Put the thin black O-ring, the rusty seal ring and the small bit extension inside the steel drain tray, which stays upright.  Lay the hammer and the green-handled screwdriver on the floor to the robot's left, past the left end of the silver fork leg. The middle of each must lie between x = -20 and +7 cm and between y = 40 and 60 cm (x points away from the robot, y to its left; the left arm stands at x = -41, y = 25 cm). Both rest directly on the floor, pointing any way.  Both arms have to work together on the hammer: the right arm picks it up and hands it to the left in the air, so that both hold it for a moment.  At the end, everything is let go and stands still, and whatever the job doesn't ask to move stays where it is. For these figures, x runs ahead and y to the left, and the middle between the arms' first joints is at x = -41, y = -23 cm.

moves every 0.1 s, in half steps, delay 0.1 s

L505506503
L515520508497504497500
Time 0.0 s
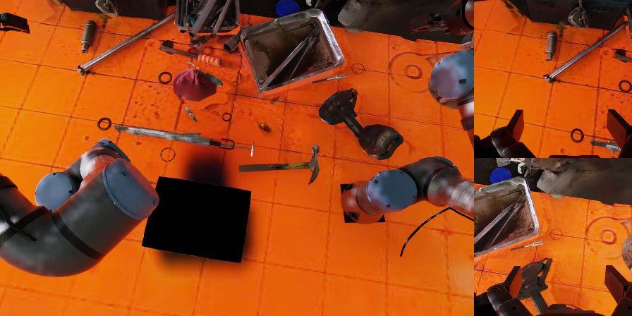C572 R627661394500587548600499502088 L359659386497587549600501503088

L535542516494508496500
L554566522489512493500
L578590525487514492500
L596610523482516491500
L618626514480518492500
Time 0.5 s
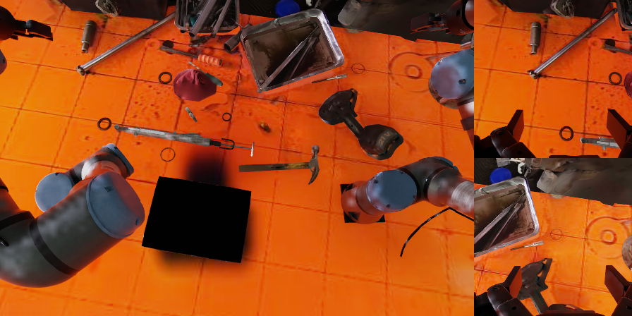C572 R627661394500587548600499502088 L370672390505590543600497496088

L635638502477522495500
L649648485476524497500
L656654463475524500500
L659658439475524502500
L656656417476524504500
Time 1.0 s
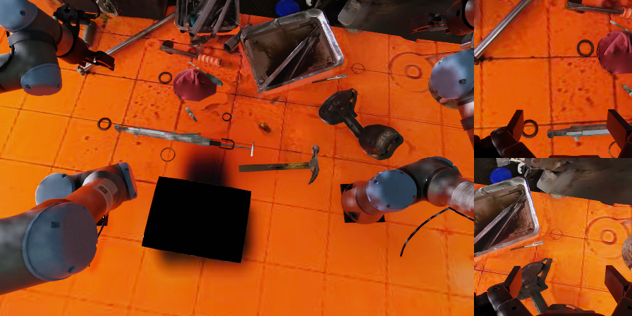C572 R627661394500587548600499502088 L402704387513596525598492480088

L645652397477526508500
L627642380480524511500
L607632370484524514500
L584618367486522515500
L563602372488520515500
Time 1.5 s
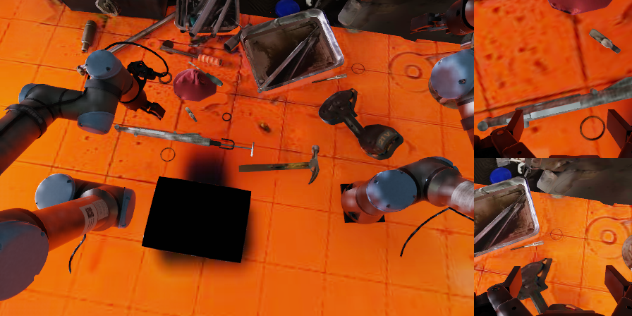C572 R627661394500587548600499502088 L431737362509599507593494463088

L543584382492518513500
L527568403493514511500
L516550427496512508500
L508530455497506505500
L504512480
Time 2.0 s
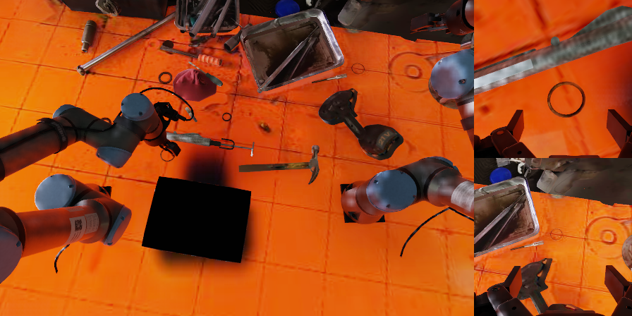C572 R627661394500587548600499502088 L439753339501600500588499452088

L501502496
hold
hold
hold
L501510502500500500480
L504520505500500500480
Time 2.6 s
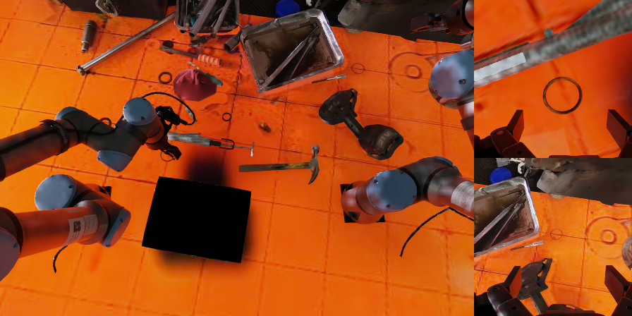C572 R627661394500587548600499502088 L439754338500600500588500452087

L504530507500500500482
L505530509
L503530503
L503528501
L500524500
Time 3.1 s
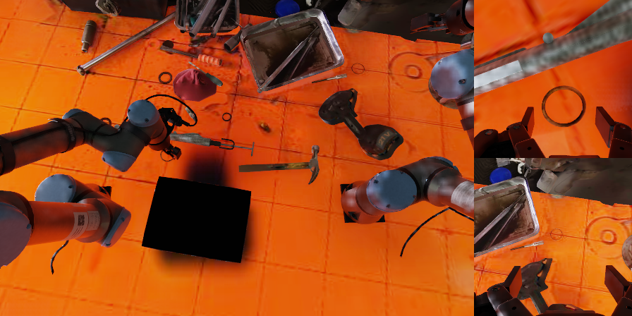C572 R627661394500587548600499502088 L440760339500600500588500452068

L500522500
L500516500
L500512500
L500504500
hold
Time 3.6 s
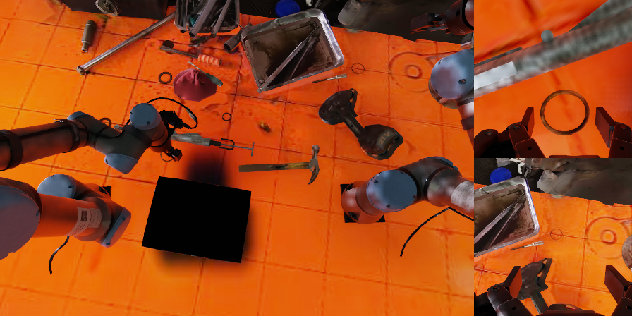C572 R627661394500587548600499502088 L440764339500600500588500452068

hold
hold
L500500500500500500481
L500500500500500500481
L500500500500500500482
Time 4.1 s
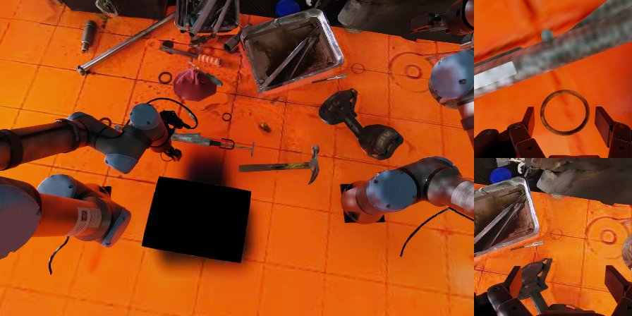C572 R627661394500587548600499502088 L440764339500600500588500452060

L500500500500500500495
L500498500500500500495
L500498500500500500495
L500484500
L501472502
L503438503500500500460
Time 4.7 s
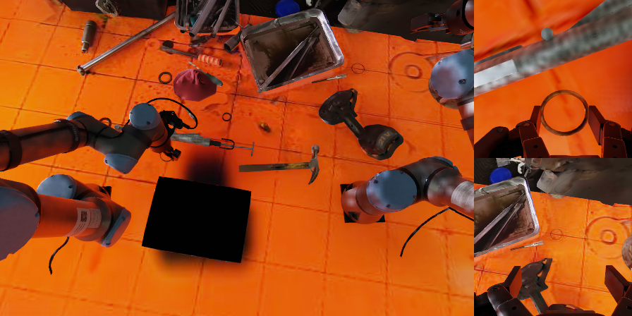C572 R627661394500587548600499502088 L440763339500600500588500452054

L503416501
L523398530513504489490
L542400556525508479490
L537436549521508480490
L518470522510502491490
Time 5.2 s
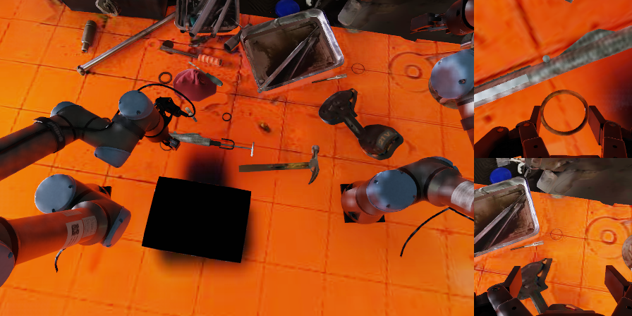C572 R627661394500587548600499502088 L444745344507599508586498449054

hold
hold
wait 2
L505496509
L522484535503500497490
L548468575509502495490
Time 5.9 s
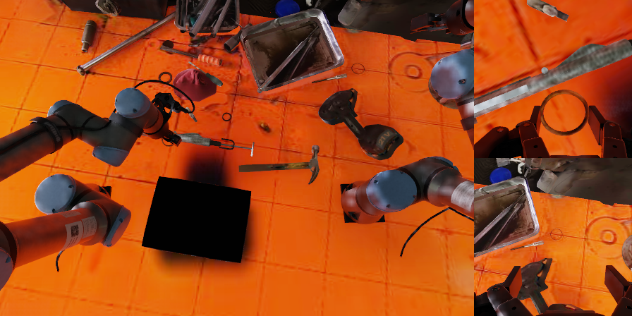C572 R627661394500587548600499502088 L446742347510599510586497449054

L576456616513502489490
L600450650515502489490
L620448677518500484490
L635452698520500483490
L648464710521502480490
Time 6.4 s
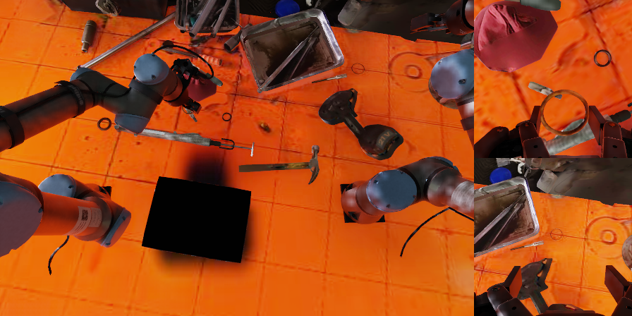C572 R627661394500587548600499502088 L466732377518596521585495448054

L656480718522502482490
L660498715523502480490
L658514705523502480490
L651530688523504480490
L641542670521504480490
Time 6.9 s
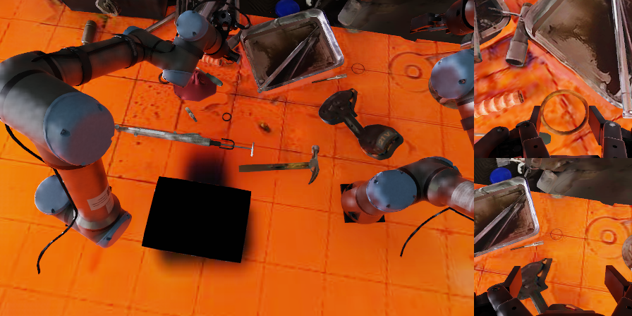C572 R627661394500587548600499502088 L500729424533587537583492445054

L624550646518504484490
L607554620516502484490
L585550592513502487490
L564544565510502491490
L538528540506502494490
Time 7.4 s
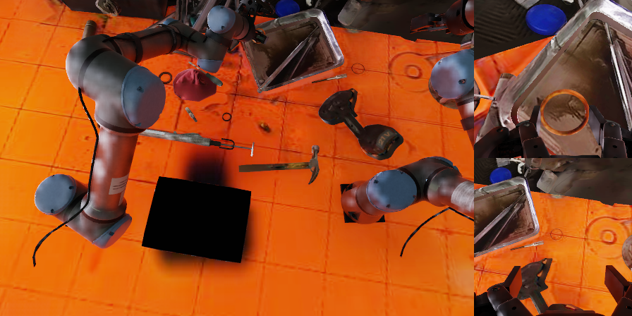C572 R627661394500587548600499502088 L525739453544576548581489442054

L518516517
L503506503
hold
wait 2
L503512503489500510490
L507524508477500520490
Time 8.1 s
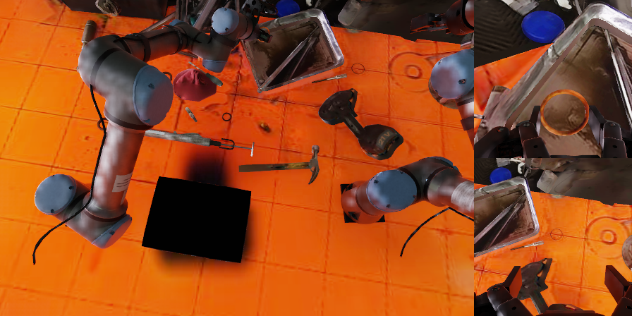C572 R627661394500587548600499502088 L529742457546575548580489441054

L510532511470500529490
L511534509469500527490
L511532507471500526490
L509532508471500526490
L506532504481500519490
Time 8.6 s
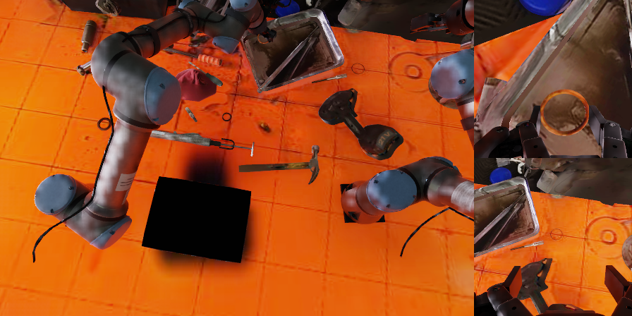C572 R627661394500587548600499502088 L531748459529591530582492444054

L503532501490500509490
L499532498
L500530500
L500532500
L500532500
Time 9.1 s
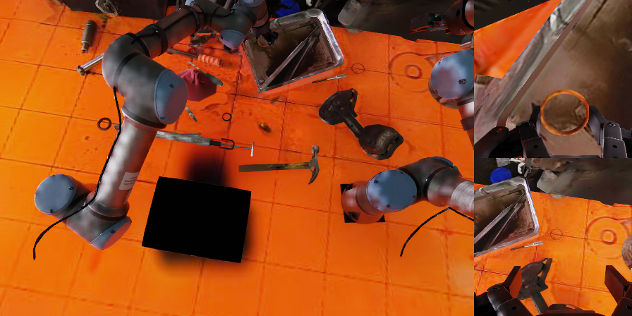C572 R627661394500587548600499502088 L531754459523594524583494444054

L499530498
L499524498
L499518498500500500514
L500516500500500500514
L499510498500500500514
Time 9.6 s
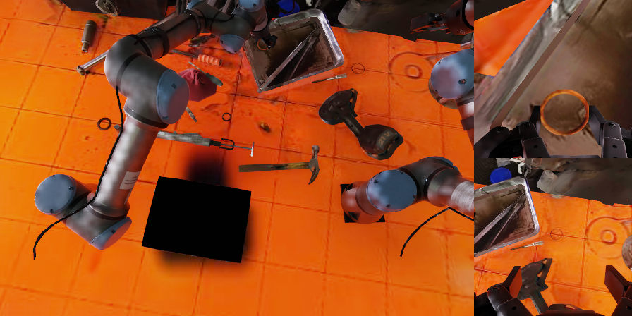C572 R627661394500587548600499502088 L531759459524594525583494444056

L500508500500500500509
L500490500
L500472500
L500438500
L501408502
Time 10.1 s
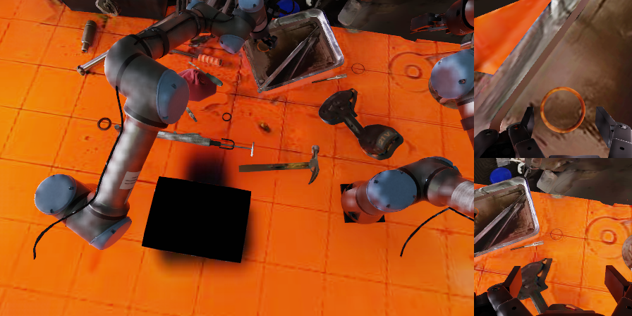C572 R627661394500587548600499502088 L531758459523594524583494444068

L485392492513500489500
L469392483524500477500
L443392468534500470500
L431390464534500468500
L422392456534500470500
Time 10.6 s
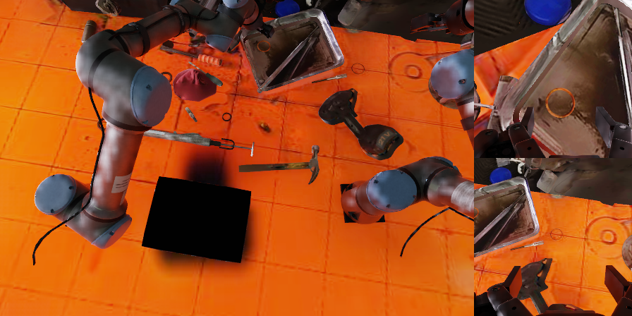C572 R627661394500587548600499502088 L525736455535586537582491443068

L422390456534500468500
L451428472521500480500
L477466489510500491500
L501496502
hold
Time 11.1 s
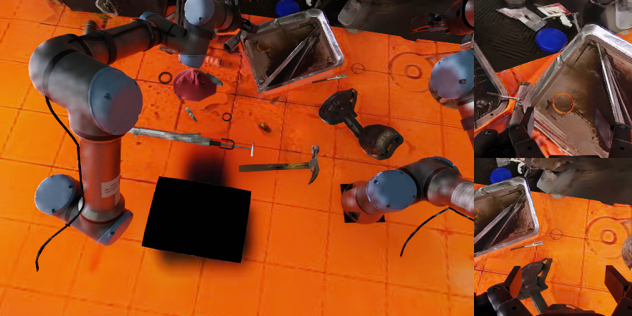C572 R627661394500587548600499502088 L513720449548571551580488441068

hold
hold
L478504503499496503500
L420506512493488504500
L331506518484474509500
L245506513475460513500
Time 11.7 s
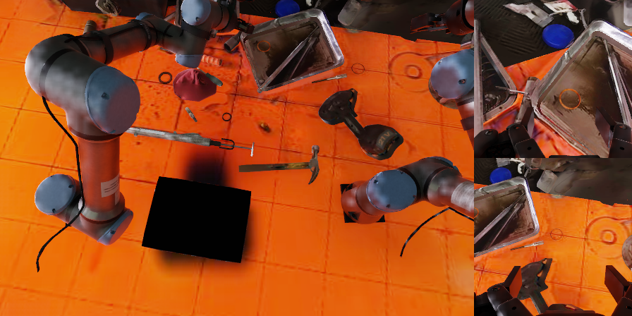C572 R627661394500587548600499502088 L505721450545574551583488445068

L183514485467448515500
L281512480478462509500
L264518448476458510500
L234534403470450510500
L262528410471456508500
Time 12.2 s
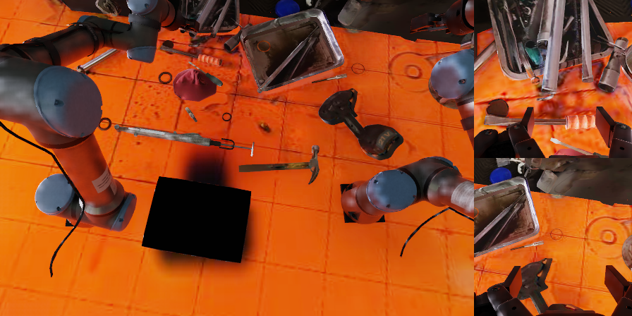C572 R627661394500587548600499502088 L449725445521587545597488477068

L284534376470454506500
L287550334466450505500
L309544348470454506500
L352546340472458503500
L375556320468456500500
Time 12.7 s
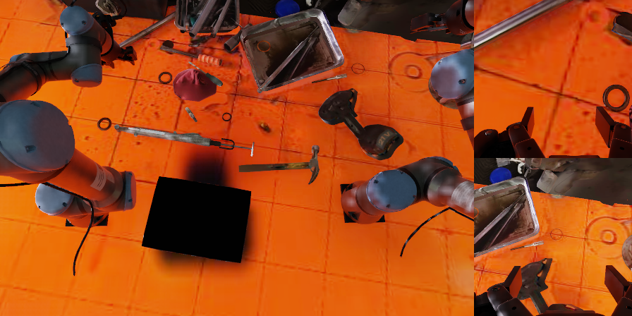C572 R627661394500587548600499502088 L400735414503597526598493516068

L389550337473460501500
L426546354476466497500
L450546363478470497500
L447556339475464496500
L476534403485478499500
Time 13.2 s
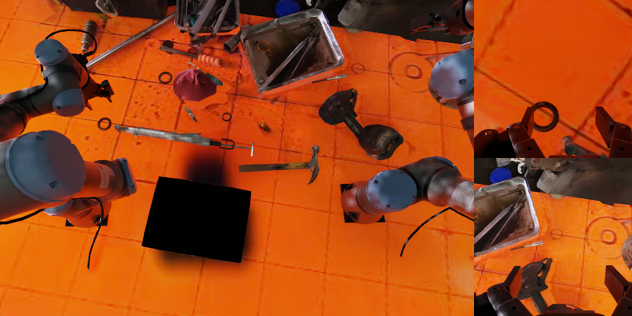C572 R627661394500587548600499502088 L380747377500600505589498545068

L490516457494490500500
L499502490
hold
hold
hold
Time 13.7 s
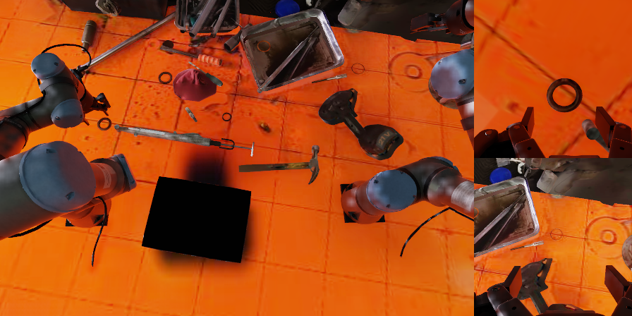C572 R627661394500587548600499502088 L378750368500600500586500551068

hold
L501510502
L501522504
L504532505
L506532504
L505532503
L503532501
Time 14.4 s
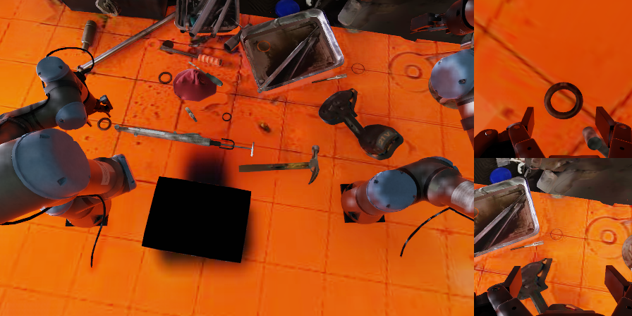C572 R627661394500587548600499502088 L378755369500600500586500551068

L500532500
L500532500
L500528500
L500524500
L500516500
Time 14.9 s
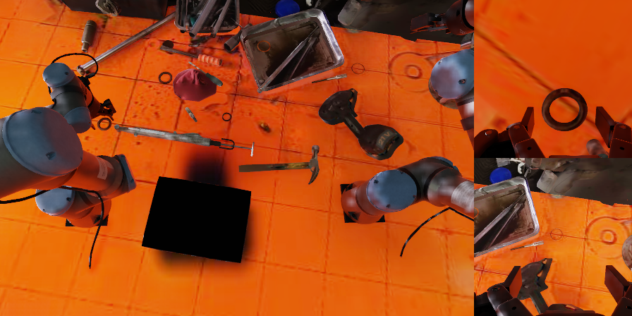C572 R627661394500587548600499502088 L378762369500600500586500551068

L500510500
L501504502500500500478
L501500502500500500478
L501500502500500500480
L500498500500500500494
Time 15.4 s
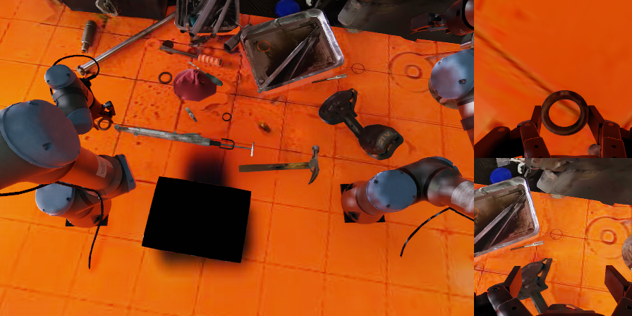C572 R627661394500587548600499502088 L378764368500600500586500551052

L499498503500500500494
L499496503500500500494
L501484502
L501474497
L500440500500500500460
L498418501
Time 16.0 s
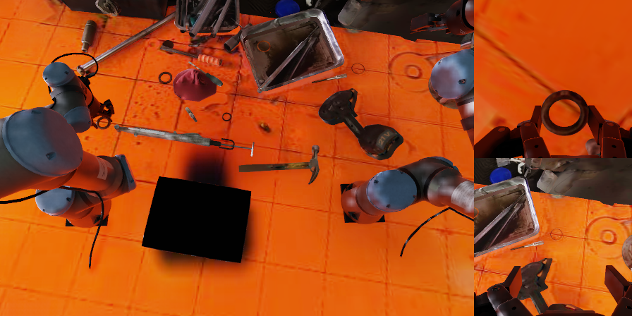C572 R627661394500587548600499502088 L379761368500600500586500551052

L529398518506514498490
L560400529511530496490
L555436526511528496490
L523472511506512498490
hold
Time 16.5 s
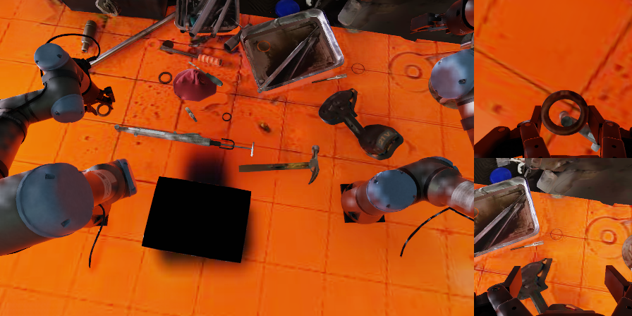C572 R627661394500587548600499502088 L386742372502600505592496540052

hold
hold
L503496509501502502490
L514484542504508501490
L533464592511516503490
L560450644517526501490
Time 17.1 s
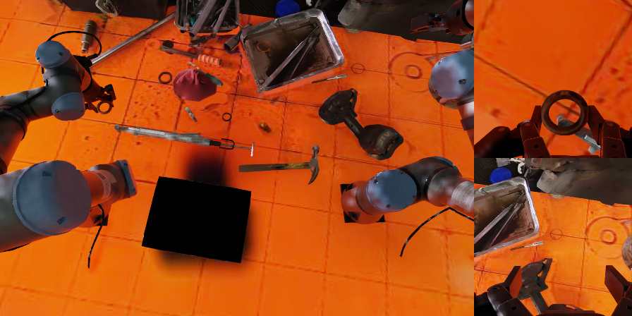C572 R627661394500587548600499502088 L387741377502600506593496537052

L599444684522532501490
L646448711523540501490
L702460722527544498490
L648480643518530498490
L682492631517530494490
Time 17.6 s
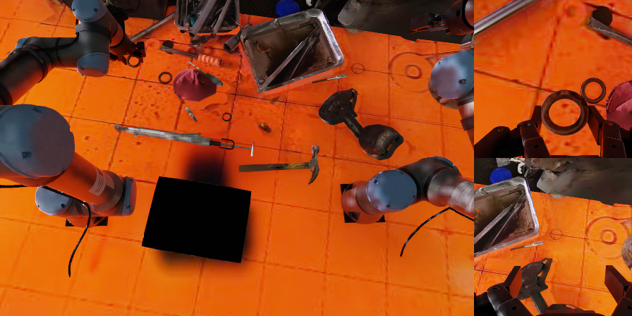C572 R627661394500587548600499502088 L416730419506597523599492509052

L734500627521534493490
L712502613517532494490
L731518580516530492490
L763528556518532490490
L740526549516530491490
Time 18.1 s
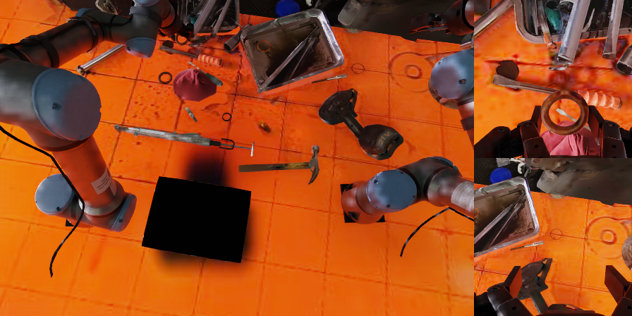C572 R627661394500587548600499502088 L461730442517593533598488485052

L726536514514528491490
L728540494511526490490
L707536490511524490490
L665536477508518491490
L634532472506516494490
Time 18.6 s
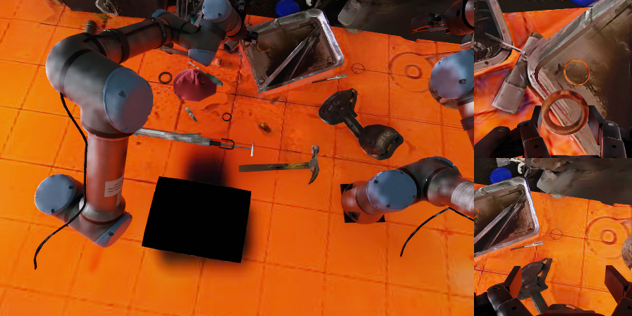C572 R627661394500587548600499502088 L512738445531587538591483463052

L639530469506516494490
L559516482503508497490
L515504495
hold
hold
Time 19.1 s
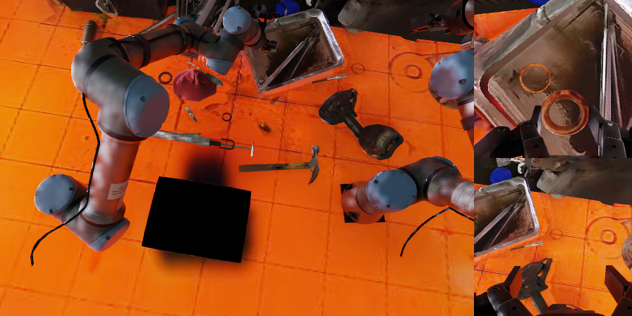C572 R627661394500587548600499502088 L531742441537585538588481456052

hold
L501512502494500506490
L503524501487500513490
L506530504484500516490
L507530502484500516490
L505528503486500515490
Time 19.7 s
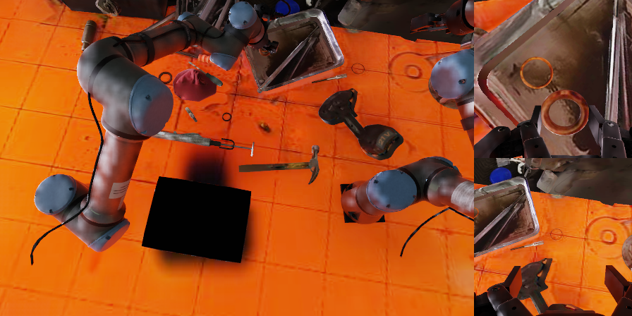C572 R627661394500587548600499502088 L531746442531590532589484457052

L505528503484500516490
L504528501490500509490
L503528501496500506490
L501530497
L500530500
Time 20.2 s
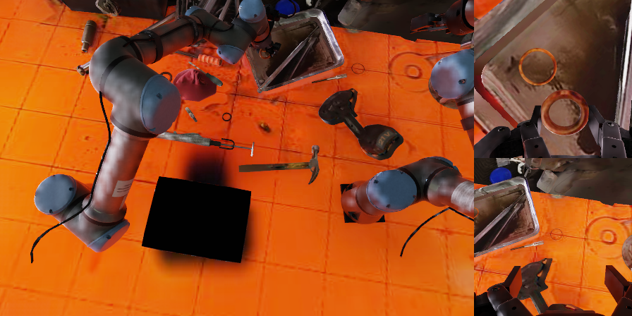C572 R627661394500587548600499502088 L532752443523594524590488459052

L502528499
L499530498
L499526498
L501522497
L502516499500500500514
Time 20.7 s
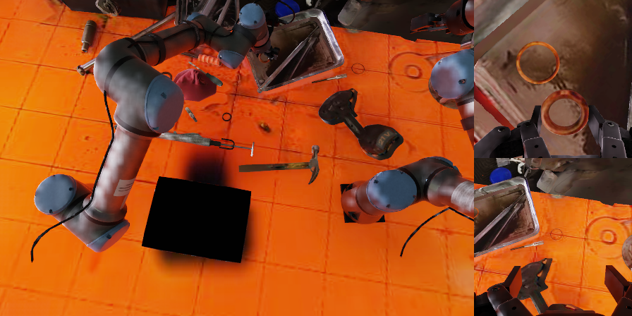C572 R627661394500587548600499502088 L532758443523594525590489459052

L502512499500500500512
L499506498500500500512
L499504498500500500507
L499488498
L502472499
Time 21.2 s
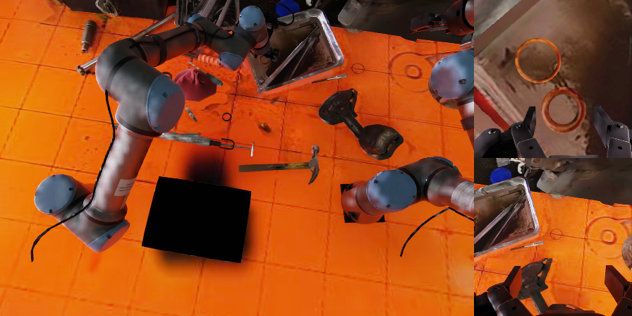C572 R627661394500587548600499502088 L532760442523594524590489459064

L502436499
L503408501
L484390490497484499472
L468392479492468501472
L442392464487456500473
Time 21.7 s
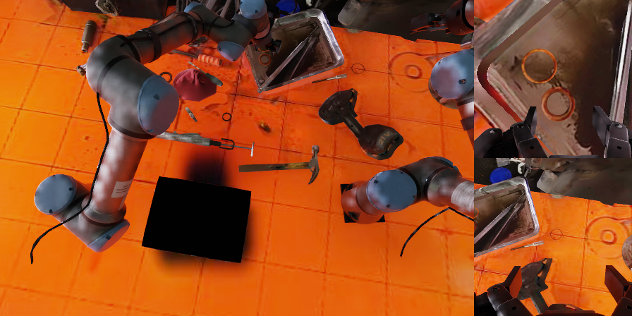C572 R627661394500587548600499502088 L530745441522595524592488463055

L431394457488456502489
L421392452489456499500
L420392450490456501500
L448430469494472500500
L477466487498488501500
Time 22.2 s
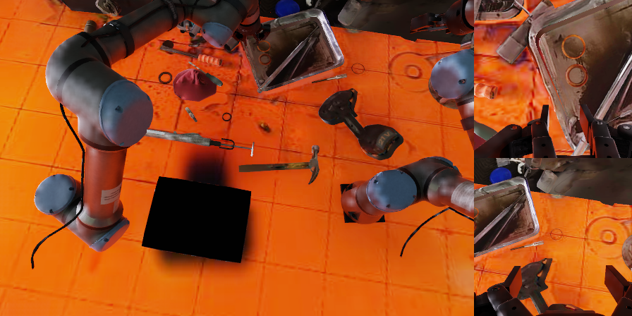C572 R627661394500587548600499502088 L515723432513597521599487497036

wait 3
L496504499498496501500
L485514494496488499500
L470532485489474499500
L454548475487460498500
L443554468483450499500
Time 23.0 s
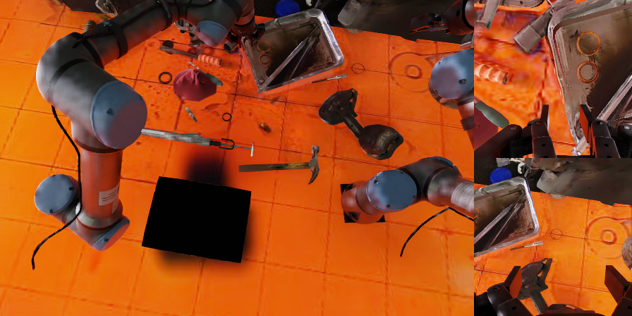C572 R627661394500587548600499502088 L510725429511598518599487510036

L433560463483442499500
L429564458481438500500
L425564453482436502500
L429560450482438504500
L434554452485442505500
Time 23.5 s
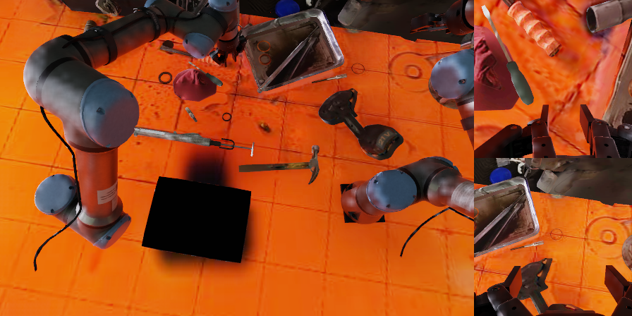C572 R627661394500587548600499502088 L495739420504600508584493554036

L443546456487450504500
L457534466491460503500
L474520479494476502500
L489506491498488501500
hold
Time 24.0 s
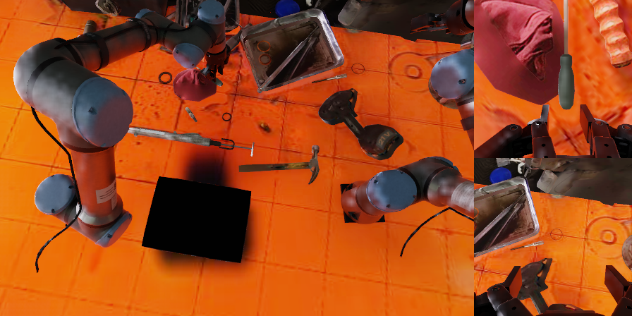C572 R627661394500587548600499502088 L484748412500600500562501578036

hold
hold
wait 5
L504508507
L507518515500498500500
L507516515
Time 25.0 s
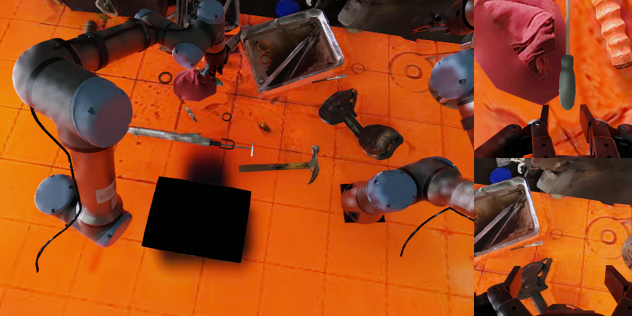C572 R627661394500587548600499502088 L484748413500600500561500579036

L504522507
L503526501
L501526502
L500528500
L500530500
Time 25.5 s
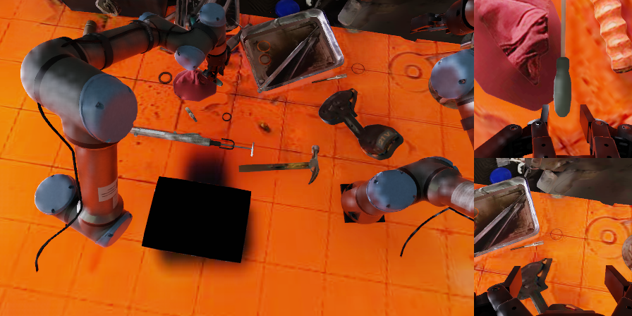C572 R627661394500587548600499502088 L485753414500600500561500580036

L500526500
L500526500
L500528500
L500526500
L499522498
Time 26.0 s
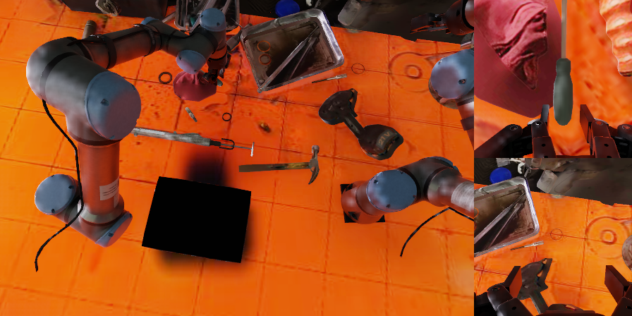C572 R627661394500587548600499502088 L485758414500600500561500580036

L500520500
L500520500
L500516500
L499510498500500500464
L499508498500500500464
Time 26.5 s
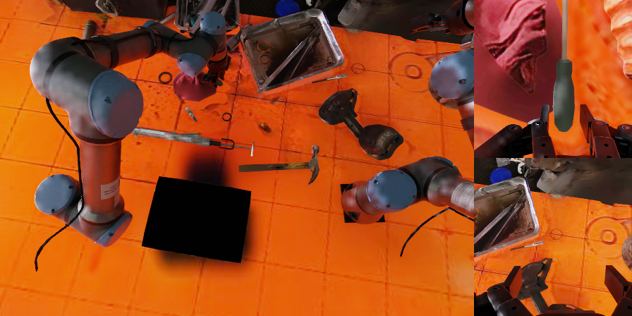C572 R627661394500587548600499502088 L485761414500600500561500580035

L500504500500500500466
L500502500500500500476
L500502500500500500476
L500500500500500500476
L500488500
L500476500
L500440500
L503412501
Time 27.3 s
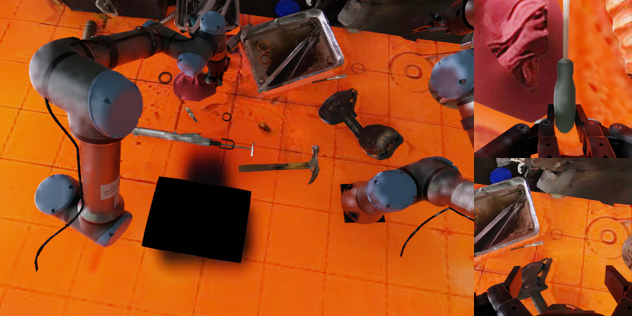C572 R627661394500587548600499502088 L485759414500600500561501580024

L470392493500484500490
L439394487500468500490
L443430487500470500490
L475468496502488499490
hold
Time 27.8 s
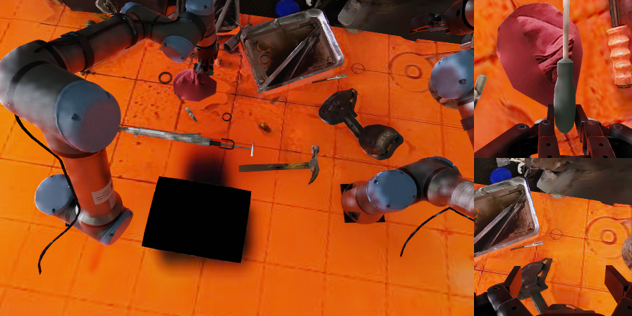C572 R627661394500587548600499502088 L477740412500600499549501587024

hold
L491498503500498500490
L461496515500492500490
L416496532500484500490
L370494547500476500490
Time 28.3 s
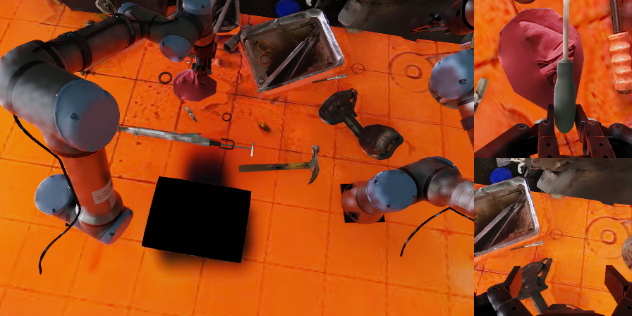C572 R627661394500587548600499502088 L473741414500600499546501589024

L332496551500470500490
L297496548502462499490
L268496537502456499490
L247498518502452499490
L236500497500450500490
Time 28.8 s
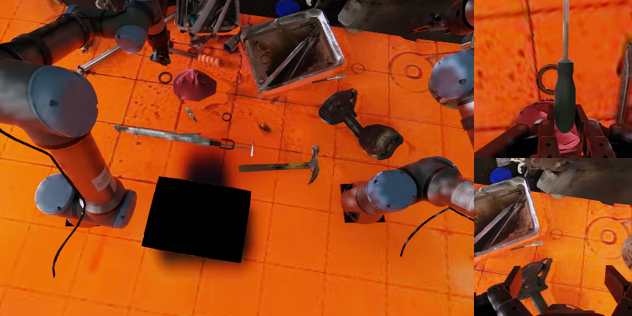C572 R627661394500587548600499502088 L431740423500600500520500598024

L235504470500448500490
L240506445500446500490
L254510419500446500490
L274512402501446502490
L298514388501446502490
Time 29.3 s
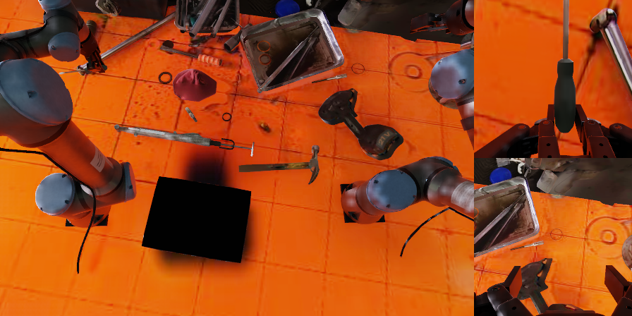C572 R627661394500587548600499502088 L373742413500600499479501598024

L326516381503448501490
L354518378502454499490
L384516385502458499490
L409516397500464500490
L432512415500470500490
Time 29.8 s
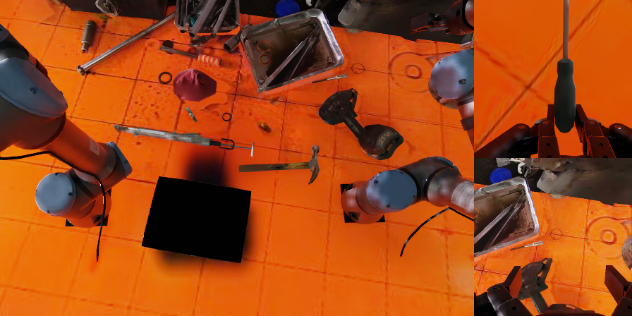C572 R627661394500587548600499502088 L338746387500600500445500583024

L453510435500478500490
L472506459500486500490
L487502481
L496500495
hold
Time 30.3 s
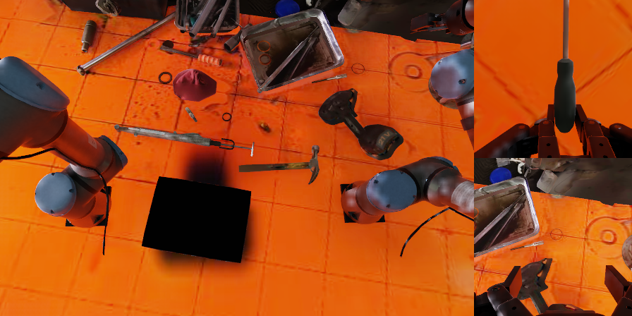C572 R627661394500587548600499502088 L330748375501600500434501575024

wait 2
L500510500
L500520500
L500528500
L500530500
L500530500
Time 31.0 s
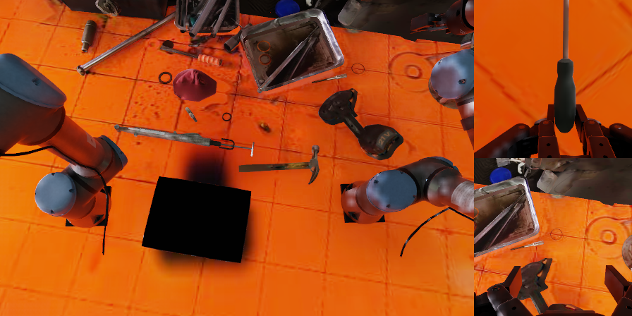C572 R627661394500587548600499502088 L330751375500600500434500575024

L500530500
L500530500
L500530500
L500526500
L500520500
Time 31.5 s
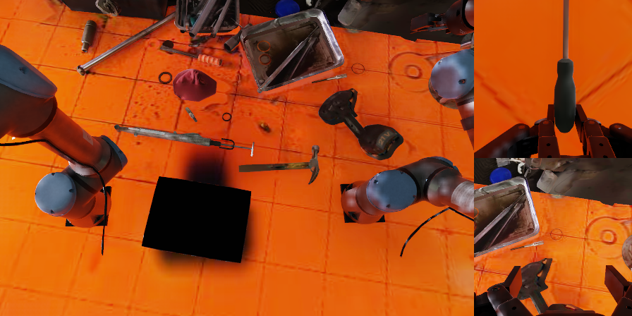C572 R627661394500587548600499502088 L330758375500600500434500575024

L500514500500502500524
L500512500500502500524
L500508500500500500524
L502504499500500500516
L502488499500500500505
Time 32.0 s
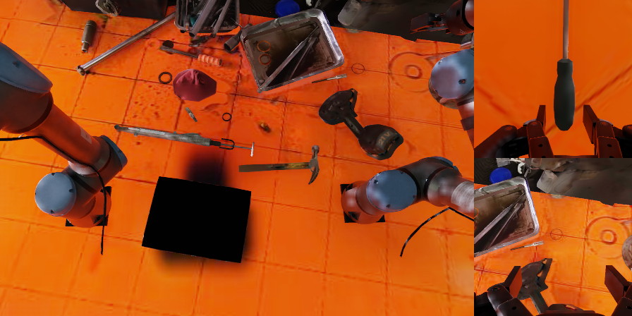C572 R627661394500587548600499502088 L330760375500600500434500575045

L500472500
L498438501
L499414503
L519398506504512492500
L539398510505526484500
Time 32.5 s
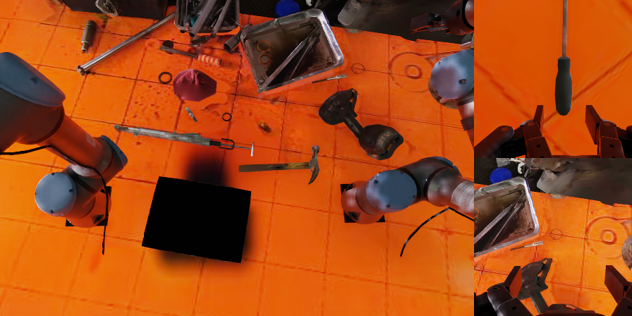C572 R627661394500587548600499502088 L330749375501600500435501576048

L568398515507538477500
L580398518507538477500
L590398519505526484500
L590398519503514491500
L559434512
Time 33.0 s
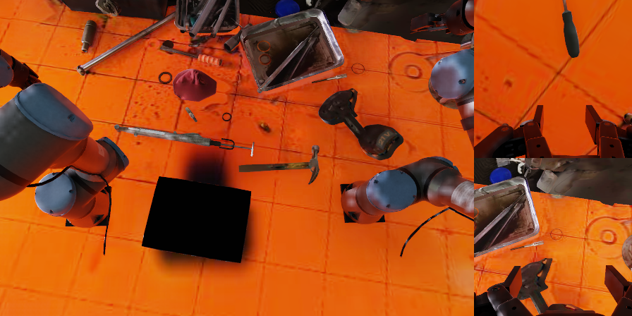C572 R627661394500587548600499502088 L346727378516599502454506589048

L525472506
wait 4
R499504503498502501500
R494514513497506503500
R488528527494514508500
R480544542491522511500
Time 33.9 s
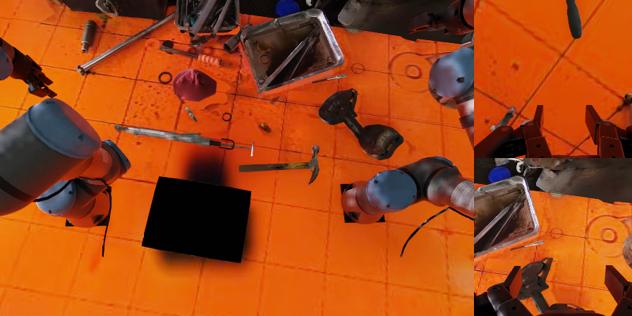C572 R626663395500588547600500499088 L351721380517599502456506589048

R475564551486530515500
R471580558484538516500
R468596563483544518500
R468610568481548519500
R467622566479550520500
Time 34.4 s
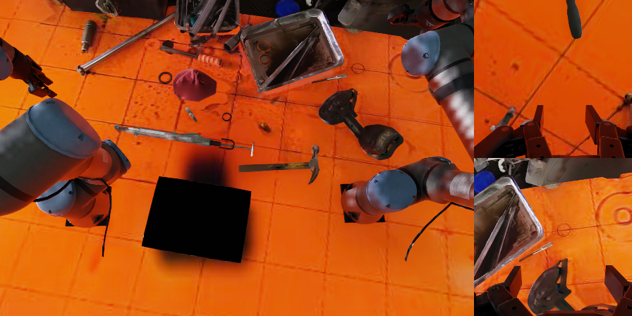C572 R620679407501593538595511472088 L351721380517599502456506589048

R468632563477554518500
R472640556477558518500
R474646549478560516500
R477648539479560513500
R481648532478558509500
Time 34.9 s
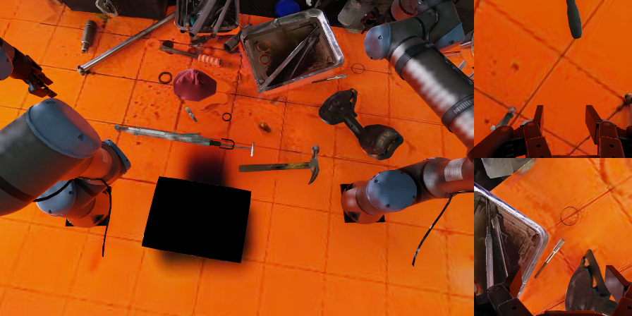C572 R613709420500598521572514432088 L351721380517599502456506589048

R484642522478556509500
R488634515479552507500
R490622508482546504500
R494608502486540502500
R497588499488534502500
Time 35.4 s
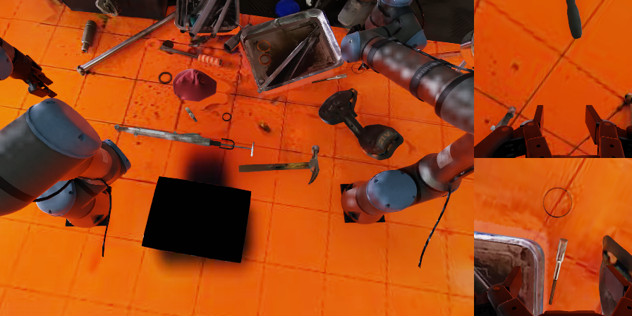C572 R610739424500600505539505408088 L351721380517599502456506589048

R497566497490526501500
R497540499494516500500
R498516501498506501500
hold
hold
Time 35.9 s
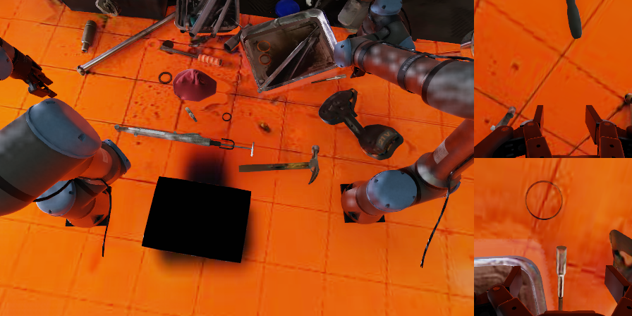C572 R610750424500600500524500403088 L351721380517599502456506589048

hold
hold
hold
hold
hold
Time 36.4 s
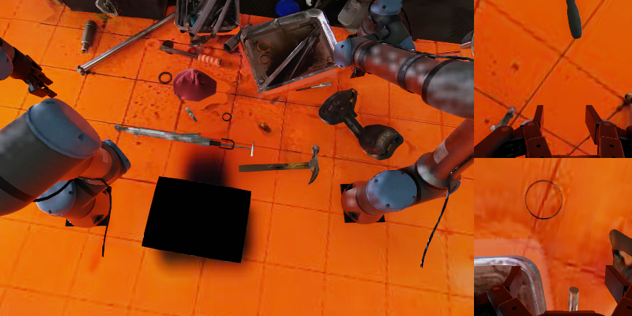C572 R610750424500600500524500403088 L351721380517599502456506589048

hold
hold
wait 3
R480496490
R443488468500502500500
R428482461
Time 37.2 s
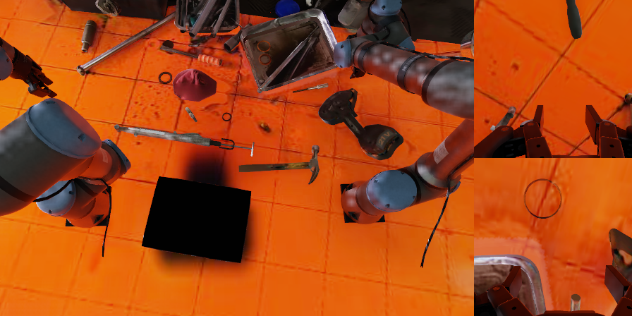C572 R608750423500600500524500403088 L351721380517599502456506589048

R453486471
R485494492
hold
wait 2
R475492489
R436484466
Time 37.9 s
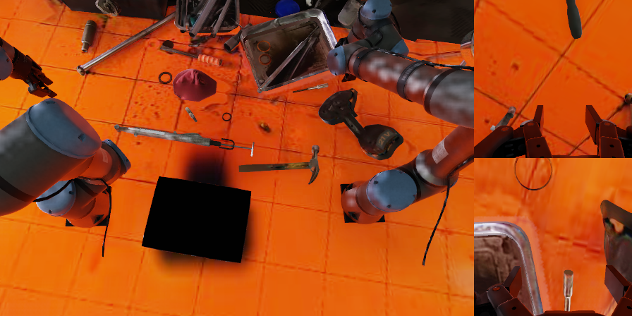C572 R600748419500600500523500403088 L351721380517599502456506589048

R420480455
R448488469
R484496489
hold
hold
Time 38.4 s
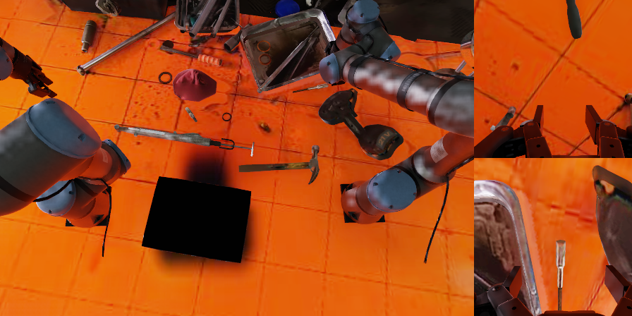C572 R590746413500600500523500403088 L351721380517599502456506589048

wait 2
R500502500500502500460
R500504500500502500460
R501508502500502500460
R500510500500500500460
R500518500500500500469
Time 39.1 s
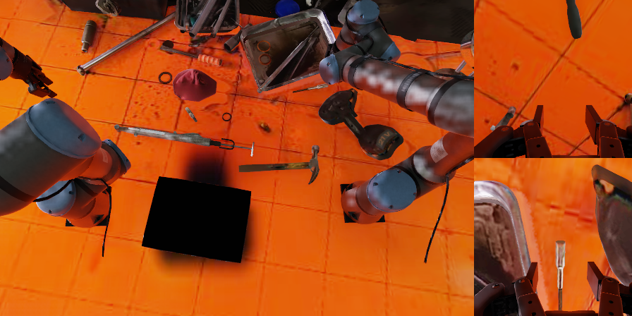C572 R590746413500600500523500403050 L351721380517599502456506589048

R497524499500500500480
R495532497499500498495
R493532498
R495532497
R496530499
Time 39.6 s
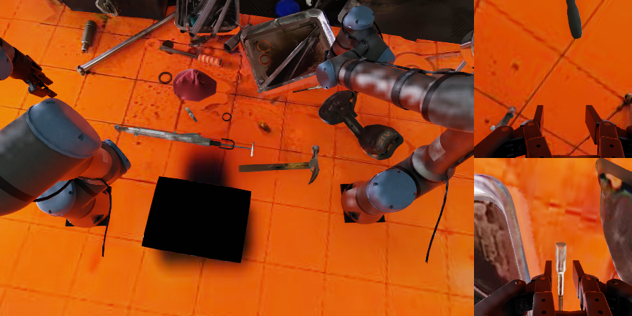C572 R589752413500600500523500403024 L351721380517599502456506589048

R497530499
R497532499
R499532498
R499532498
R500526500
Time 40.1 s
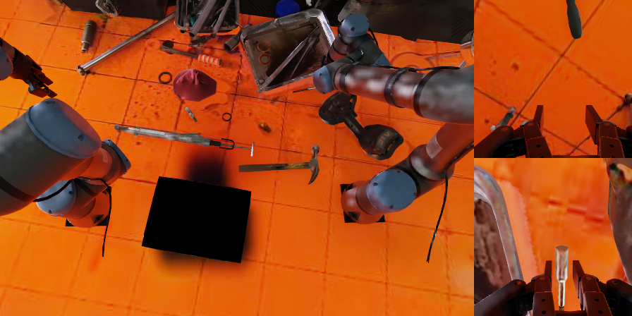C572 R588758412500600500523500403024 L351721380517599502456506589048

R500524500
R500516500
R502512499
R502506499500500500476
R502504499500500500476
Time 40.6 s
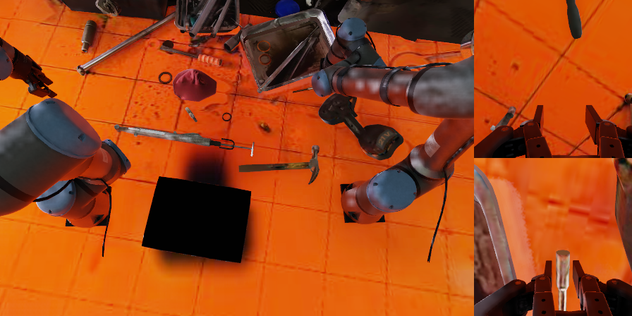C572 R588762412500600500523500403023 L351721380517599502456506589048

R500502500500500500478
R500502500500500500486
R500500500500500500486
R500498500500500500486
R502486499
R502474499
R501440502
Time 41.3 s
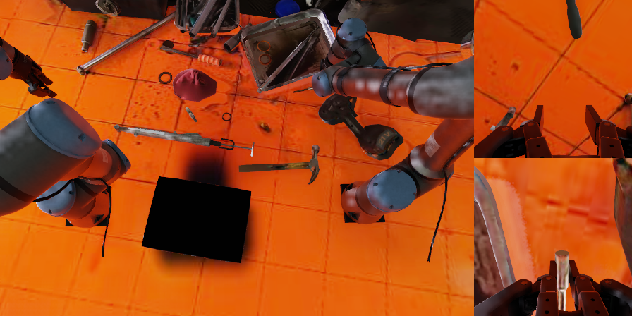C572 R588761412500600500523500403015 L351721380517599502456506589048

R499416503
R501398534500492500490
R504398562500482500490
R504434556500484500490
R503472522500494500490
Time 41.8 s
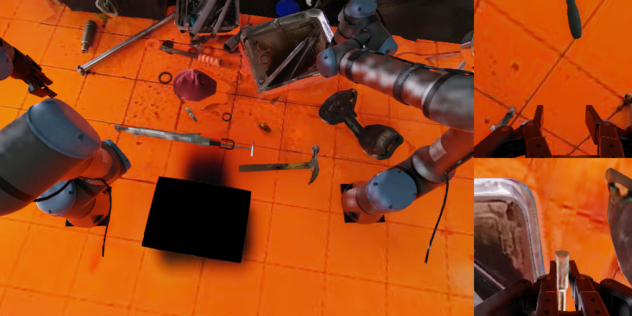C572 R589743419500600500529500404015 L351721380517599502456506589048

hold
hold
hold
R499502534501496502490
R502512607501492502490
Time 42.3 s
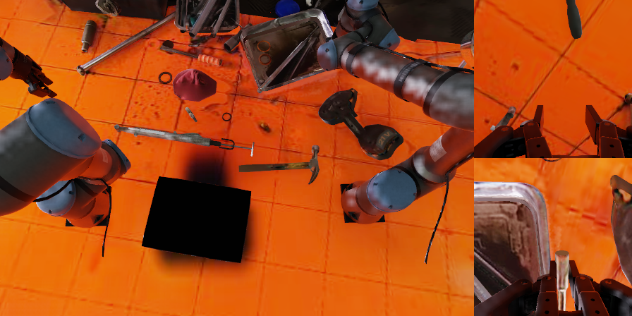C572 R589741420500600500530500405015 L351721380517599502456506589048

R509526674500486500490
R515532661500488500490
R512522587500492500490
R506508523
hold
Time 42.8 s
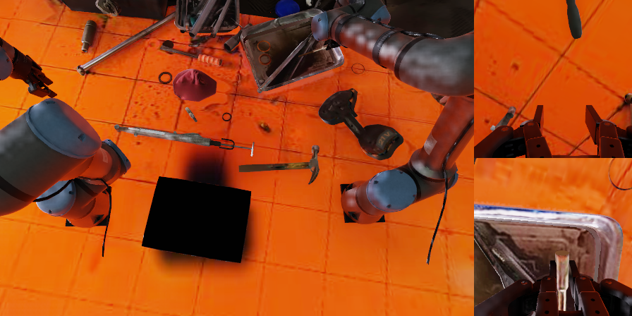C572 R591746446500600500537500407015 L351721380517599502456506589048

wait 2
R498510501
R496520501
R496528499
R497530497
R497530497
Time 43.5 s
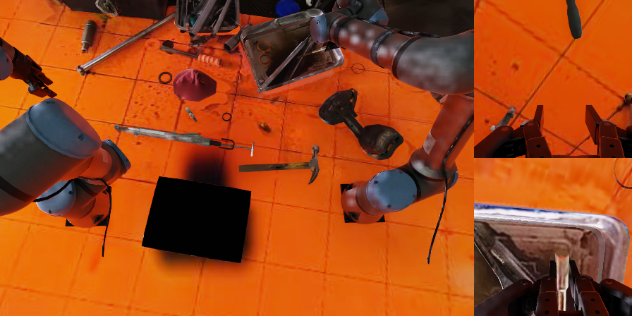C572 R590749447500600501537501407015 L351721380517599502456506589048

R495532497
R495530497
R497530499
R499530498
R499532498
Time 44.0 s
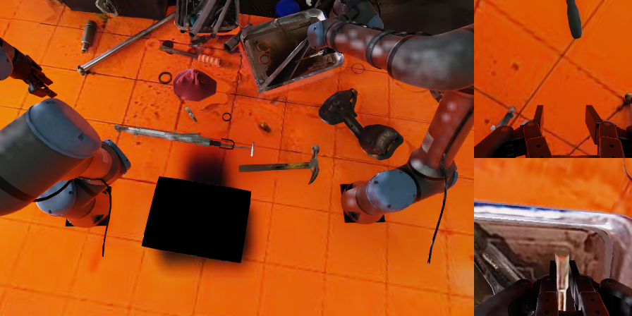C572 R590755446500600501537501407015 L351721380517599502456506589048

R501528497
R501522497
R501516497497500499518
R499512498497500499518
R499508498499500498518
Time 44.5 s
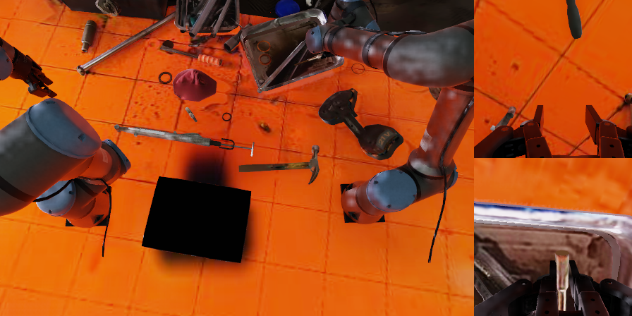C572 R590760446500600500537500407019 L351721380517599502456506589048

R500502500500500500508
R500488500
R500472500
R500438500
R500414500
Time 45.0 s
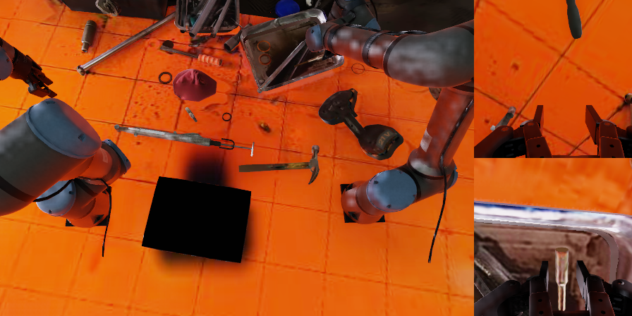C572 R590758446500600499537499407033 L351721380517599502456506589048

R492396469500516500516
R483398436500534500516
R485434442500530500514
R493472473500514500500
hold
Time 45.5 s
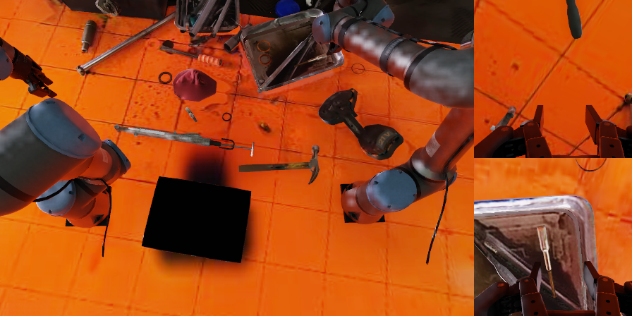C572 R588739438500600500523500403048 L351721380517599502456506589048

hold
R493500492
R473496475
R446490451
R419482421500502500500
R402480394500504500500
R391478368500506500500
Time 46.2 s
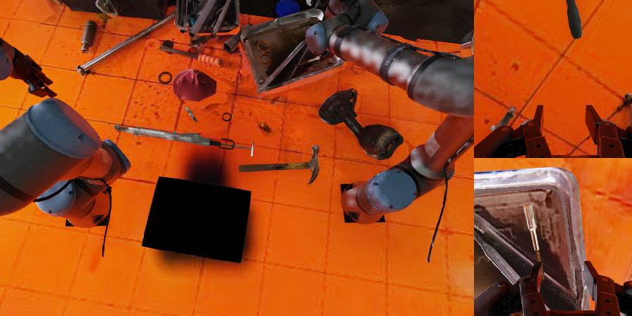C572 R577737429500600499522499402048 L351721380517599502456506589048

R390480345500506500500
R397484328500508500500
R411490313500508500500
R430498306500508500500
R450504304500508500500
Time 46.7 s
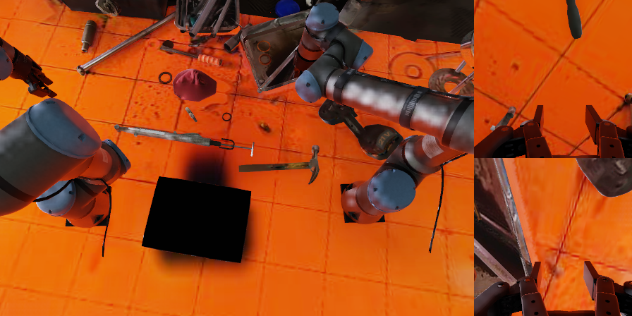C572 R555734392500600499516499401048 L351721380517599502456506589048

R471514310500508500500
R491522320500508500500
R509530337500506500500
R522536356500506500500
R528538375500506500500
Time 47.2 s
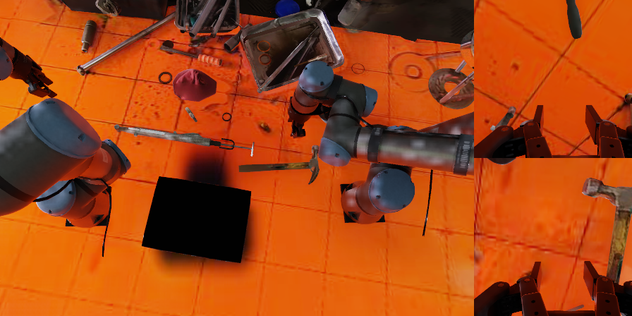C572 R551738352500600500510500401048 L351721380517599502456506589048

R532540394500506500500
R533538415500506500500
R530534437
R523526456500504500500
R515518474
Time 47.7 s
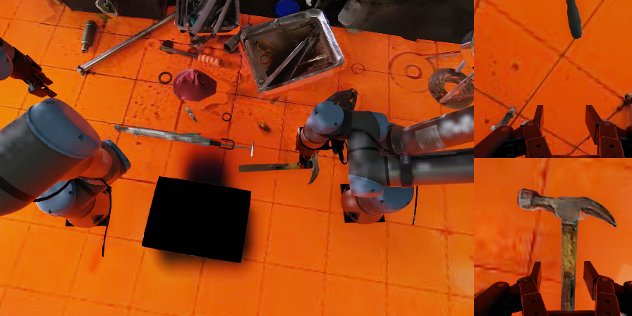C572 R557746331500600500506500400048 L351721380517599502456506589048

R507508489
R501502497
hold
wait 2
R499512498
R497524499
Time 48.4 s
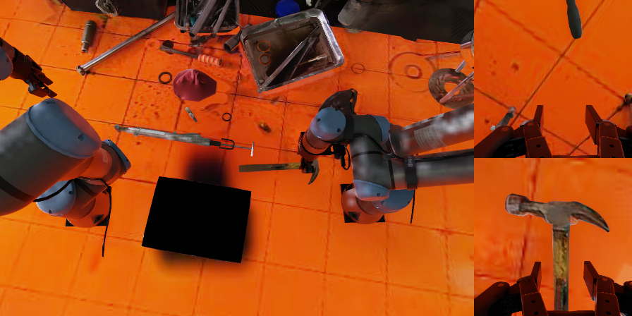C572 R558748329500600500505500400048 L351721380517599502456506589048

R499524498
R500524500
R499526498
R499522498
R502522499
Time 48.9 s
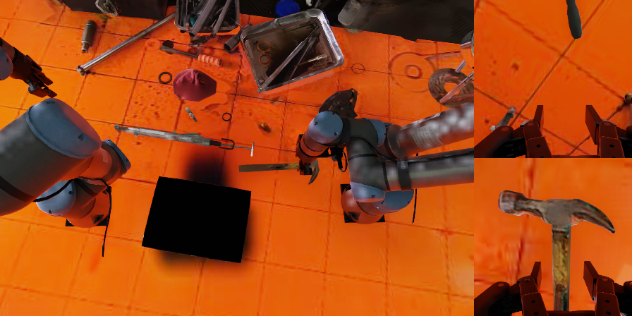C572 R558753329500600500505500400048 L351721380517599502456506589048

R502524499
R503524501
R500524500
R500526500
R502530499
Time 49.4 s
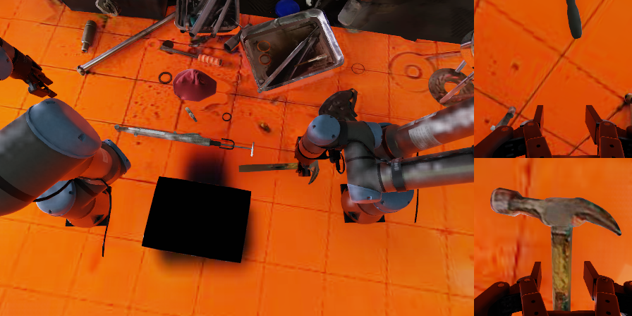C572 R558758328500600500505500400048 L351721380517599502456506589048

R503524501
R503516501
R503512501
R502506499502500499460
R502504499502500499460
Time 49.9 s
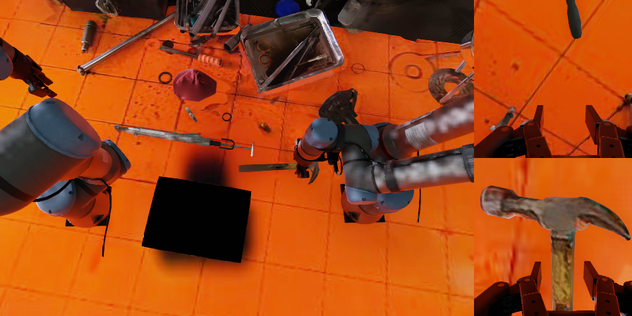C572 R558762328500600500505500400047 L351721380517599502456506589048

R500502500500500500460
R503500501500500500470
R503500501500500500474
R500500500
R500500500
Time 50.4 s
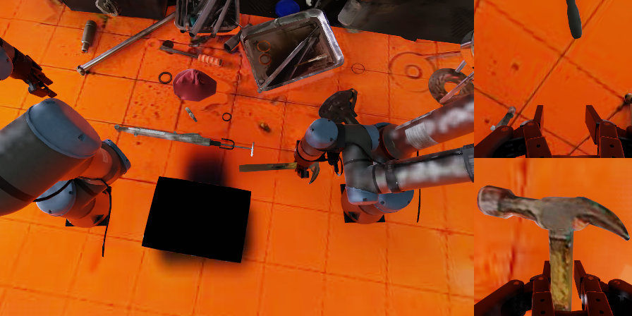C572 R558762328500600500506500400027 L351721380517599502456506589048

R502498499500500500514
hold
R498488501500500500473
R498478501500500500466
R496444501500500500460
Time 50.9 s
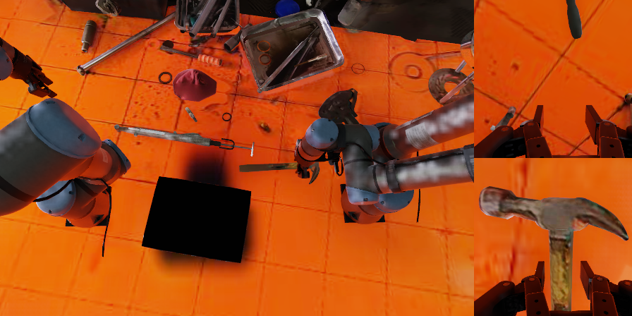C572 R558761328500600500506500400035 L351721380517599502456506589048

R498420501500500500471
R464396512500502500475
R435398521500504500475
R441434519500504500475
R475474508
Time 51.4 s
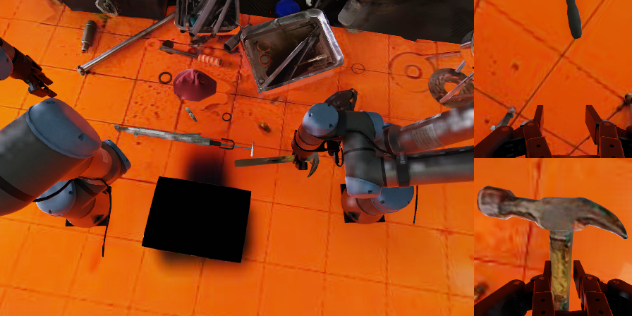C572 R552743331500600500504500400026 L351721380517599502456506589048

hold
hold
hold
R492496501
R468482504
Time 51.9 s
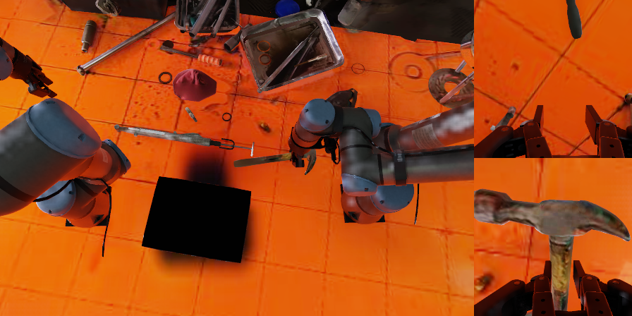C572 R550741331500600500504500400025 L351721380517599502456506589048

R430464512
R389448522
R356444531
R328446540
R308456549
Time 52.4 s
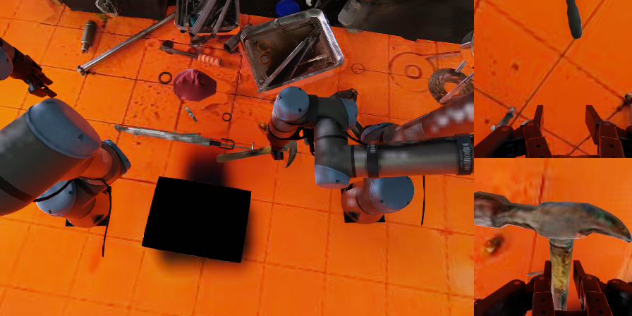C572 R529732335500600500504500400025 L351721380517599502456506589048

R294472560
R291492567500502500490
R296514576
R307532579
R324548579
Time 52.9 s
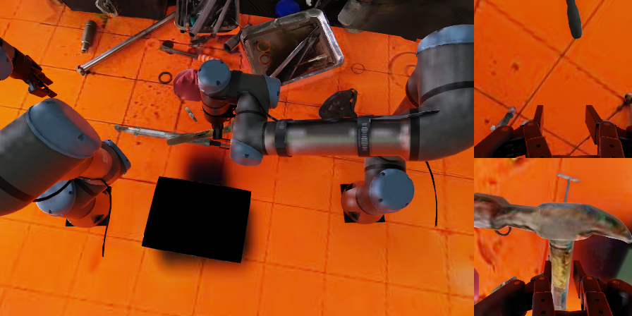C572 R484729350500600500503500400026 L351721380517599502456506589048

R349556573
R380558565
R414548552
R447532532
R476514516
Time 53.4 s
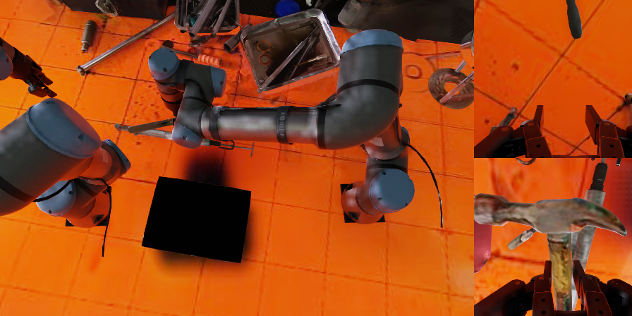C572 R455740364500600500503500400025 L351721380517599502456506589048

R495504504
hold
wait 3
L523502505503504497500
L587510515508512491500
L675520520513526481500
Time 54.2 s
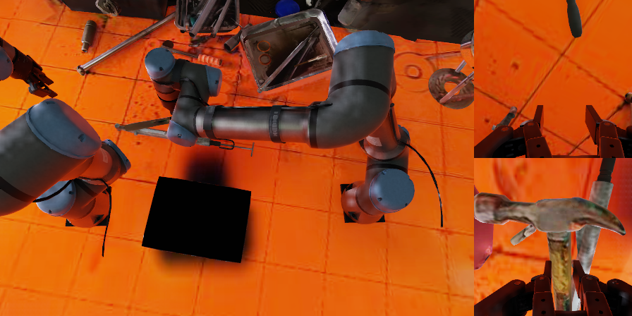C572 R453741365500600500503500400025 L354721380518598503457505590048

L751526508517536473500
L792526477518542465500
L796522440515544461500
L768516413511542463500
L711510405507534470500
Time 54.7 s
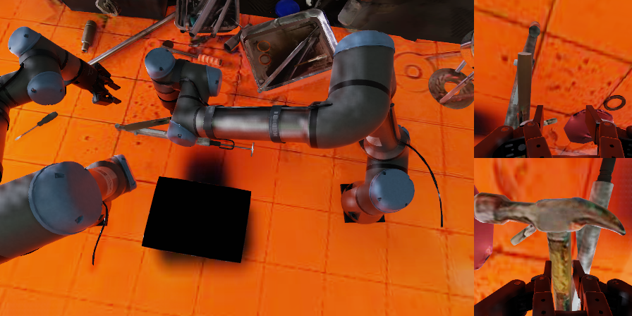C572 R453741365500600500503500400025 L410726376542590505485501599048

L634506428504522480500
L560502463501510491500
L516502491
hold
hold
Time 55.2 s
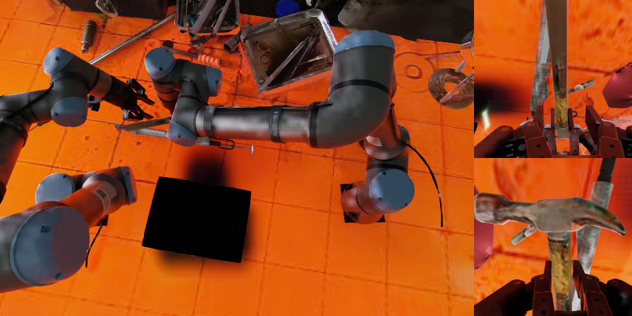C572 R453741365500600500503500400025 L433727365553585501498500600048

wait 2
R500494500
R498486501
R500472500
R498462501
R500452500
R498448501
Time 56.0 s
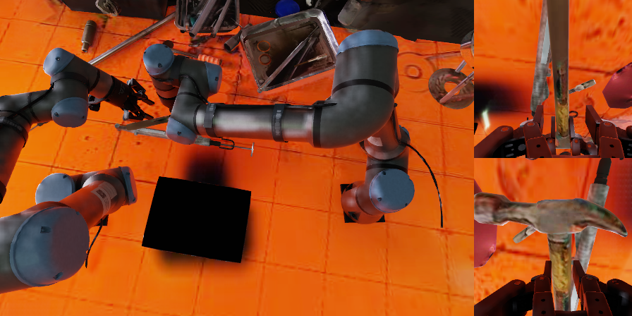C572 R453737365501600500503500400025 L433728365553585501498500600048

R498450501
R498458501
R498470501
R498476501
R498486501
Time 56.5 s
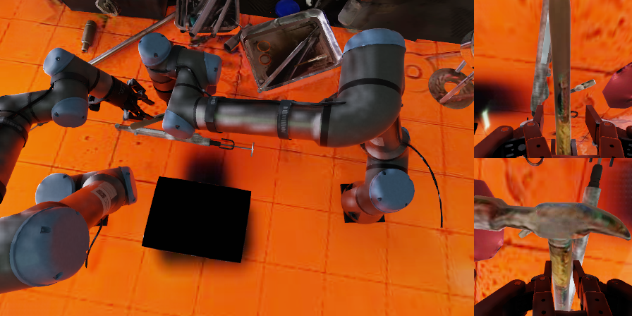C572 R453728365501600500503500400025 L433728365553585501498500600048

R498492501
hold
hold
hold
hold
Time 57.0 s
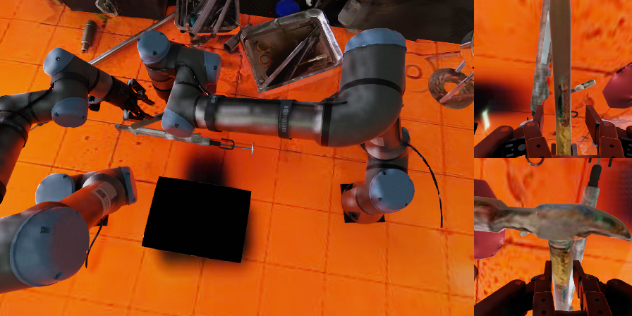C572 R453726365500600500503500400025 L433728365553585501498500600048

L509506501
L515512501500496500500
L515514501
L515512499498496501500
L515512501498498501500
L517514501499496503500
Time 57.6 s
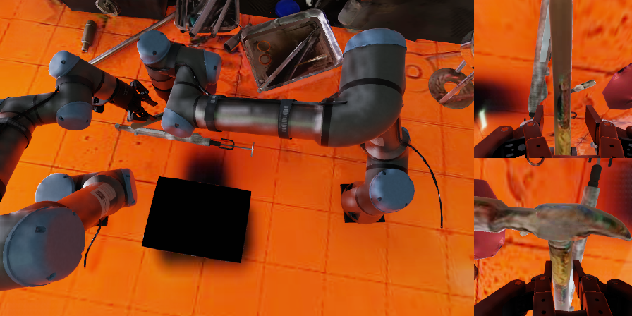C572 R453726365500600500503500400025 L436730365552585502496500600048

L513514502
L513512500
L511510501
L511510501
L508508499
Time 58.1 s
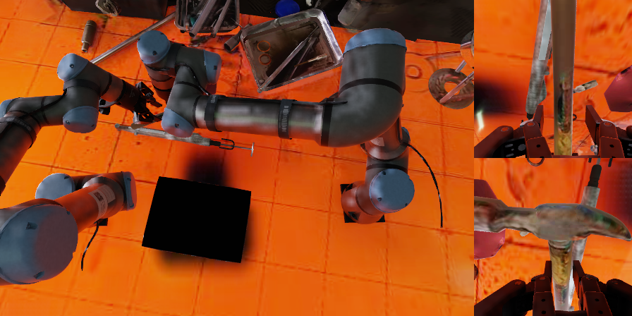C572 R453726365500600500503500400025 L438732365551586503494500600048

L508508499
L506506500
L509506501
L506506500
L506506500
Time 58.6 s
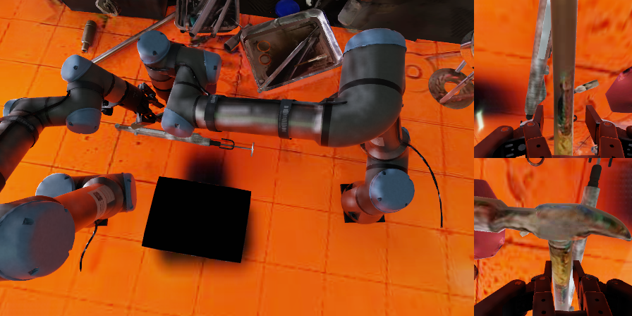C572 R453726365500600500503500400025 L440734365551586503494500600048

L506506500
L506504500
L506504500
hold
L504504501
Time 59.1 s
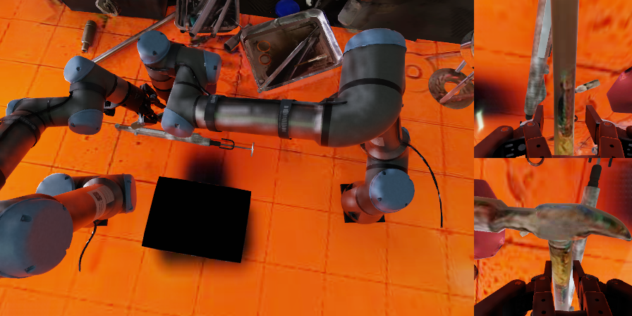C572 R453726365500600500503500400025 L441735365551586503494500600048

L502504499
L504506499
L502506499
L504506501
L503504501
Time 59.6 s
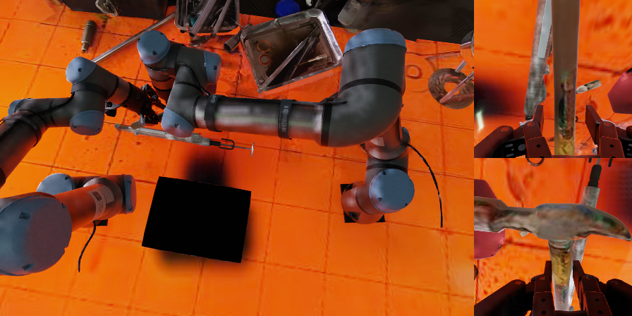C572 R453726365500600500503500400025 L442736365551586503494500600048

L503502501
L502504499
L503504501
L502504499
L502502499499500498460
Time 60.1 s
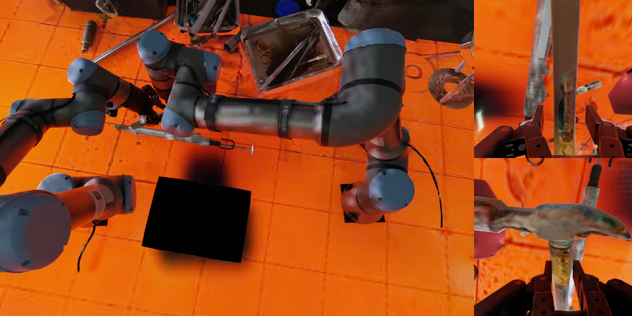C572 R453726365500600500503500400025 L442736365551586503494500600048

L502500499500500500460
L500500500500500500460
L498500501500500500469
L499500503500500500473
L501500502500500500473
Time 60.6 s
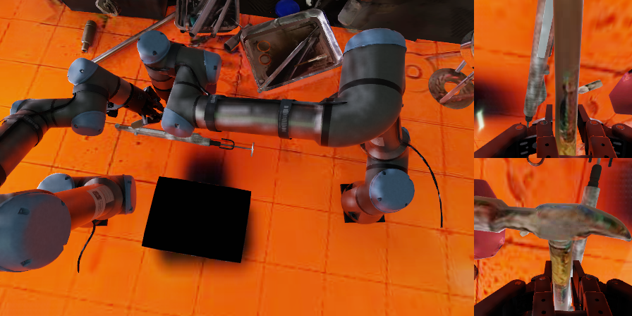C572 R453726365500600500503500400025 L443737365552586503495500600028

L500500500500500500473
hold
hold
hold
hold
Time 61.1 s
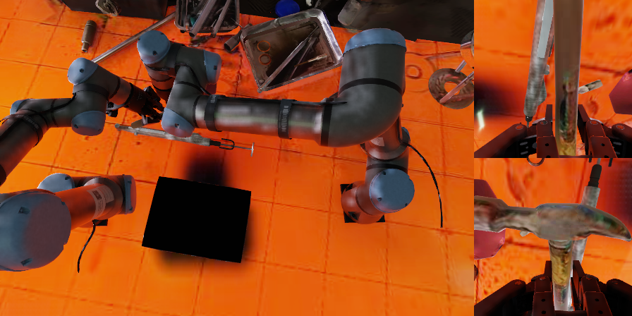C572 R453726365500600500503500400024 L443737365552585503495500600028

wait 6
R502500499500502500516
R502500499500502500516
R502500499500502500516
R500500500500500500508
hold
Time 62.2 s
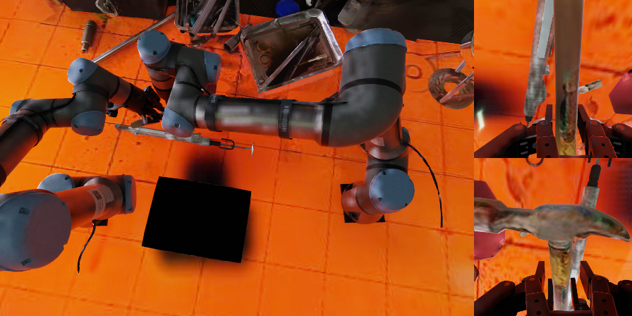C572 R453726365500600500502500400040 L443737365552585503495500600028

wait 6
R500504500
R500508500
R500512500
R500512500
R500510500
R500510500
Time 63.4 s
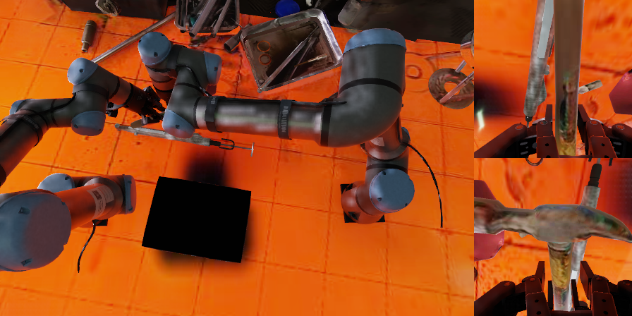C572 R453727365500600500502500400040 L443737365552585503495500600028

R500510500
R500508500
R500508500
R500508500
R500508500
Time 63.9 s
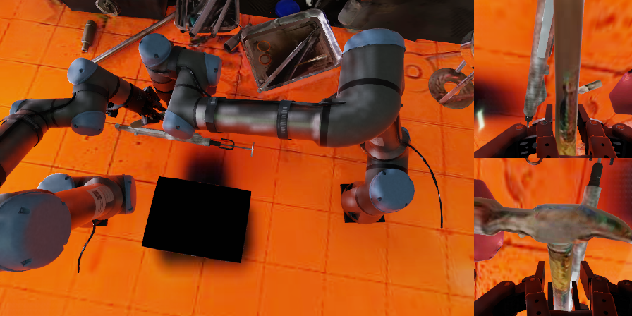C572 R453729365500600500502500400040 L443737365552585503495500600028

R500508500
R502508499
R502510499
R500508500
R500506500
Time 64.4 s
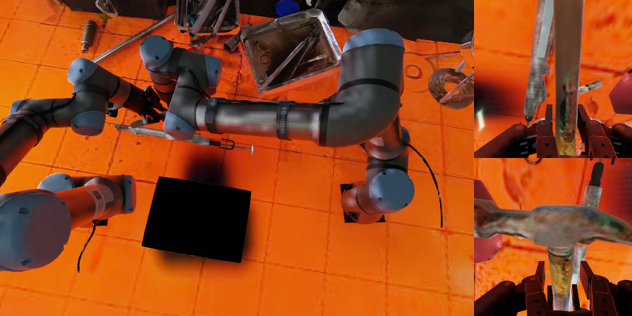C572 R453730365500600500502500400040 L443737365552585503495500600028

R500506500
R500504500
hold
R500504500500500500460
R500502500500500500460
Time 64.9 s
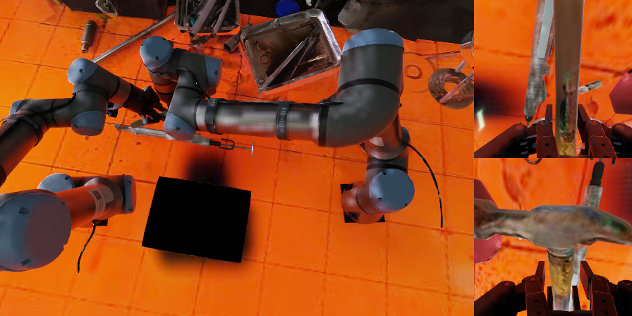C572 R453731365500600500502500400039 L443737365552585503495500600028

R500502500500500500463
R500502500500500500473
R500502500500500500473
R500502500500500500473
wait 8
L501500502500500500517
L501500502500500500517
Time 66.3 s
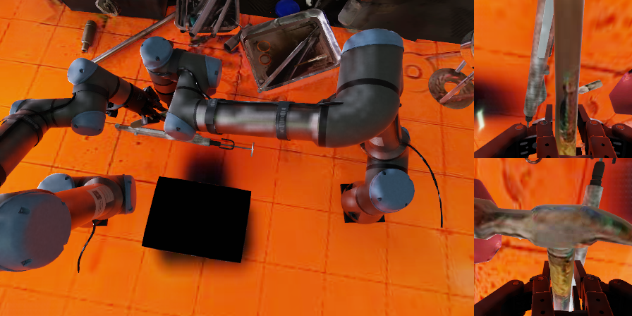C572 R453731365500600500502500400027 L443737365552585503495500600028

L501500502500500500517
L498500501500500500510
hold
hold
hold
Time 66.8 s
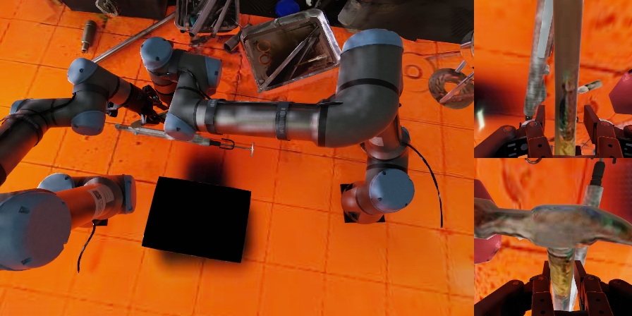C572 R453731365500600500502500400027 L443737365552585502495500600044

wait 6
R500492500 L500492500
R500484500 L500486500
R500468500 L500470500
R498456501 L500460500
R498448501 L500450500
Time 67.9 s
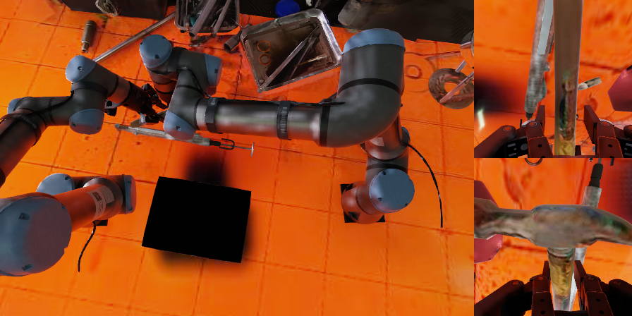C572 R453728365500600500502500400027 L442733365552585502495501600044

R498448501 L500452500
R500458500 L500462500
R500468500 L500472500
R500482500 L500486500
R498490501 L500494500
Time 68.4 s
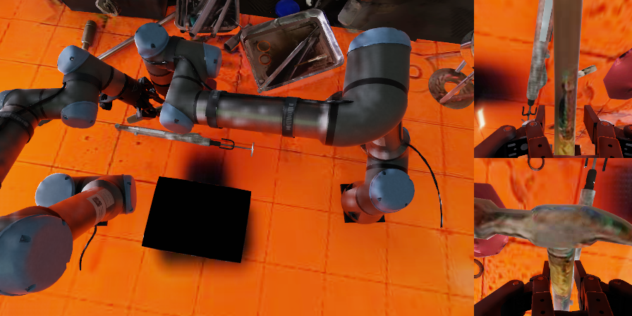C572 R453720365500600500502500400027 L443725365552585502495500600044

hold
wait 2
L500502500500500500494
L500504500500500500494
L500504500500500500460
L499504498500500500461
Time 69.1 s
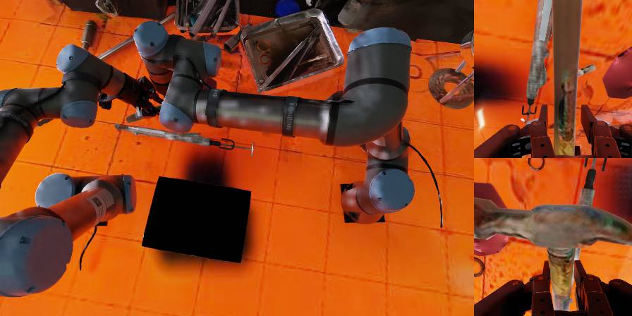C572 R453719365500600500502500400027 L442724366552585503495500600038

L499502498500500500463
L499502498500500500473
L500502500500500500473
L500502500500500500473
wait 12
R500500500500500500528
R500498500500500500528
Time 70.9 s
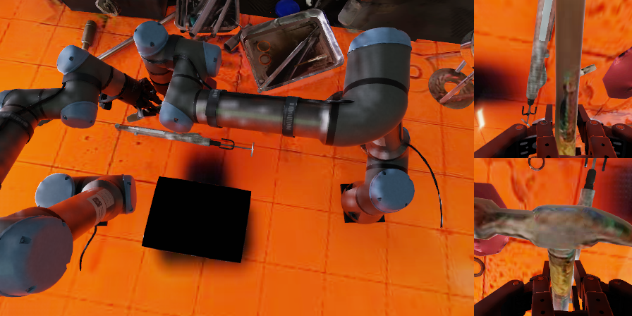C572 R453719365500600500502500400027 L443725365552585503495500600028

R500498500500500500528
R500500500500500500519
R500490500500500500508
R500478500
R500476500
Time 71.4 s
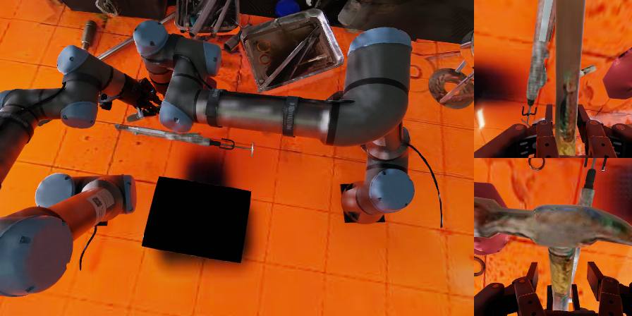C572 R453718365500600500502500400055 L442725365552585503495500600028

R500474500
R502474499
R500466500
R500468500
R500466500
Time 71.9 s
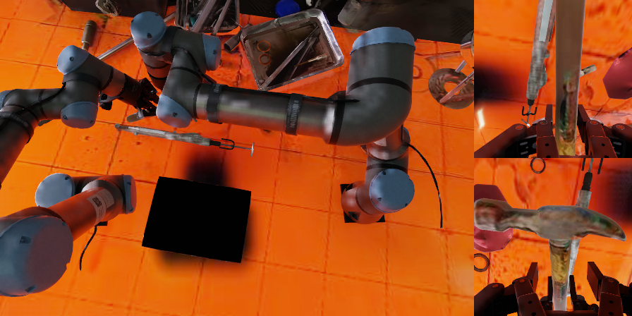C572 R453711365500600500502500400055 L442725365552585503495500600028

R502466499
R500478500
R500478500500500500532 L497496499
R502476499500500500532 L496494499
R504468499500500500530 L494492500
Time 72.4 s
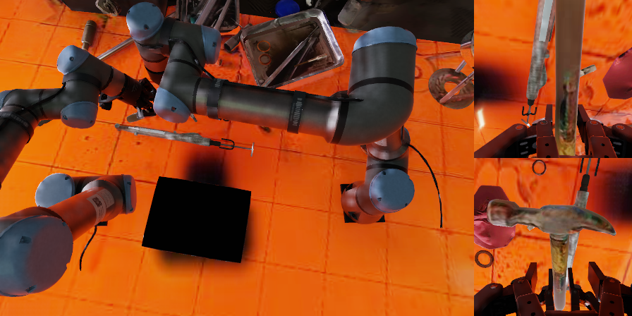C572 R453705365500600500502500400063 L442725365552585503495500600028

R504468499500500500518 L494490502
R504468501500500500507 L494490500
R504468501 L494490500
R503478501 L496492501
R506482500 L494490502
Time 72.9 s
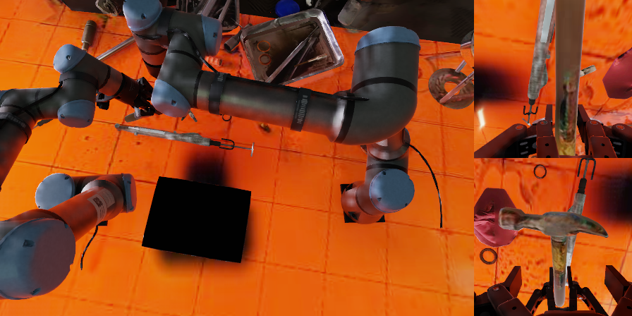C572 R454698365500600500502500400087 L441723365552585503495500600028

R511484501 L492488501
R515482501 L490486501
R513484502 L492486501
R511486503 L492488501
R511488501 L494490500
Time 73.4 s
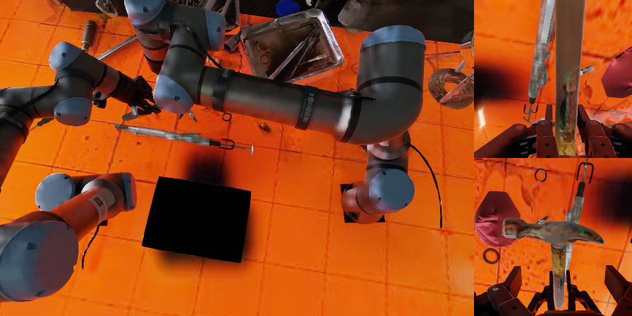C572 R456694365500600500502500400087 L440721365552585503495500600028

R509488501 L494490502
R509490501 L494490502
R509492501 L494490502
R507492502 L494492500
R507494502 L496494499
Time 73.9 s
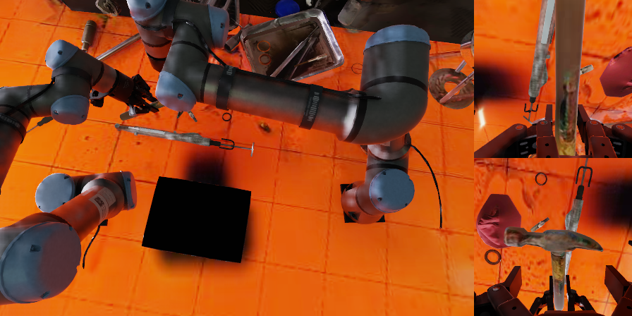C572 R457692365500600500502500400087 L438720365552585503495500600028

R507494502 L496494499
R507492502 L496494501
R505494503 L496494501
R505496503 L496494501
R504496501 L496494501
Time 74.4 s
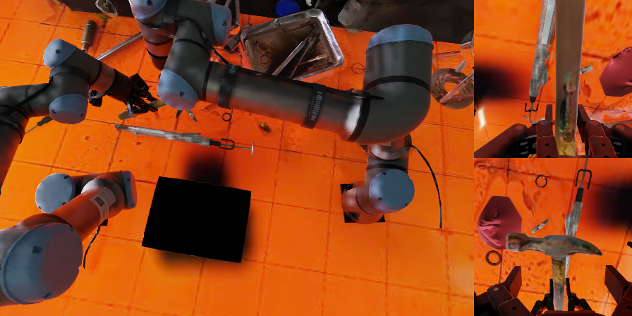C572 R459690365500600500502500400087 L438719365552585503495500600028

R504496501 L496494501
R504496501 L496496501
R504496501 L498496501
R504496501 L496494501
R505496503 L496494501
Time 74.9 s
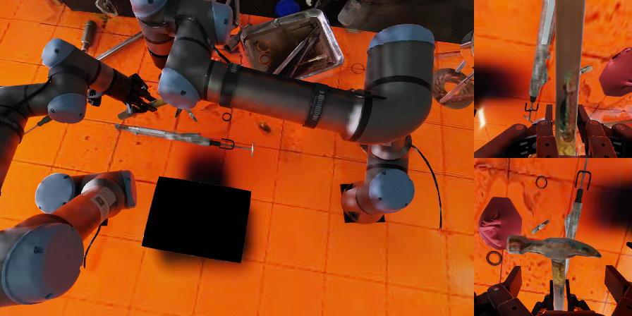C572 R459689365500600500502500400087 L437718365552585503495500600028

R505496503 L496494501
R505496503 L498496501
R504496501 L498494501
R504498501 L497496499
L498496501
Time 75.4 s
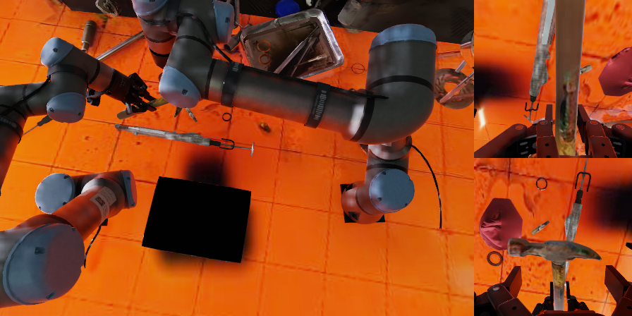C572 R460688365500600500502500400087 L437718365552585503495500600028

hold
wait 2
L484502514501496504490
L441512551499488511490
L375526600500476519490
L302544635496466527490
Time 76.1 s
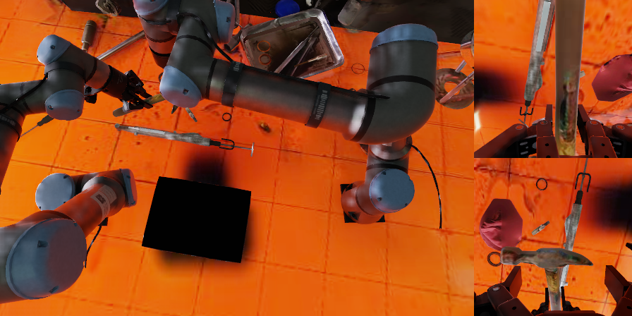C572 R460688365500600500502500400087 L430718370548587505490500600028

L235556642494458534490
L309540593495470523490
L280546575492468526490
L237558553489462529490
L260552546490466527490
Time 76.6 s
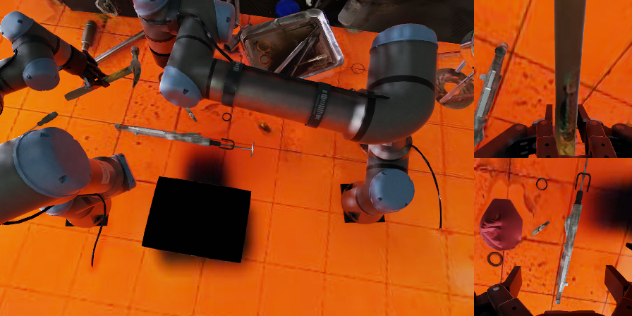C572 R460688365500600500502500400087 L383729394527596511465499594028

L263554511489468523490
L257556486484468522490
L279550482485470520490
L322544464486474515490
L354538460489480512490
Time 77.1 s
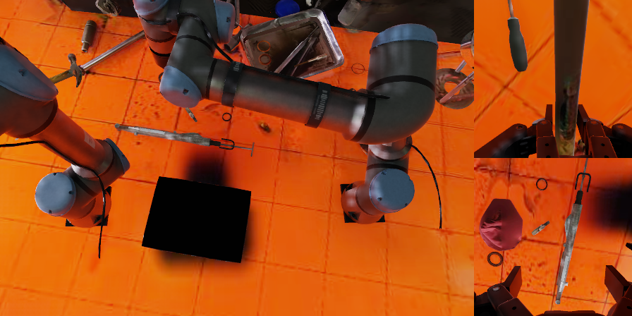C572 R460688365500600500502500400087 L329741395507600505442500581028

L346538456489478512490
L434518478496492506490
L483504493
hold
hold
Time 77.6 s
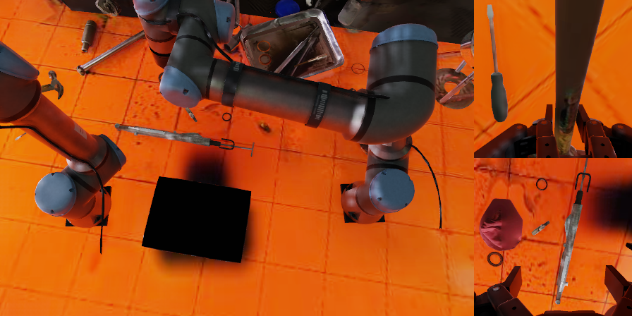C572 R460688365500600500502500400087 L309746390501600501434500575027

hold
L498512494
L493520492
L488528489
L488530489
L491530490
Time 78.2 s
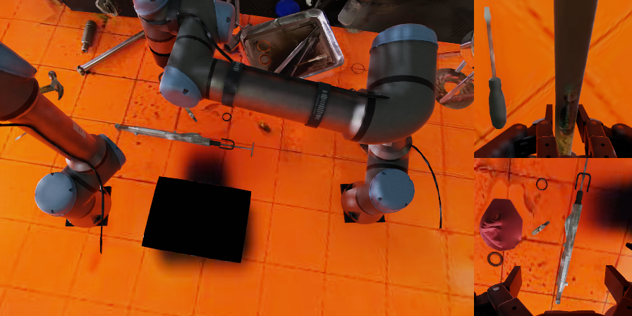C572 R460688365500600500502500400087 L308749389500600501435500576027

L491530492
L493530492
L493530492
L494530494
L494530496
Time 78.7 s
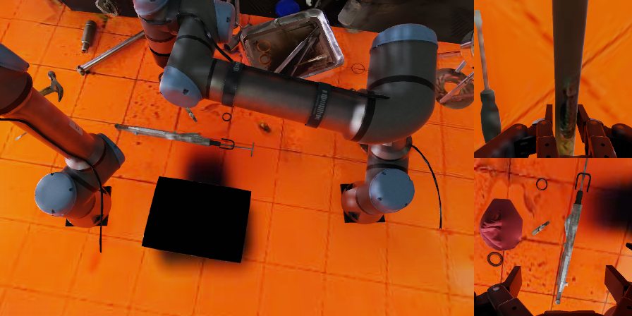C572 R460688365500600500502500400087 L306755387500600501435500576027

L494526496
L496522495
L497514497500498500523
L499512498500498500523
L499506498500498500523
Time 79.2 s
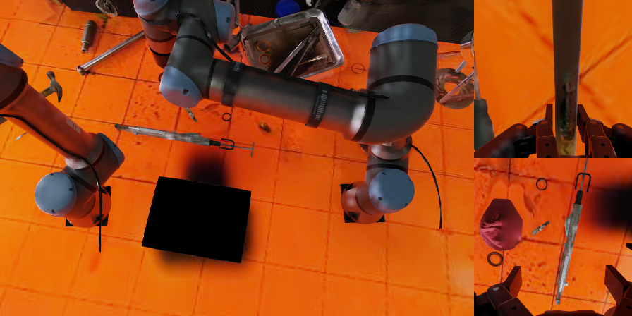C572 R460688365500600500502500400087 L305760386500600501434500575031

L501506497499500498515
L499488498
L501474497
L498438501
L498416501
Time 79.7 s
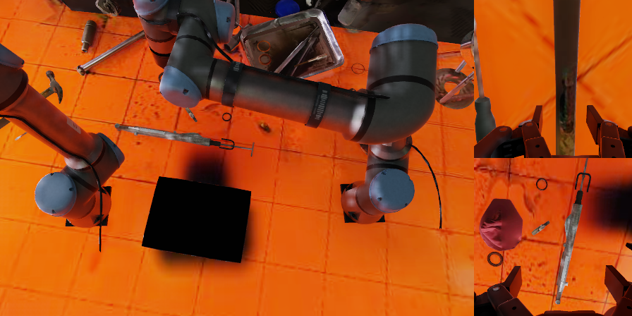C572 R460688365500600500502500400087 L305757386501600500434501575050

L496398501501500502537
L498398501501500502537
L500398500501500502536
L500398500500500500524
L500434500500500500512
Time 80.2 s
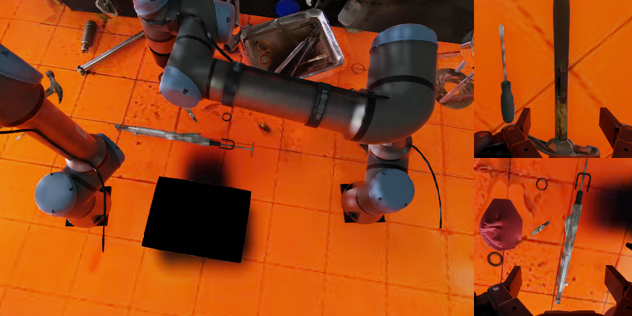C572 R460688365500600500502500400087 L305736386501600500434500575081

L498470501
hold
hold
hold
hold
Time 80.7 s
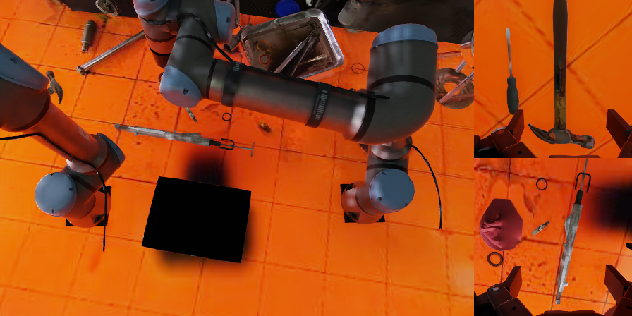C572 R460688365500600500502500400087 L305730386501600500434500575087

hold
hold
hold
hold
hold
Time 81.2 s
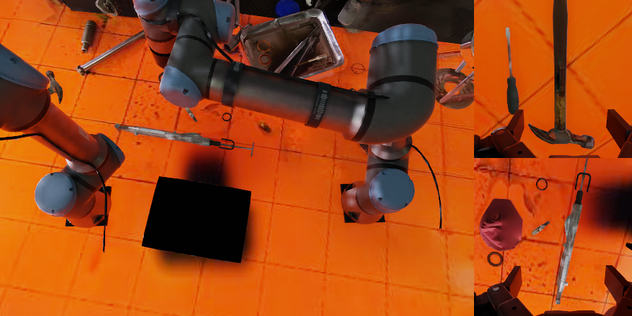C572 R460688365500600500502500400087 L305730386501600500434500575087

hold
hold
hold
hold
hold
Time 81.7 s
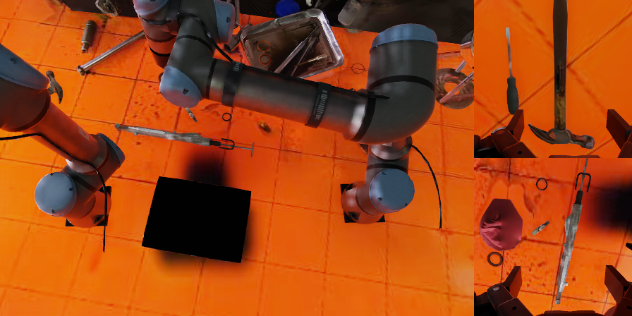C572 R460688365500600500502500400087 L305730386501600500434500575087

done
